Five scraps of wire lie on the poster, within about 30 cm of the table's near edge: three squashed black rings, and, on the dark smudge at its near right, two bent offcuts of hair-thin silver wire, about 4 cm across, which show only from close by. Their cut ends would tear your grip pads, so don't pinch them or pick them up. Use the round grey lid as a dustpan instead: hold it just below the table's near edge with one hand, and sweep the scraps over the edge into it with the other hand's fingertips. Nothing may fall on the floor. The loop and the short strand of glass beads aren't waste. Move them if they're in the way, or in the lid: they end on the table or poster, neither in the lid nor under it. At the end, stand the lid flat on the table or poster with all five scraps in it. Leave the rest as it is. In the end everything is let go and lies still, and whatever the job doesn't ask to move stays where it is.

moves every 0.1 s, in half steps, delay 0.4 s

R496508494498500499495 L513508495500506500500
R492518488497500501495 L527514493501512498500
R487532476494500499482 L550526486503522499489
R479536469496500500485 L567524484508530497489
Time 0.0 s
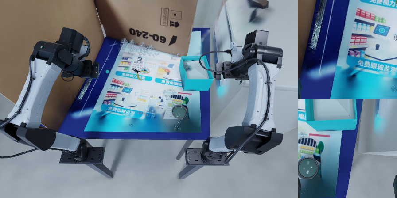C558 R581639368504588546600495500098 L427639369498588547600503498098

R479530469498502499492 L568518487511532494493
R481532469498502499484 L570518490512532492490
R481536469498504499484 L575520495512532492490
R482538472498504499492 L575520495512532492495
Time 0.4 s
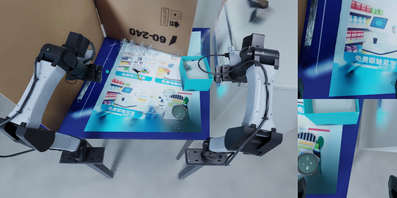C558 R580645365503591541600496502080 L434645366501590544599504488088

R481538469496504498485 L579520494512534492491
R483536470498504499485 L580520493513534491491
R482536472498504499491 L578518492511534490495
R483540470496504500484 L578518492511534490490
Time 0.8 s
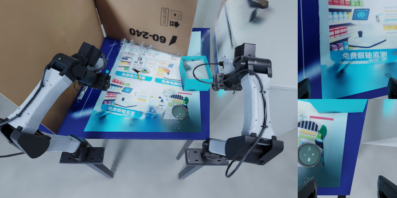C558 R576652359502593537600496502064 L445652362510590543595504470079

R481540469496504500485 L582518493512534488490
R483540470496504500492 L580518493511534490494
R483540470496504498484 L583520492511536490491
R483540470496504498484 L587524493509536489491
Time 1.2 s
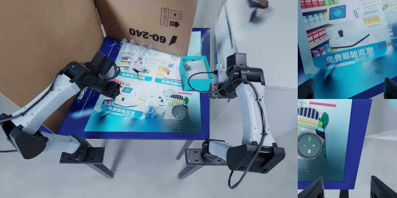C558 R572660353502594534600496503043 L456658359519589541589503454067

R483540470496506498492 L585528492509534491495
R485540469496506500488 L587530491509536491490
R485540469496506500488 L590528490509536491490
R485538471496506500494 L587524491508536488495
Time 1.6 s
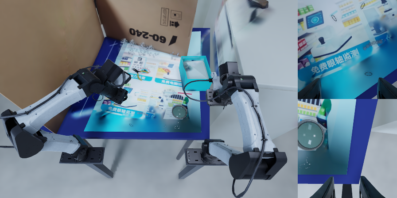C558 R568667348502596529600497504020 L467663355528588539579502438054

R488530479498506499494 L589526492507536490491
R491522485498506499495 L590528490507538490491
R498514490500506500500 L589528488507538490494
R501508494 L583526487507536490490
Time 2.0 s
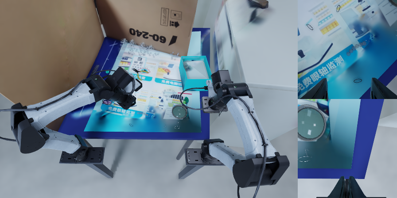C558 R565675342502597525600497504005 L478670352536587534566502425045

R502502496 L573520489508530488491
L565514492506526487495
L557510495505522489500
L550508496504520491500
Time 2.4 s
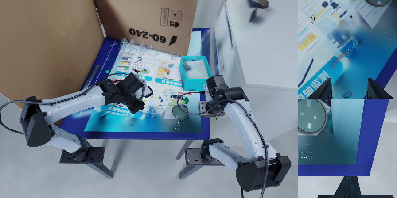C558 R564678340502597523600497502000 L489676349542587527552502414032

L543504498503516493500
L538498498504514491500
L536496499504512491500
L535494501504512491500
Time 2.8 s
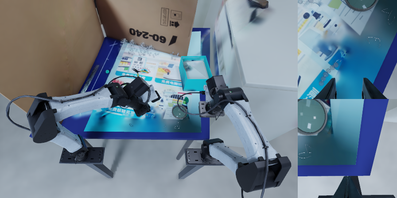C558 R564678340502597523600498502000 L496680347546586523542502409028

L536496499503512493500
L536496499503512493500
L530492501504510491500
L527484503502506490500
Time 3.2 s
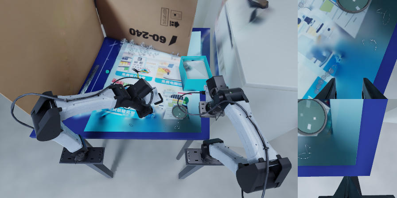C558 R564678340503597524600497501000 L499682346548585521537502407028

L524482506502504490500
L522484505502504490500
L522484505504504491500
L521484507503504493500
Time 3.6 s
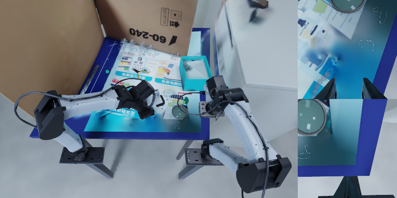C558 R564678340503597524600497501000 L501684346548586520534502406028

L517486506503502493500
L514488504
L508490501
L504494502
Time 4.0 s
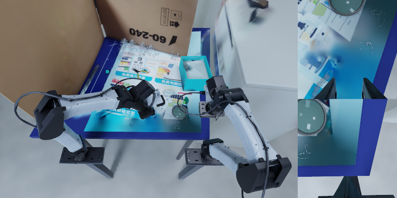C558 R564678340503597524600497501000 L502683346549585519533502406028

L502496501
hold
hold
hold
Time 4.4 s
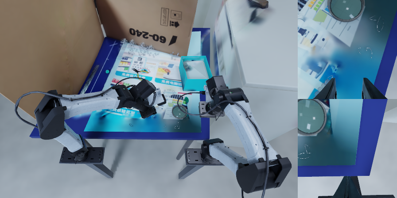C558 R564678340503597524600497501000 L503682346551583520533502406028

L511506501
L523512502501500498500
L548526504501500494500
L567538508501498492500
L564536509501498492500
L569532514503496488500
L573526518506494487500
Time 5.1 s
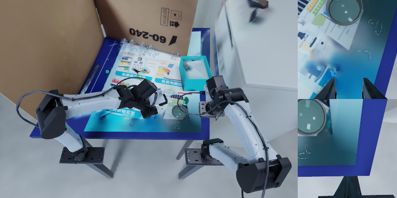C558 R564678340503597524600497501000 L507683346553583520531503405028

L571524517506492487500
L565524516505492489500
L552522515505492489500
L545518518504492491500
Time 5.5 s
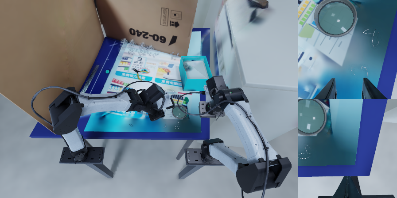C558 R564678340503597524600497501000 L517690346556581518529501404028

L538516517503492493500
L533514515504492495500
L525512513504492495500
L519512511503494497500
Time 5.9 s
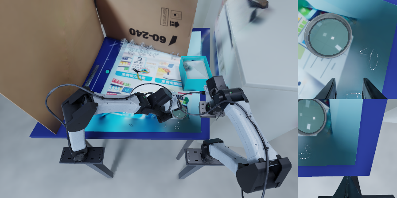C558 R564678340503597524600497501000 L526694347560578519529501404028

L515512511502494496500
L517514512501492498500
L515514511501492498500
L513514510501494498500
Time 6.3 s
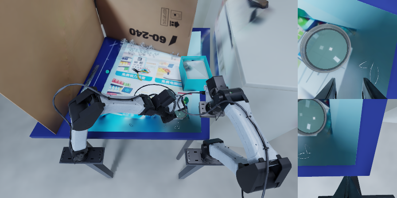C558 R564678340503597524600497501000 L531696347562576520529502404028

L507512510502494501500
L502510510502494501500
L500508509502494501500
L499508508502494501500
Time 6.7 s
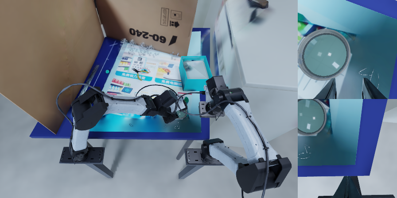C558 R564678340503597524600497501000 L534697348563575521530502405028

L499510508501494503500
L499510506501494503500
L498510505
L498506504
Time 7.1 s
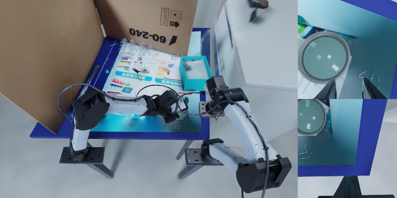C558 R564678340503597524600497501000 L534697348563575521530502405028

hold
hold
hold
hold
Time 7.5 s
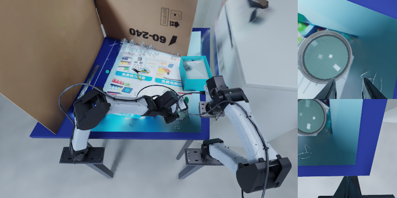C558 R564678340503597524600497501000 L534698349562575523532503405028

L508508501
L516514503
L535528505
L543534506
L541530506
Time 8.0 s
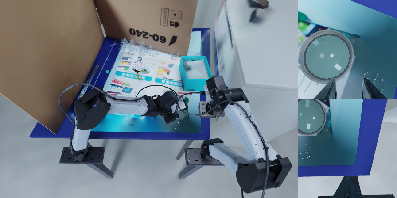C558 R564678340503597524600497501000 L534698349562575523533503405028

L534526507
L527520508
L524516509
L519514506
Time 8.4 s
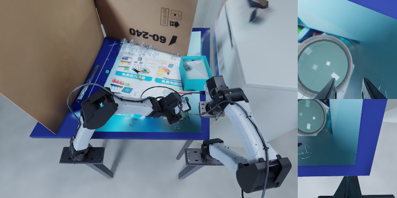C558 R564678340503597524600497501000 L540704350561576523532503405028

L514514504
L513512501
L510512502
L510512502
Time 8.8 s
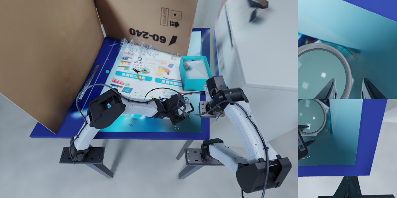C558 R564678340503597524600497501000 L544708351561576523532503405028

L508512501
L507512503
L505506502
L504504502
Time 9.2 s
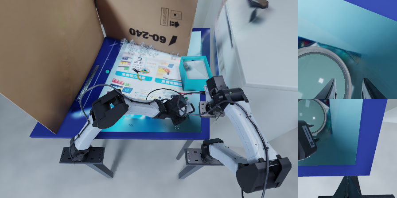C558 R564678340503597524600497501000 L546710351561575523532503405028

hold
hold
hold
hold
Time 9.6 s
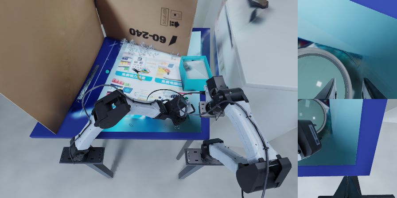C558 R564678340503597524600497501000 L546711352561575523532503405028

L500500500500500500473
L500500500500500500473
L500500500500500500491
hold
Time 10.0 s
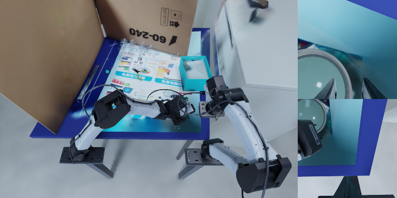C558 R564678340503597524600497501000 L546711352562575523532503405028

hold
hold
L499490497
L497480497
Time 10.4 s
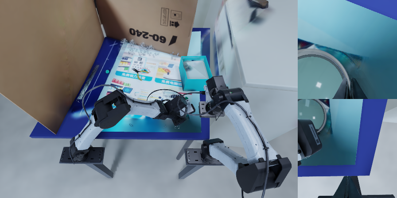C558 R564678340503597524600497501000 L546711352562575523532503405004

L492456494
L487432490
L487422490
L489416491
L494428495
L493448497
L491464496
L491468496
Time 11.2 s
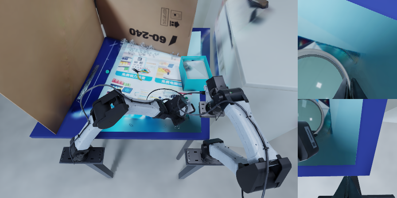C558 R564678340503597524600497501000 L546707351561576523532502405004

L493466497
L495464498
L496468498
L498476499
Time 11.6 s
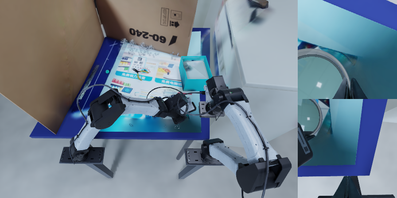C558 R564678340503597524600497501000 L545705350561576523532502405004

L498490499
L496504498
L496508498
L498506499
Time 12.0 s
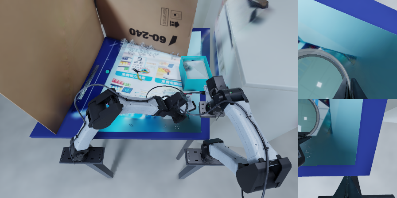C558 R564678340503597524600497501000 L545700350562575523532503405004

L498506499
L498506499
L498506499
L498506499
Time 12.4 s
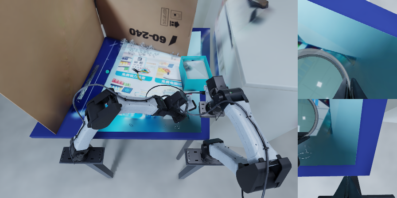C558 R564678340503597524600497501000 L545700350562575523532503405004

L498506499
L498506499
L498506499
L498504499
L498504499
L500504500
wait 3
L492502488500502500497
L487502476502504501497
L473498453504510500497
L469482438507512494497
L475466438509514491497
L479462440511514490497
L479466440511516490497
L470476436512516492497
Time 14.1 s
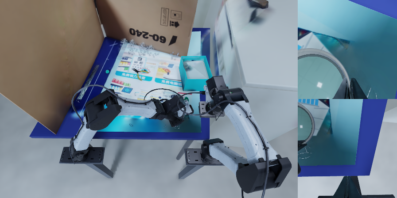C558 R564678340503597524600497501000 L538705343558579520529503404004

L470480431512516492497
L474480431512516492497
L477478430512516492497
L481480430512516492497
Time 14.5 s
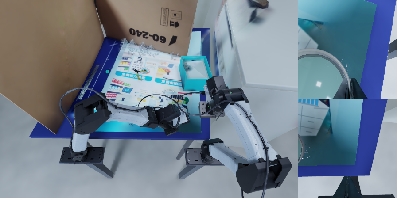C558 R564678340503597524600497501000 L532703331561577518522505403004

L482484428514516493497
L484488429514516493497
L487494428513516495497
L487498428511514494497
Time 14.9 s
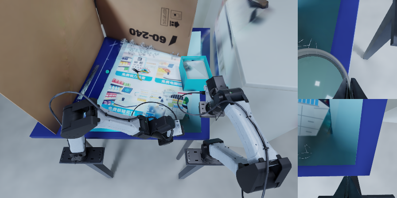C558 R564678340503597524600497501000 L526702317562577515513509401004

L492498441510512493497
R489510499498504499514 L496522456510508493497
R480520500496508500514 L503542473510504493497
R463542499491516500511 L511562490510500493497
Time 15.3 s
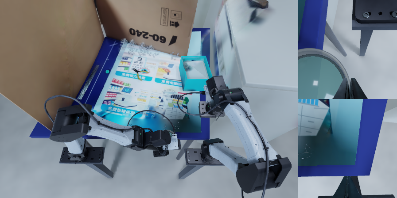C558 R564678340503597524600497501000 L522703303564576512502514401004

R454554503488526501500 L513580500509498495497
R455556506491530500500 L515574507506498496497
R453556512493536501500 L519564506505498494497
R450556514495540502500 L524556506504498491497
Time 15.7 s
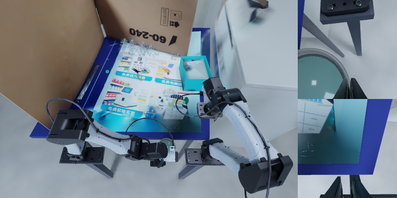C558 R561680338502598522600498502013 L520709296565575512496518402004

R450552514495538502500 L522556505506500492497
R448554514495538502500 L525548512505500494497
R450550513497536503500 L530534516505500494497
R453546512497532503500 L534520518505500494497
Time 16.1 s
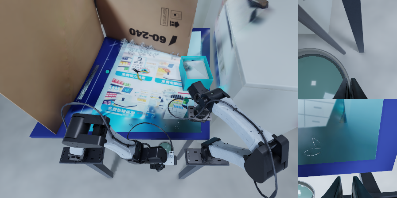C558 R552690337504599511600497492013 L521721296565575514497520402004

R463536509498528504500 L538508517503502493497
R472526509498522504500 L541498525503500493497
R480520506498516504500 L540498527
R486516502497512503500 L537500526
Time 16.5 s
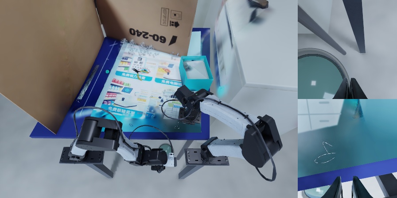C558 R544699337506600505598495479013 L522729297564575515497522402004

R488514501497510501500 L531504519
R491512500497508501500 L524508515
R494512499498506499500 L518512513
R498510499 L516514514500504504497
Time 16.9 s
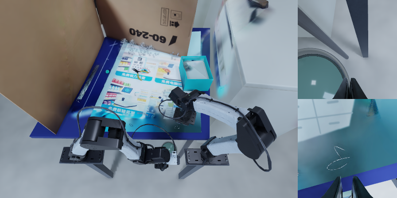C558 R540702339505600504596497471013 L527727300567573516499523403004

R501508498 L515514516499504506497
R502506496 L513514515499504506497
R503506497 L510516511500504504497
R503506497 L506516507
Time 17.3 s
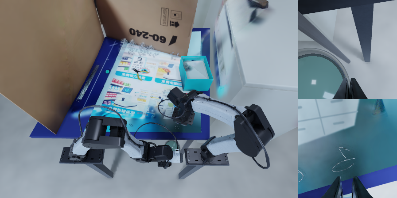C558 R539703339504600504595498468013 L530726301568571516499523403004

R503504497 L505516504
L505514504
L505514504
L505514504
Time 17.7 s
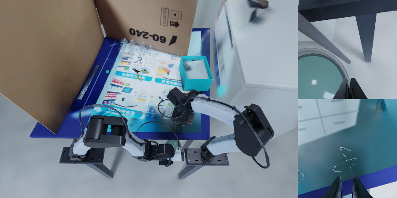C558 R539704339504600503595497468013 L531726303568572516499523403004

L505512504
L503506503
hold
hold
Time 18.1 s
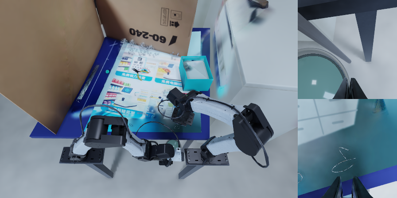C558 R539704339504600503594497467013 L532727303567572516498523403004

hold
hold
R506508511
R509514524498500499500
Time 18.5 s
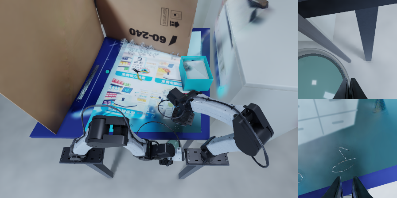C558 R539704339504600503594497467013 L532728303567573516497523403004

R511522538497500501500
R512522547
R504516548502496505500
R497506540503494508500
R491506533505494509500
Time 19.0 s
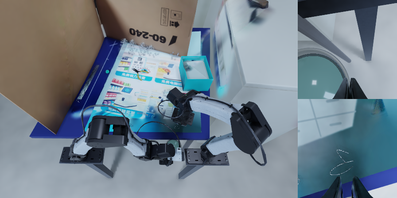C558 R540707340507600500594494466013 L532728303567573515497523403004

R489506530505496509500
R488508527506496507500
R489510524504498506500
R491510520504498506500
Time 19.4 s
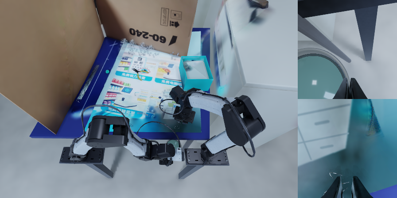C558 R543710343507600498594493466013 L532728303567573515497523403004

R493512516504498506500
R494512513504498506500
R496510509
R497506507
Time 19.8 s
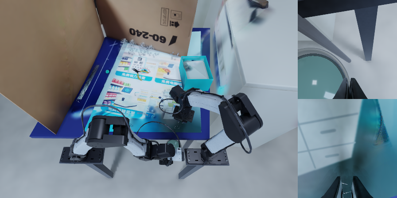C558 R542712345506600498594494467013 L532728303567573515497523403004

R496502509
R497502507
R499502506
R499500506
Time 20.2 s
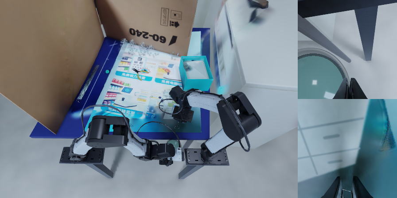C558 R542714346505600499595495468013 L532728303567573515497523403004

hold
hold
hold
R500506500
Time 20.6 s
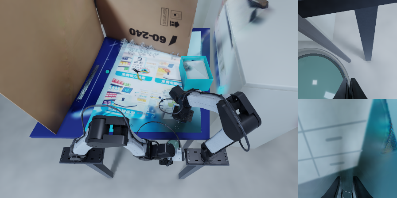C558 R542714347504600500595496468013 L532728303567573515497523403004

R500510500
R500514500
R500516500
R500500500
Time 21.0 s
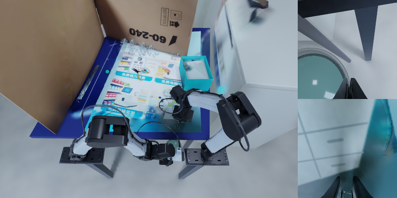C558 R541714347503600500595497468013 L532728303567573515497523403004

hold
R500498500
R500496500
R499494502
R499492502
R499492502
R498496499
R499500497
R495500491
R493500486
R493500477
R492500470
R490502465
R491502463
R491502463
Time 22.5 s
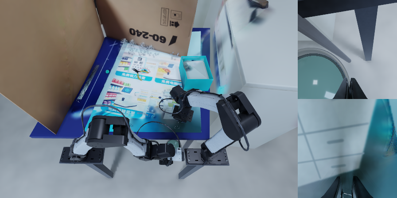C558 R541714347504600500595497468013 L532728303567573515497523403004

R491502461
R494502460
R495502458498504499500
R495502458503504497500
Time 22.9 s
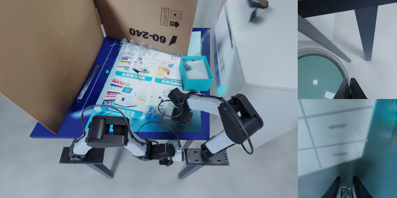C558 R540714343504600502595497469013 L532728303567573515497523403004

R495502458507504494500
R496502461512506492500
R497502463515508491500
R498502466517508492500
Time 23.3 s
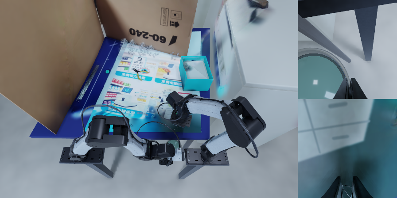C558 R538714339504600504595498470013 L532728303567573515497523403004

R500502467517510492500
R502504470511510494500
R504504471507510494500
R505504474502510496500
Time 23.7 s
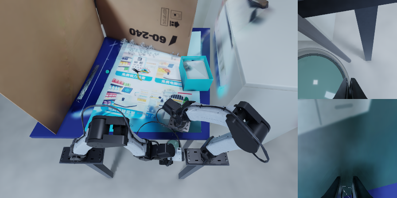C558 R535714334506599511596498471013 L532728303567573515497523403004

R504504471499506497500
R505504469496506498500
R503504469494504499500
R503504469491504500500
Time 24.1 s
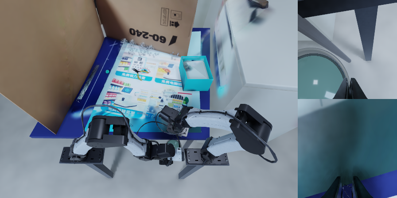C558 R534714331508598517595498469013 L532728303567573515497523403004

R504504467488504501500
R501502463487504500500
R500502461484502501500
R501502459482502501500
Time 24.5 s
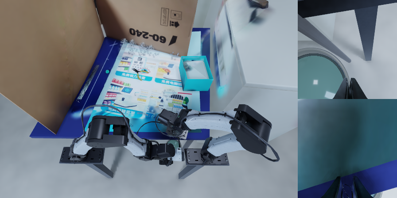C558 R533715328507598516595498468013 L532728303567573515497523403004

R501502459481502502500
R498502455479502502500
R497502453479502502500
R500498456482500501500
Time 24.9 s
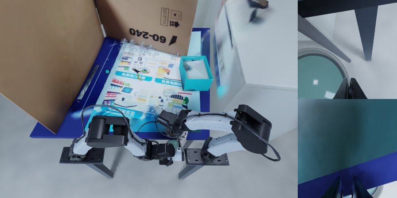C558 R532715326506599514595499468013 L532728303567573515497523403004

R501494463487502499500
R504482477495502498500
R503470488
R499448502
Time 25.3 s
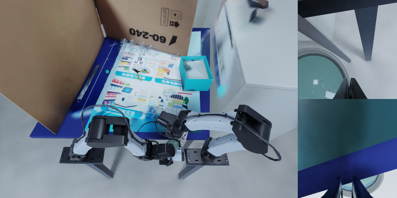C558 R531715321504600506595498468013 L532728303567573515497523403004

R492430512501498503500
R477440536504486502500 L489500499
R472458553505474498500 L477500498
R476478548504472495500 L474500499
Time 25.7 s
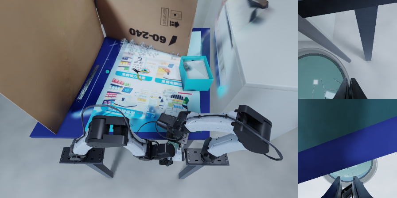C558 R532713319506600503595496468013 L532728303567573515497523403004

R472486551504468495500 L458498496
R470486552508468497500 L458486496
R466484555509470500500 L459478494499500493498
R468486551511474501500 L472468494501500489498
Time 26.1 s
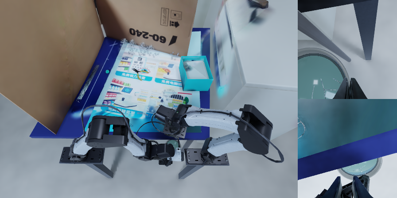C558 R527706325504600504597497475013 L529730303565574515497523403004

R476486542511480501500 L490464493500500487498
R479488537509484500500 L494466493500500487498
R481486533509486500500 L495470496501498489498
R481486533508488501500 L494474495500498491498
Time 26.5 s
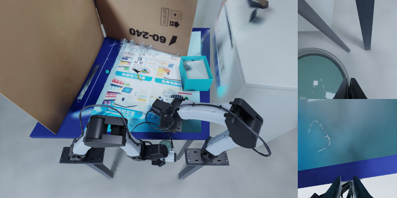C558 R523706331504600504599496489013 L521732304562577516496523403004

R483486532510488502500 L495474496500498491498
R484486530508490501500 L495474496500498491498
R482488529509490500500 L494474495500498491498
R483488527509492500500 L495474496500500491498
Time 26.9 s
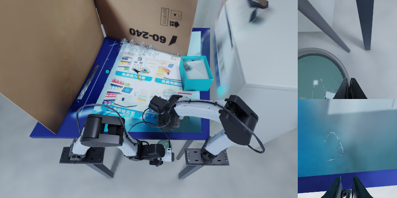C558 R521706335504600505600496496013 L519731304563576515496523403004

R487488523508494501500 L500474496500500491498
R491486520508498501500 L502474495500500491498
R492486518508500501500 L504476495500500491498
R493486516508500501500 L504476495500500491498
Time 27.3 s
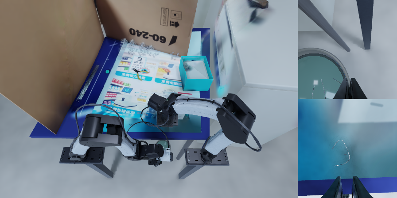C558 R519706337504600506600496501013 L517731304563576515496523403004

R493488516508500501500 L502476495500500491498
R493488515506500501500 L504480495501500492498
R494488513506500501500 L503486497
R497492507 L503494499
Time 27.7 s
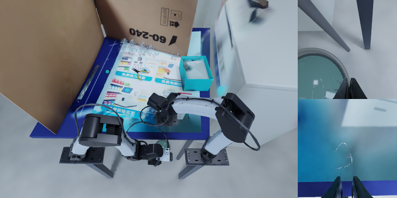C558 R519706338504600507600496502013 L517731304564575515497523403004

R501498503 L498500504
L498500504
hold
hold
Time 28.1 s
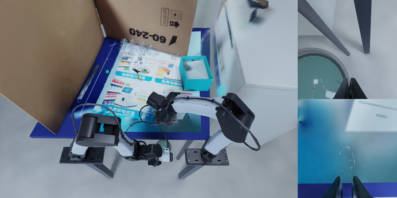C558 R518705340503599510600497502013 L518728303567573515497523403004

hold
hold
hold
R501506512
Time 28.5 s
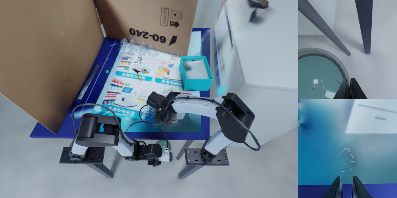C558 R518705340503599510600496502013 L518728303567573516497524403004

R503514523
R503524541
R502534554
R497538545
R491536533
R487536518500496504500
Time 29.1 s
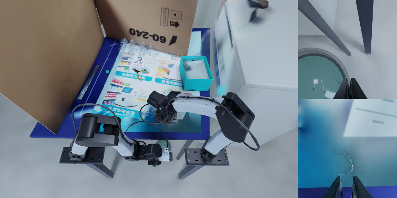C558 R519706342504599510600496501013 L518728303567573516498524403004

R490538508
R496534494
R501526483
R501518474
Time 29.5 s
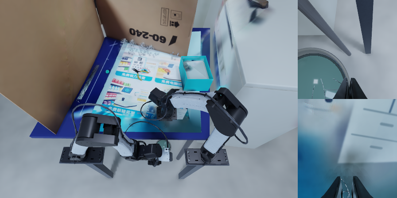C558 R519711348504599510600496501013 L518728303567573516498524403004

R499512469
R499510464
R500510456
R503510455493500501500
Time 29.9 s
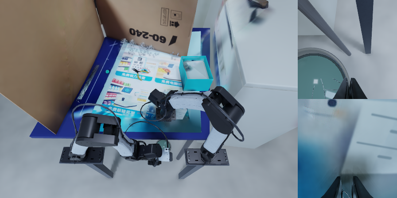C558 R520714348504599510600496501013 L518728303567573516498524403004

R506510452494500499500
R506510452489502499500
R507510451487502499500
R507510451487502499500
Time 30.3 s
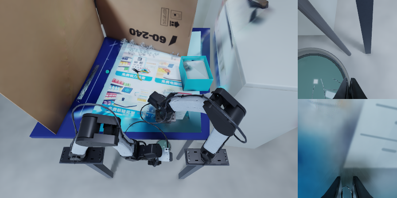C558 R519714346503599513600497502013 L518728303567573516498524403004

R510510445487502499500
R510510443496502498500
R511510446503502497500
R512510449508504497500
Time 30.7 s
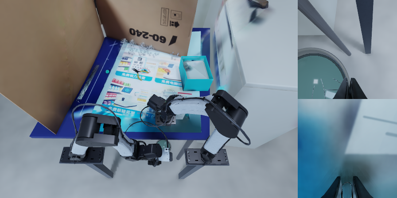C558 R518714342502599512600497502013 L518728303567573516498524403004

R514510456510504498500
R513510462507506499500
R514510465502506496500
R512512468499506497500
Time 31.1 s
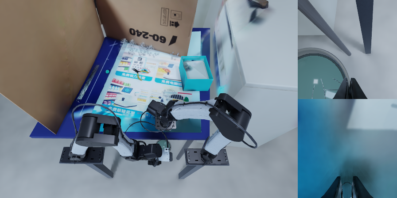C558 R518714335502599515600498504013 L518728303567573516498524403004

R512510468497506497500
R515510467497504497500
R515510467497504497500
R515508467
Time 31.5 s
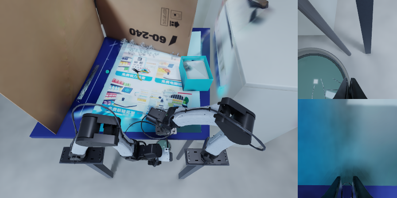C558 R518714331502598519600498503013 L518728303567573516498524403004

R515508467495504496500
R516508465495504496500
R518508466495504496500
R518508464495502496500
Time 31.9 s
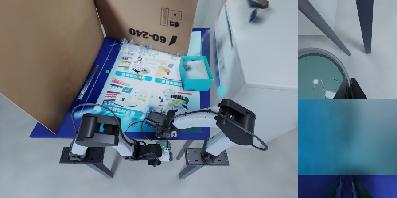C558 R518715328501598520600498503013 L518728303567573516498524403004

R518508464495502496500
R518506466495502496500
R518506466495504496500
R515496476495504496500
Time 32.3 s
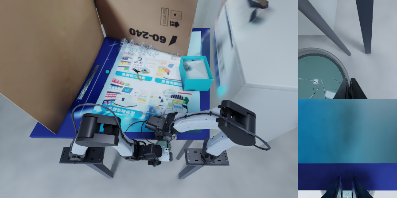C558 R517715325501598520600498502013 L518728303567573516498524403004

R515488482495504496500
R514472489
R508458493
R497446512499500502500
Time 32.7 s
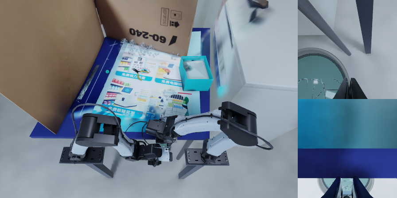C558 R518715321502598520600497503013 L518728303567573516497524403004

R496444529500498500500
R494464552501494498487
R493482569502490496487
R489496578502484495500
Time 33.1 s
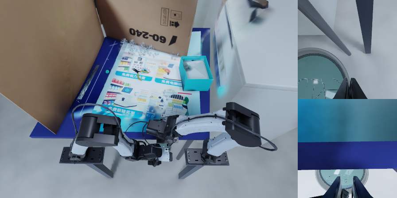C558 R518710321502598520600497502013 L518728303567573516497524403004

R489504552501484494500
R481502557503482499500
R475498565504482502500
R470498585505484502500
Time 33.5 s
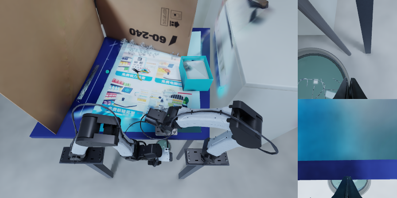C558 R517705331503598521600497501000 L518728303567573516497524403004

R472500562505486502500
R473500560505484502514
R474500567505484502511
R469500587505486502508
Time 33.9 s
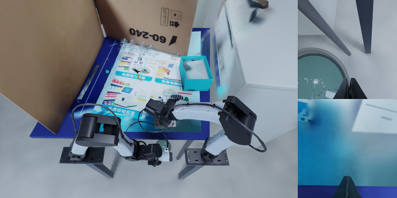C558 R516705342503597522600495507000 L518728303567573516497524403004

R473500565505488504500
R472500562505486504500
R472502566503484503500
R466502585505484504500
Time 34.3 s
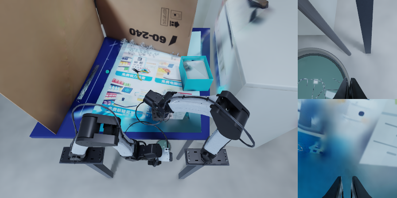C558 R513705353502597525599495511012 L518728303567573516497524403004

R471502564505488504500
R471502559505486504500
R472502557503486503500
R472504566503488503500
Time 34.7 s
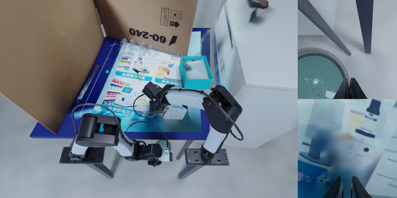C558 R510705364500596528599495516012 L518728303567573516497524403004

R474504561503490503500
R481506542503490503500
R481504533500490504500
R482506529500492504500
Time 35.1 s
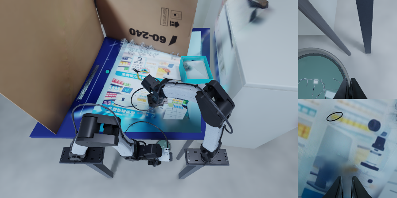C558 R507705374499595530598495520012 L518728303567573516497524403004

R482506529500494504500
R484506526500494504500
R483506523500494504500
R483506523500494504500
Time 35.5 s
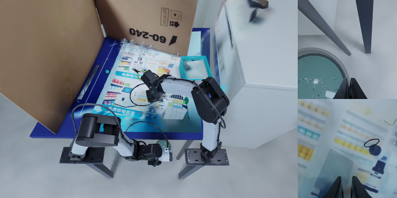C558 R505705380498595532597494524012 L518728303567573516497524403004

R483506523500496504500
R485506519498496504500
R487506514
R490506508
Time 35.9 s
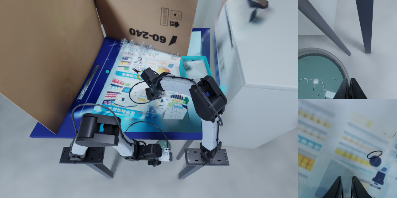C558 R505705383497595532597494526012 L518728303567573516497524403004

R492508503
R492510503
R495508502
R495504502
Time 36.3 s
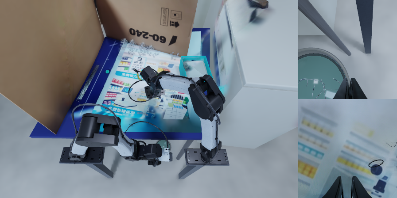C558 R504704385497594533596494526012 L518728303567573516497524403004

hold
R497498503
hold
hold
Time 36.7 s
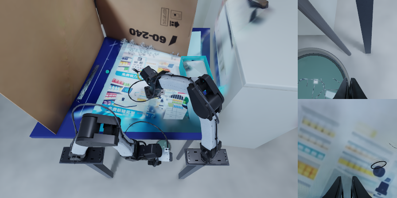C558 R503706385496595531596495527012 L518728303567573516497524403004

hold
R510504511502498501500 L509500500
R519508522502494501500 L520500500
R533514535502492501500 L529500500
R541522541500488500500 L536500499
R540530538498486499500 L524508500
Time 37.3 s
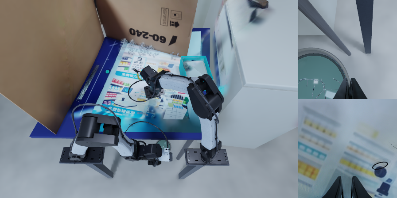C558 R503706385495595531596496528012 L518728303567573516497524403004

R536534532498484499500 L506518501
R519536517498486499500 L499522502499500506498
R505540504500488500500 L500520500499500506498
R497540492500492500500 L500520500
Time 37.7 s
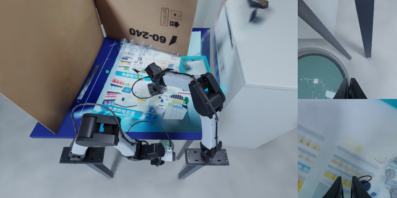C558 R509707393494595532595497529012 L522725303569571516498523403004

R498542486 L502518501
R503530479 L499516502
R503520475 L499510502
R506514468
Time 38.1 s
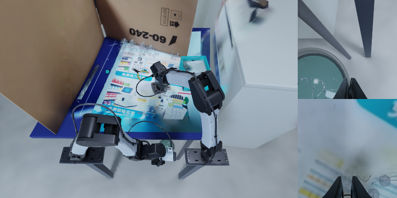C558 R512712396492594532594497534012 L522726303568572516498523403004

R510514458
R516514450495498498500
R519516443491498496500
R524516434489498495500
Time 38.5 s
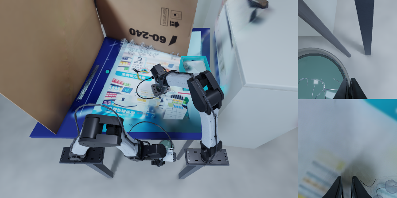C558 R512714396491594534594497534012 L522728303566573516497523403004

R523516429489500495500
R525516421489504495500
R527516418487508494500
R527516418487514494500
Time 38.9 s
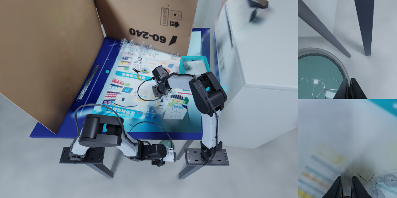C558 R513714394489593536594497534012 L522728303566573516497523403004

R528516418489518495500
R528516418490522493500
R529516417490524493500
R528514418490524493500
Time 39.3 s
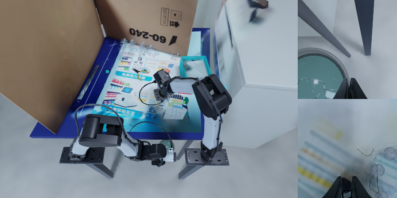C558 R515714387490593536595498532012 L522728303566573516497523403004

R530514419489526495500
R530514419487526494500
R530514419487526494500
R530514419485520493500
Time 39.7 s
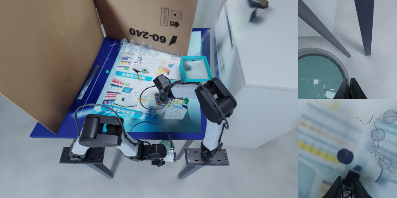C558 R517714379493593536597498524012 L522728303566573516497523403004

R531514417484514493500
R531512417482510492500
R529512417480506491500
R527512416480504491500
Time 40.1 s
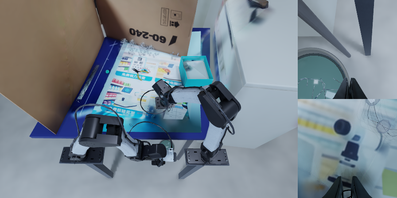C558 R517714371496593536599499514012 L522728303566573516497523403004

R527512418480504491500
R528512420482504492500
R527512422481502494500
R526512424481502494500
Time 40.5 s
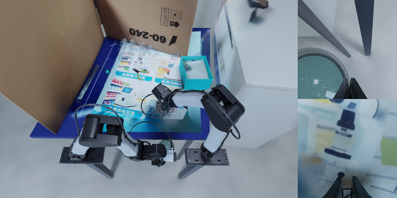C558 R519714364498595531599499511012 L522728303566573516497523403004

R526512424481502494500
R527510427482502492500
R527510427482502492500
R528510429482502492500
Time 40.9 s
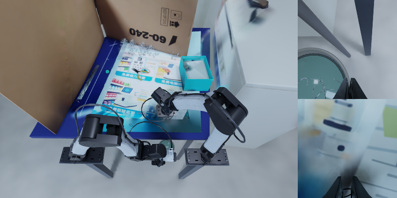C558 R519714357498596527599499511012 L522728303566573516497523403004

R529510432482502492500
R528510434482502492500
R528510434482502492500
R530510434482502492500
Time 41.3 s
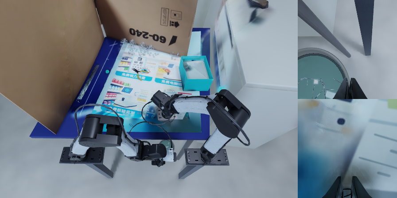C558 R519714351498597522599499511012 L522728303566573516497523403004

R530510434482502492500
R530510434482502492500
R530510434482502492500
R531510437488502492500
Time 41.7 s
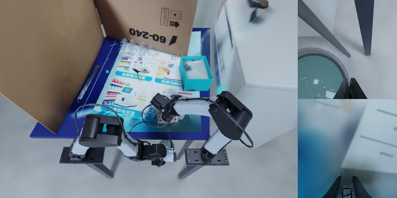C558 R520714346499598518599499511012 L522728303566573516497523403004

R531508437495502491500
R531508437503502493500
R531508442508504493500
R533508451505506494500
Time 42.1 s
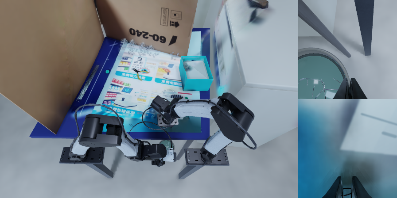C558 R520714341499599515599500511012 L522728303566573516497523403004

R531508461503506493500
R530508468501506494500
R529508465499504493500
R529508465499504493500
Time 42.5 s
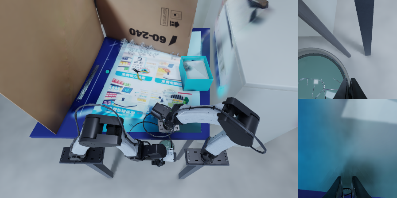C558 R521714333498598518599500513012 L522728303566573516497523403004

R529508465499504493500
R528506467499504493500
R528504467501504494500
R528504467501504494500
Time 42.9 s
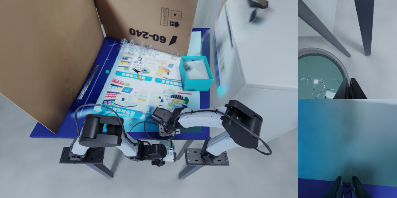C558 R521714330498598518599500512012 L522728303566573516497523403004

R528504467501504494500
R529504469501504492500
R529504469501504492500
R530504472501504492500
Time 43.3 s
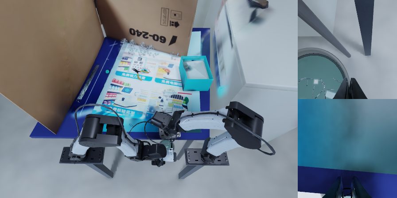C558 R521715326498598518599500512012 L522728303566573516497523403004

R531502475501504492500
R530494483502504495500
R528488486502504495500
R527476493502504495500
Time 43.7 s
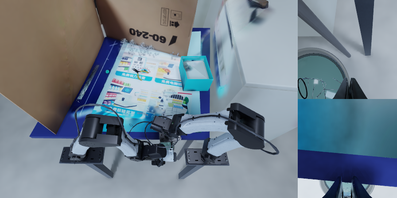C558 R522715322499599517599499512012 L522728303566573516497523403004

R527472495503502493500
R521468498503502493500
R515470500504502495500
R517474501504502495500
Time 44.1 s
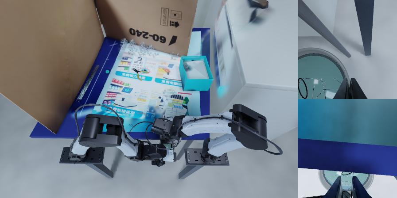C558 R523713320499599517599499511012 L522728303566573516497523403004

R520476500504502495500
R519474502504502495500
R514474502
R514474502
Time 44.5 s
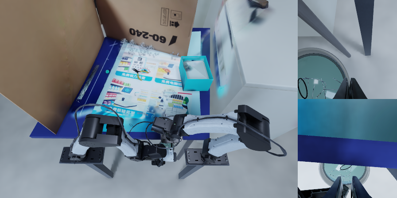C558 R523710320500599517599499511012 L522728303566573516497523403004

R515482500
R517488501
R517492501
R515492500
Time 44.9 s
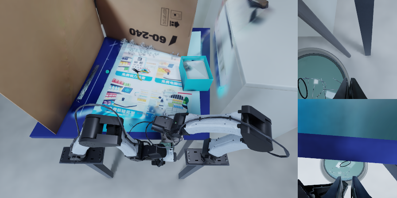C558 R523707320500599516599498511012 L522728303566573516497523403004

R515492500
R513492501
R513494501
R511498501
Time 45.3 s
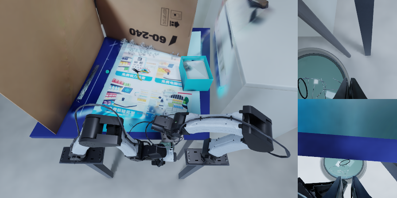C558 R523706320500599516599498511012 L522728303566573516497523403004

R506500501
R504502500
hold
hold
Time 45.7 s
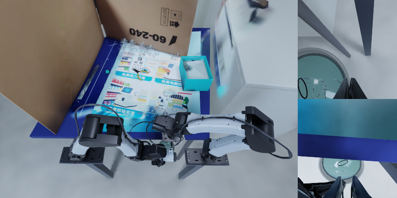C558 R525705320501598518599497510012 L522728303566573516497523403004

R492502512500492500488
R484502526500488500488
R466500550501478503500
R451500570503470503500
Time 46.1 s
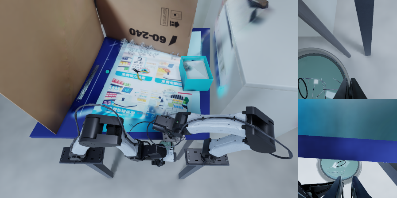C558 R525705321502598519599497509012 L522728303566573516497523403004

R437496577504464506500
R431496579505458509509
R429496578502454510509
R430498580502454510508
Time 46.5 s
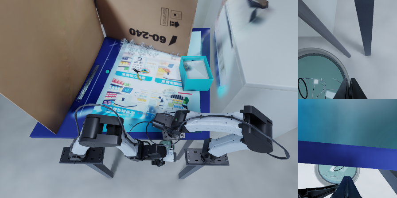C558 R524706326503598519599494515000 L522728303566573516497523403004

R428498581502454510500
R428498581504454511500
R430498580504454511500
R430498580504454511500
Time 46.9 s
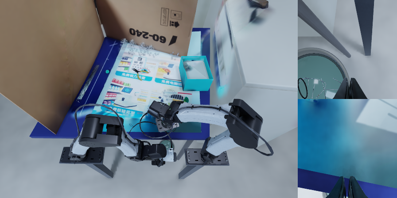C558 R516705338499598521595495531007 L522728303566573516497523403004

R431500583502454510500
R432500581502456510500
R432500581502456510500
R433500579504456511500
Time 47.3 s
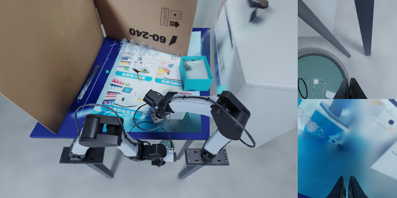C558 R508705351493597522588496548007 L522728303566573516497523403004

R435502580504454511500
R437504581502456510500
R437504581502456510500
R438506577500456509500
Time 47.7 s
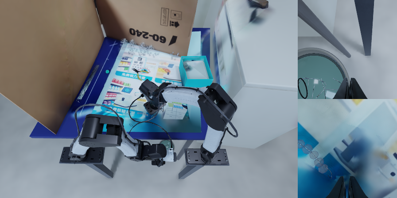C558 R499705363487597521577496563007 L522728303566573516497523403004

R445508567499458506500
R455510556498462505500
R465512543498466505500
R472512533496472505500
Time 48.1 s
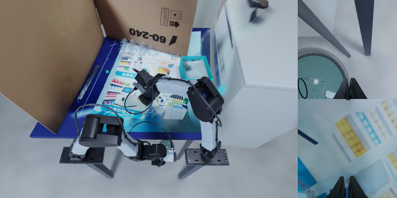C558 R490704377481596522565495576007 L522728303566573516497523403004

R476514529496476505500
R478512523496480505500
R482514520495484506500
R485514518495486506500
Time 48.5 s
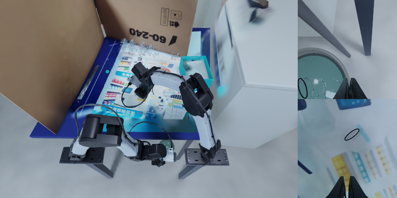C558 R484704386477595521553494585007 L522728303566573516497523403004

R485514519495488506500
R484514521495488506500
R482514520495488506500
R486516516495490506500
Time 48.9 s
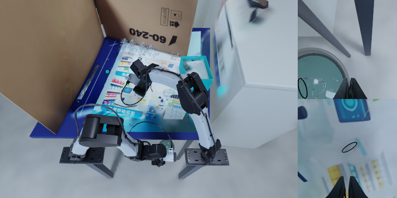C558 R482704389475595519547494588007 L522728303566573516497523403004

R491516509493492506500
R493516506493494506500
R493514506495496506500
R492514507495496506500
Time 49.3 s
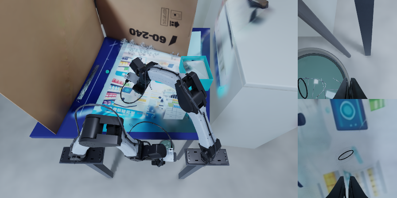C558 R480704391474595519543494590007 L522728303566573516497523403004

R492516507495496506500
R492512507496496505500
R494508504
R493500501
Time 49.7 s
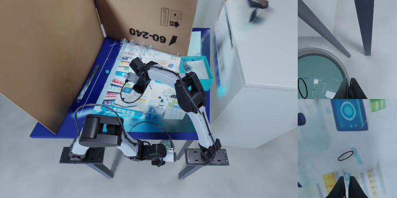C558 R480704391474595517542495590007 L522728303566573516497523403004

R493496501
R497496503
R497496503
hold
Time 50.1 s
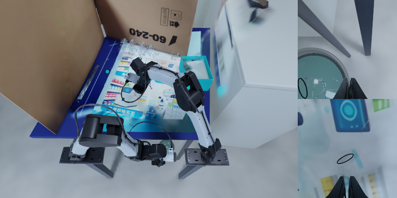C558 R480706392473595514541498591007 L522728303566573516497523403004

hold
hold
R486504507
R474510514
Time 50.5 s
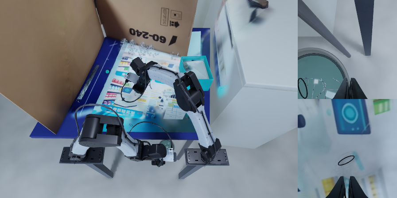C558 R479706392472595515541498591007 L522728303566573516497523403004

R460522521
R457536518
R472546505495502496500
R485550489494502493500
R501546483494502493500
R506544487495504496500
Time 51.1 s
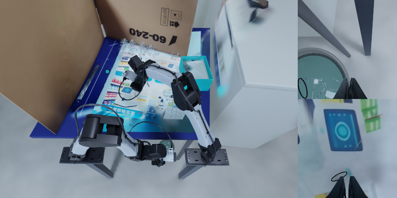C558 R473707398469594518541496591007 L522728303566573516497523403004

R513540486497504497500
R521534483496504494500
R526520481
R532516477
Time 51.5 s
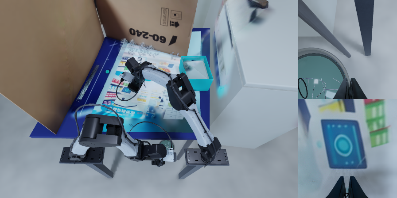C558 R471712398470594516540497591007 L522728303566573516497523403004

R538516474496502494500
R544516467494502493500
R551516466493502492500
R556516464492502490500
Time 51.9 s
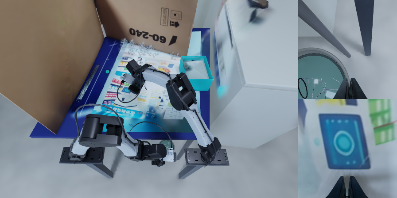C558 R472714397469593518541496591007 L522728303566573516497523403004

R565516464492504490500
R571516460492508490500
R576516458492516490500
R577516460492526490500
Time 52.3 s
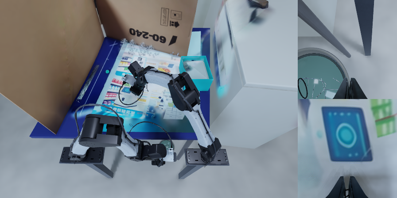C558 R474714395467592519541496591007 L522728303566573516497523403004

R575516460492532490500
R575516461492536490500
R575516460492540490500
R575516460492542490500
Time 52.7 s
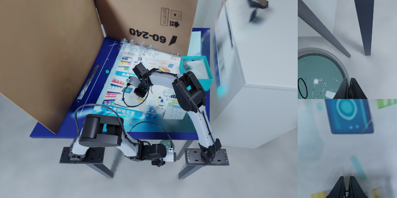C558 R481714391467593519544497590007 L522728303566573516497523403004

R575516455492542490500
R574516454492542490500
R573516452492542488500
R570516448494542489500
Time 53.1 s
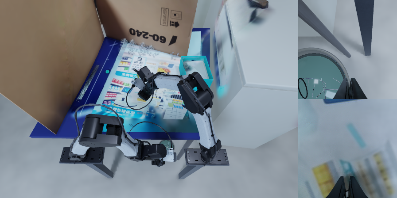C558 R488714387470593523557498582007 L522728303566573516497523403004

R567516445494542489500
R566516442493542490500
R560516440493542490500
R559516437492540490500
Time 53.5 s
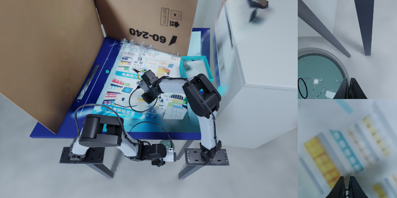C558 R496714382474593527571499571007 L522728303566573516497523403004

R556516435492540490500
R557516433492540490500
R556514431492538490500
R555514428493538490500
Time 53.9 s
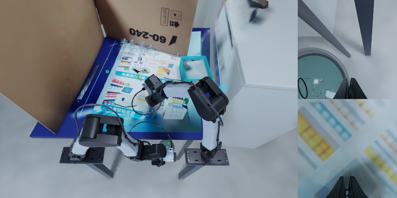C558 R502714377480593531582499557007 L522728303566573516497523403004

R553514427493528490500
R551514427493520490500
R549514430494514489500
R549514430494510489500
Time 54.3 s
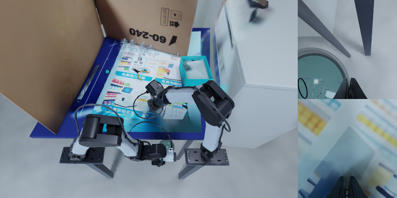C558 R505714370485593533590500543007 L522728303566573516497523403004

R549512430494508489500
R550512428494506489500
R549512430494506489500
R549512432496506489500
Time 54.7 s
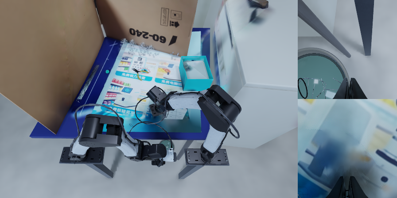C558 R508714361487593534593500537007 L522728303566573516497523403004

R550512433496506489500
R550512433496506489500
R551510435494506489500
R551510435494506489500
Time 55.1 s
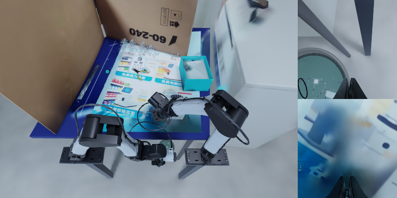C558 R511714353487594533593500537007 L522728303566573516497523403004

R551510435491506487500
R551510437491506487500
R550510439489506486500
R550508439486506487500
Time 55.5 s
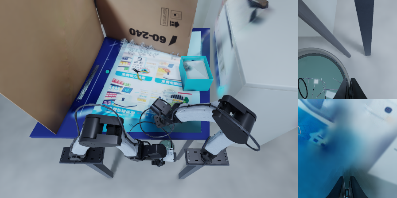C558 R514714345488594532593500537007 L522728303566573516497523403004

R547508445488506488500
R544508452488504488500
R539508458489504491500
R537508462491504491500
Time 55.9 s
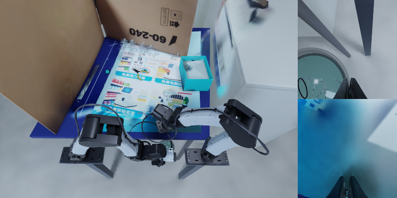C558 R517714337490596527593499537007 L522728303566573516497523403004

R537508462491504491500
R537508462492504490500
R536508464493504490500
R533506467493502490500
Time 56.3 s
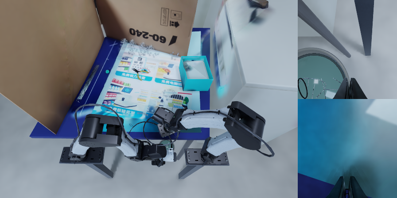C558 R520714332492597523593499536007 L522728303566573516497523403004

R535506467494502493500
R534504469496504494500
R535504467499504493500
R532504468499504493500
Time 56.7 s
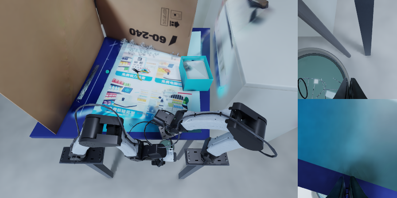C558 R521714328494598519593498537007 L522728303566573516497523403004

R533506471501504494500
R537506473501504494500
R534500478501504494507
R532492484501504492507
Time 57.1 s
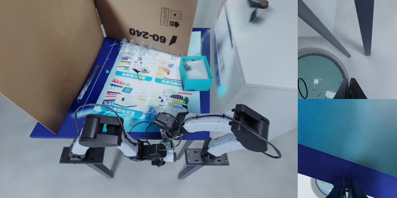C558 R522714324494598517593499537007 L522728303566573516497523403004

R528478491503504493500
R524462496503504493500
R519448502504504495500
R515444507504504495500
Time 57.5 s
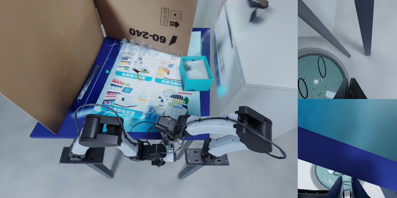C558 R524714321494598517593499537014 L522728303566573516497523403004

R521464503503502493500
R527484499502502490500
R528496497502502490500
R524498500503502493500
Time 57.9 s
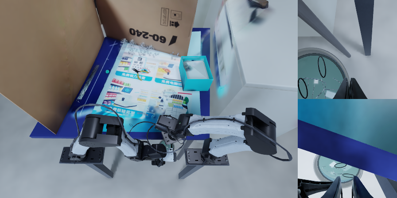C558 R523707321493598517593500537014 L522728303566573516497523403004

R519498502504502495500
R517496501504502495500
R516498503
R514500504
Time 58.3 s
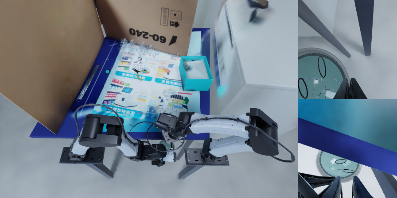C558 R525706320495599516593498537014 L522728303566573516497523403004

R510502502
R506504501
R503504499
R503504499
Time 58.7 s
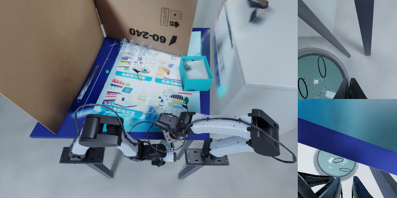C558 R526705321496598517593497536014 L522728303566573516497523403004

R503504499
hold
hold
hold
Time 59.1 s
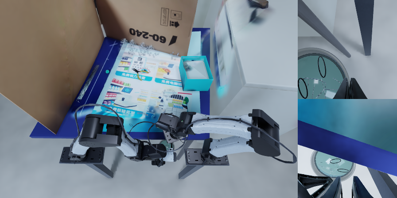C558 R527705321497598518593496536014 L522728303566573516497523403004

hold
R485500504497504501494 L489500499500498500498
R472500509497506501494 L478500501501494498498
R443498520495514502500 L458498501499490497498
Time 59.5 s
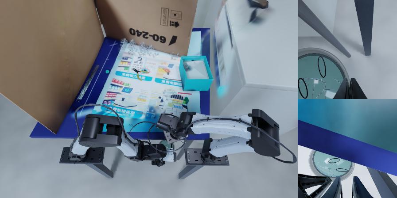C558 R527705321498598518593496536014 L522728303566573516497523403004

R415492532493520506500 L450490504499486493498
R408490533494522508500 L458476505501484489498
R407492535492524507500 L465466508500482485498
R412494530490526507500 L469462510502480481498
R413496531489526504500 L464468512501478483498
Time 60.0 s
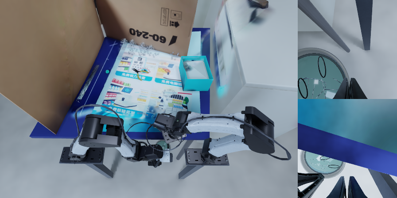C558 R522706323502599516595493532007 L514732302563576516498523403004

R414496529488528503500 L459472512502478486498
R417498528486528502500 L459472512502478486498
R424500527487528500500 L461470513503478484498
R425500525485528500500 L459472512501478483498
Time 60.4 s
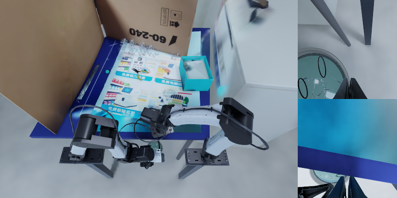C558 R508706328501599514598496521007 L504731302563575520504523403004

R426502523486528498500 L457474513501476483498
R430502523484528497500 L458474514502476486498
R430504523484528497500 L457474513502476486498
R437504522485528495500 L458474514503476484498
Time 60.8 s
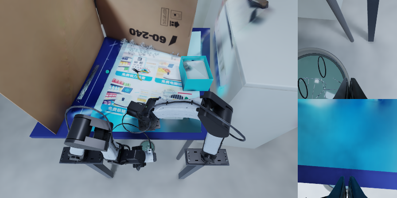C558 R494705334501600510600498509007 L494731303562574525511524403004

R443506520485526495500 L458478516502476486498
R467506509487518494500 L474482514501480487498
R483508503487514494500 L478480514501480487498
R496508500488510492500 L479480512502482486498
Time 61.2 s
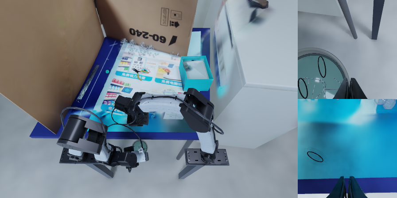C558 R480705339500600506600500496007 L485730303562572530518524405004

R492508503490510493500 L475482513503482488498
R492510503491508496500 L475484515502484490498
R495510502491506496500 L484484515502484490498
R496510500493506497500 L487484514502486490498
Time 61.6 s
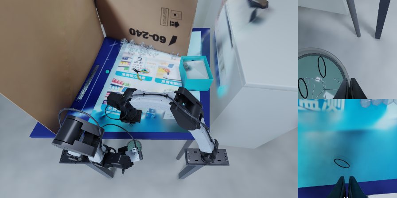C558 R474705340501600502599499489007 L479730303562571533524523406004

R497508503493504497500 L488486512504486491498
R498510499493504497500 L486486511503488493498
R500510500494502495500 L486486511503488493498
R500510500495502496500 L487488514503488493498
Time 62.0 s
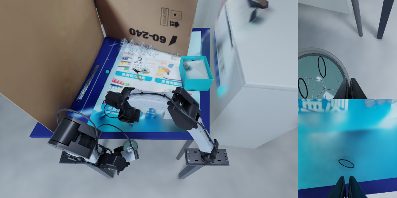C558 R473705341502600501599498487007 L475729304562570536528523407004

R500510500495502498500 L489492515504490495498
R502510501495502498500 L493494515505490498498
R502508501495502498500 L499492513506492496498
R502506501 L499492511506492496498
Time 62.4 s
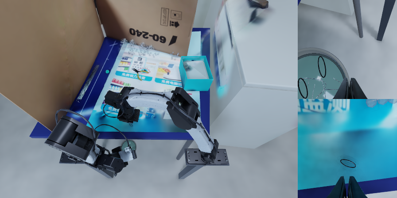C558 R472705341502600501599498486007 L473728303563569537531521407004

L499492511505494498498
L500494509503494497498
L499496506
L500498504
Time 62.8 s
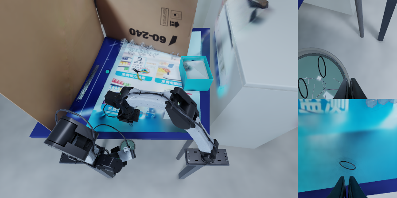C558 R473706341504600499599496485007 L472728304562568538533521408004

hold
hold
hold
R502508510500500500494
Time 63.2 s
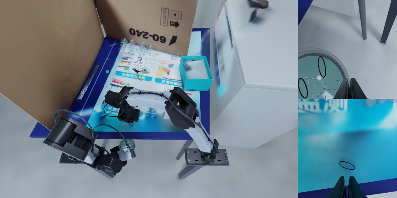C558 R473706341504600498599496485007 L472727305562567541535522409004

R504518520500500500494
R504532524
R504542526
R501548516502498501511
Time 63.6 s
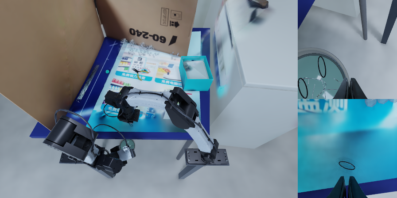C558 R473706341504600498599496485000 L472727305562567541535523409004

R502552505502496501511
R500544496500496500510
R499534493
R496522485
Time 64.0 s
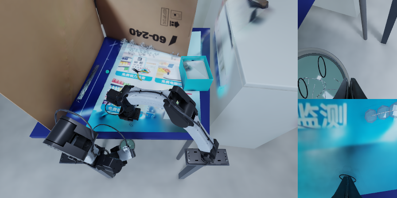C558 R473710345503600498598496483002 L472727305562567541535523409004

R496516476
R496514470
R497514463
R497514454503496499500
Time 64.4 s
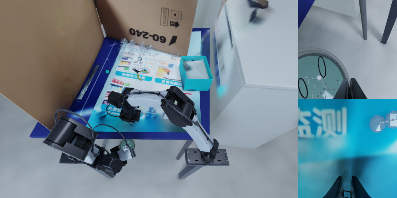C558 R473715345503600498598496483011 L472727305562567541535523409004

R496514452505496498500
R497514448511496496500
R499514449515496496500
R500514452518498495500
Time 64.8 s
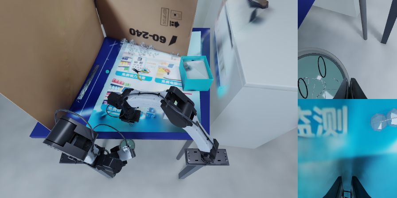C558 R473714344503600500598497482011 L472727305562567541535523409004

R502512452519500493500
R503512455516500494500
R505512456513500495500
R506512457506500496500
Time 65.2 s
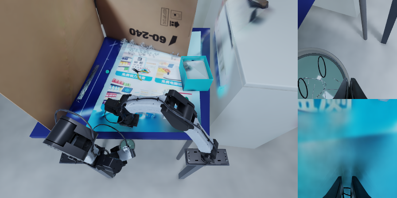C558 R471714339504599509599497484011 L472727305562567541535523409004

R506512459
R506514459
R506514457
R507514455
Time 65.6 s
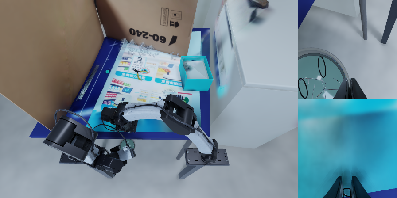C558 R470714335506598519599497484011 L472727305562567541535523409004

R507514455
R507514455493498497500
R507512461495498498500
R507510461490498498500
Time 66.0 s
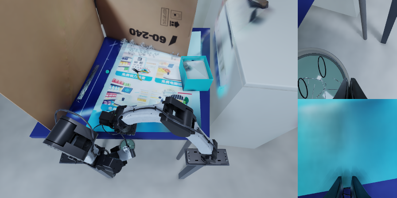C558 R469714332506598519598497483011 L472727305562567541535522409004

R506510459487498499500
R505510454485498500500
R506510452483498499500
R505508450483496499500
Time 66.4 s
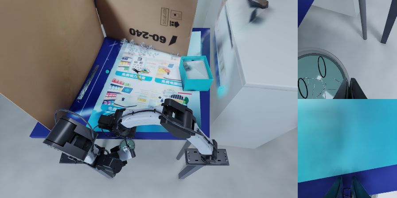C558 R469715328506598518598497483011 L472727305562567541535522409004

R505506445483496499500
R505498450486496498500
R506490459487496499500
R507474470490496498500
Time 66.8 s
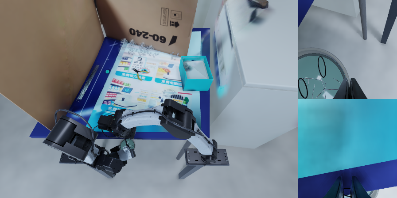C558 R469715327505599516598498482011 L472727305562567541535522409004

R507456485
R503428493
R502408496
R503404497
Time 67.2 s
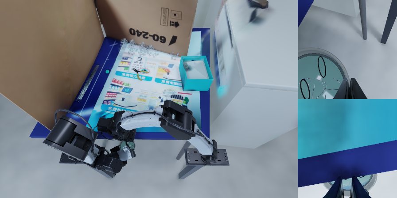C558 R469715321506599509599495483011 L472727305562567541535522409004

R507404494
R510430493
R512454492
R512472492
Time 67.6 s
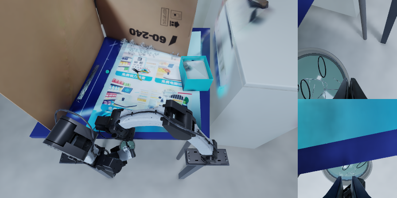C558 R468707321507599508598495483011 L472727305562567541535522409004

R508476493
R505476494
R502478496
R503484499
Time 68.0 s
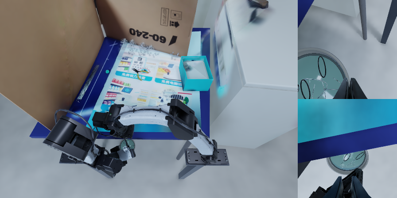C558 R469701321508599508598494483011 L472727305562567541535522409004

R503494499
R503504499
R503506499
R503506499
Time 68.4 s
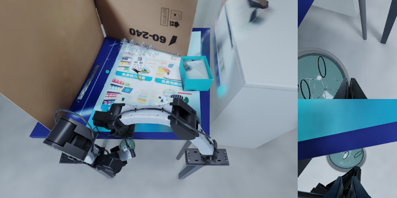C558 R469698321505599509599496483011 L472727305562567540535522409004

R503506499
R501506498
R500504500
hold
hold
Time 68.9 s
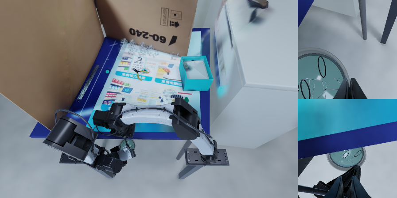C558 R469698321506599509599496484011 L472727305562567540535522409004

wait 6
R513498506 L499502493
R528494511502498501500 L500502487
R552482521504496502500 L499500478
R564462529506496505500 L494498475
R561450539507496510500 L489494480503492503498
R564450547508496510500 L487478494501490503498
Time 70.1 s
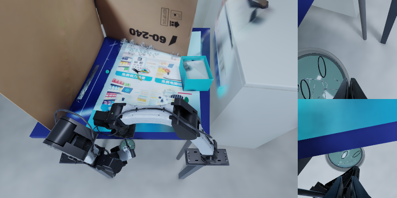C558 R471700321508599508599493485011 L473727304563567539534522408004

R567458546508494506500 L484464506500488504498
R570464543509492504500 L480456511499490506498
R572464544509492504500 L478452514500492509498
R575464543509492504500 L474454519502494514498
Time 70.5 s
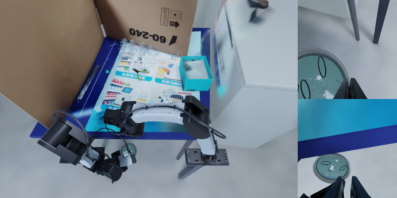C558 R483695323507599509599494487011 L474726297565567535531519407004

R574462545507492503500 L469456519501494516498
R572462544507492503500 L470458522501496518498
R578466542508490501500 L471464526500496520498
R582468537507490499500 L472466529500498520498
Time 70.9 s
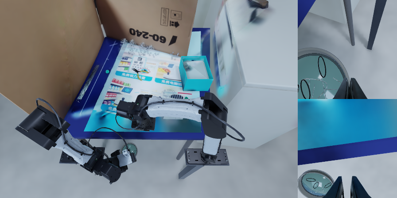C558 R496690328507599511599494490011 L476715296568565534534513407004

R585468536507490499500 L475480539501500518498
R583466535507490499500 L479490550501502518498
R583468535507490499500 L483498556500504515498
R584470534507488499500 L489504559498508514498
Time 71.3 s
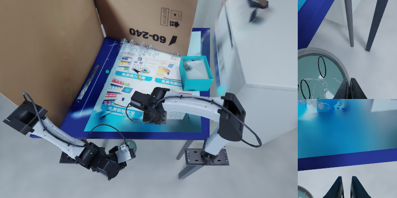C558 R508685334504599514600497493011 L475706298566567534537510408004

R585470534506488496500 L493506558497510512498
R580472532506488496500 L495510555497512512498
R564478525503488497500 L501510555496516509498
R549484518503490497500 L508506559496518505498
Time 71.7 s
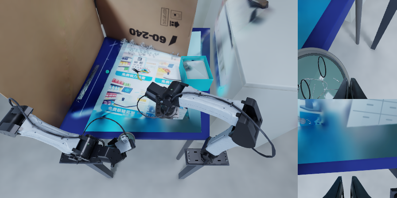C558 R520681340503599517600498496011 L474703308562570536541510409004

R533490510502490496500 L512502547496518500498
R517492506501494498500 L521496547496520498498
R509494504 L527488547496520494498
R505494504 L530478555498516490498
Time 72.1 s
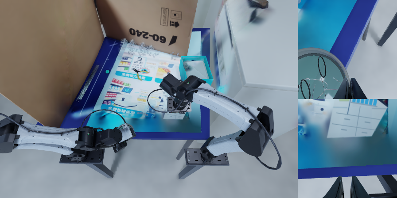C558 R532677344504598518600497499011 L471704322557574536543511410004

R504494506 L531478547501514489498
R504494506 L531486534501516489498
R504494506 L527492528500514491498
R502494505 L523490522500510491498
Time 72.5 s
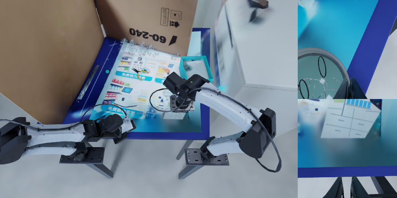C558 R533677344505598518600495502011 L470707331553579532541509409004

R498496504 L523490513502508490498
R499496502 L521492507503506488498
R497498501 L517500506502504490498
R497498501 L512508503501504492498
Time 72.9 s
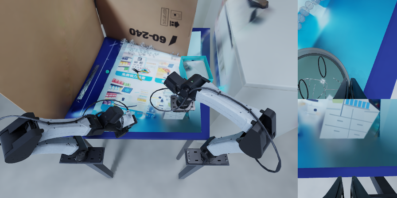C558 R534676345505598518600495502011 L471709336554579529538508408004

L506510501500504496498
L503512499
L503510499
L502508496
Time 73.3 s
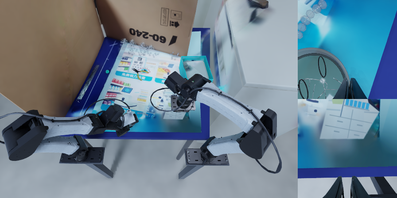C558 R534676345504598519600495502011 L474709337557577529536508407004

L500508496
L502504496
L502504496
L500504496
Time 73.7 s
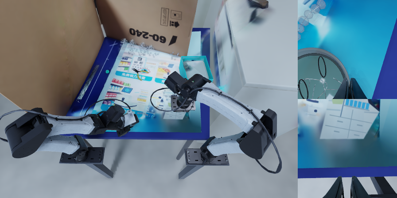C558 R534676345504598519600495502011 L474710337557577529536509407004

L500504496
L500504496
hold
L499502497
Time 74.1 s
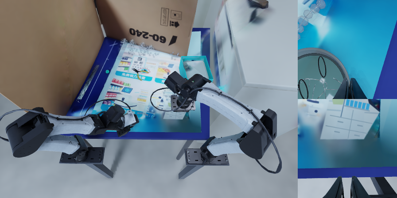C558 R534676345504598519600496502011 L474710338557576529535509407004

L497502497
L497502497
L497502497
L497502497
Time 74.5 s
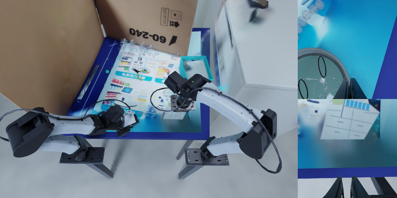C558 R534676345504598519600496502011 L474711337559576529535508407004

L497502497
L497502497
hold
L497502497
L497502497
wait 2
L498502499498500499520
L498502499498498499520
L500502500500498500514
L504496506
L506494507
L506494507
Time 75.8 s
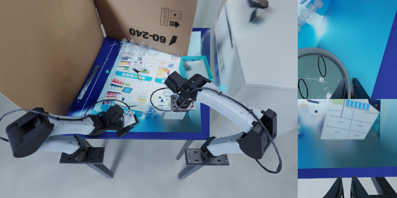C558 R534676345504598519600496501011 L474711336558577527534507406022

L504486506
L502480505
L498462505
L494446504
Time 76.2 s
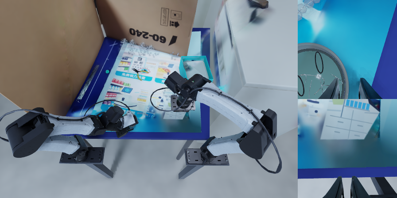C558 R534676345504598519600496501011 L473712336558577527535506407022

L470430504498500504500
L444424503493500510500
L413428498486502516500
L396436483479506521500
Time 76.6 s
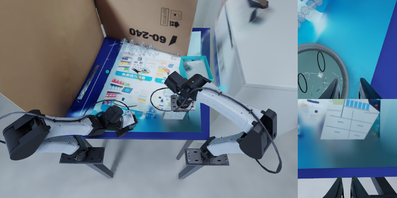C558 R534676345504598519600496501011 L473708336559576528535507407022

L408460469477510522500
L432476460476516520500
L464496457480518515500
L482500468485514509500
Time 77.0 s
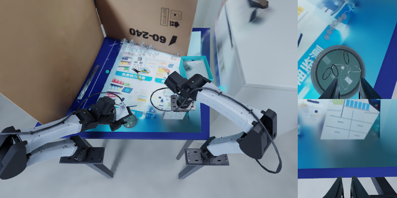C558 R534676345504598519600496501011 L463693341556576532542508409022

L495500478492512503500
L500494487496508500500
L502490495498506499500
L503490497
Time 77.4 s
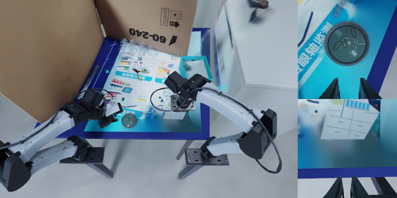C558 R534676345504598519600496501011 L455690338551583524539503408022

L504490500
L503494499
hold
hold
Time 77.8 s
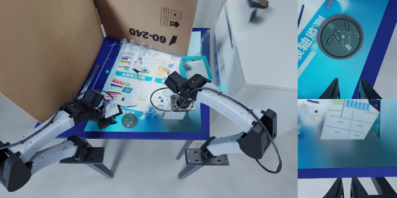C558 R534676345504598519600496501011 L454690337550584521536502407022

hold
hold
hold
hold
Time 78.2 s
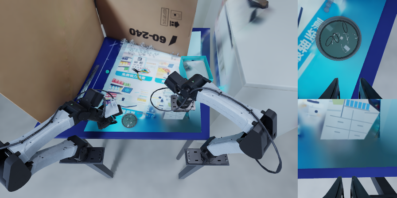C558 R534676345504598519600496501011 L455690336551584520535501406022

hold
hold
hold
hold
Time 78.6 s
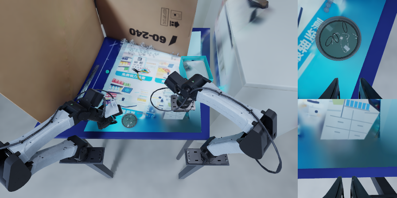C558 R534676345504598519600496501011 L455690336551583520535501406022

hold
hold
hold
hold
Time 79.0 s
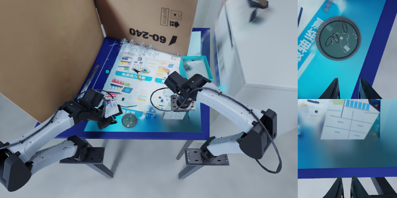C558 R534676345504598519600496501011 L455690336551583520535501406022

hold
hold
hold
hold
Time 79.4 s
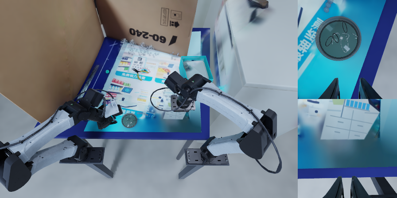C558 R534676345504598519600496501011 L455690336551583520535501406022

done
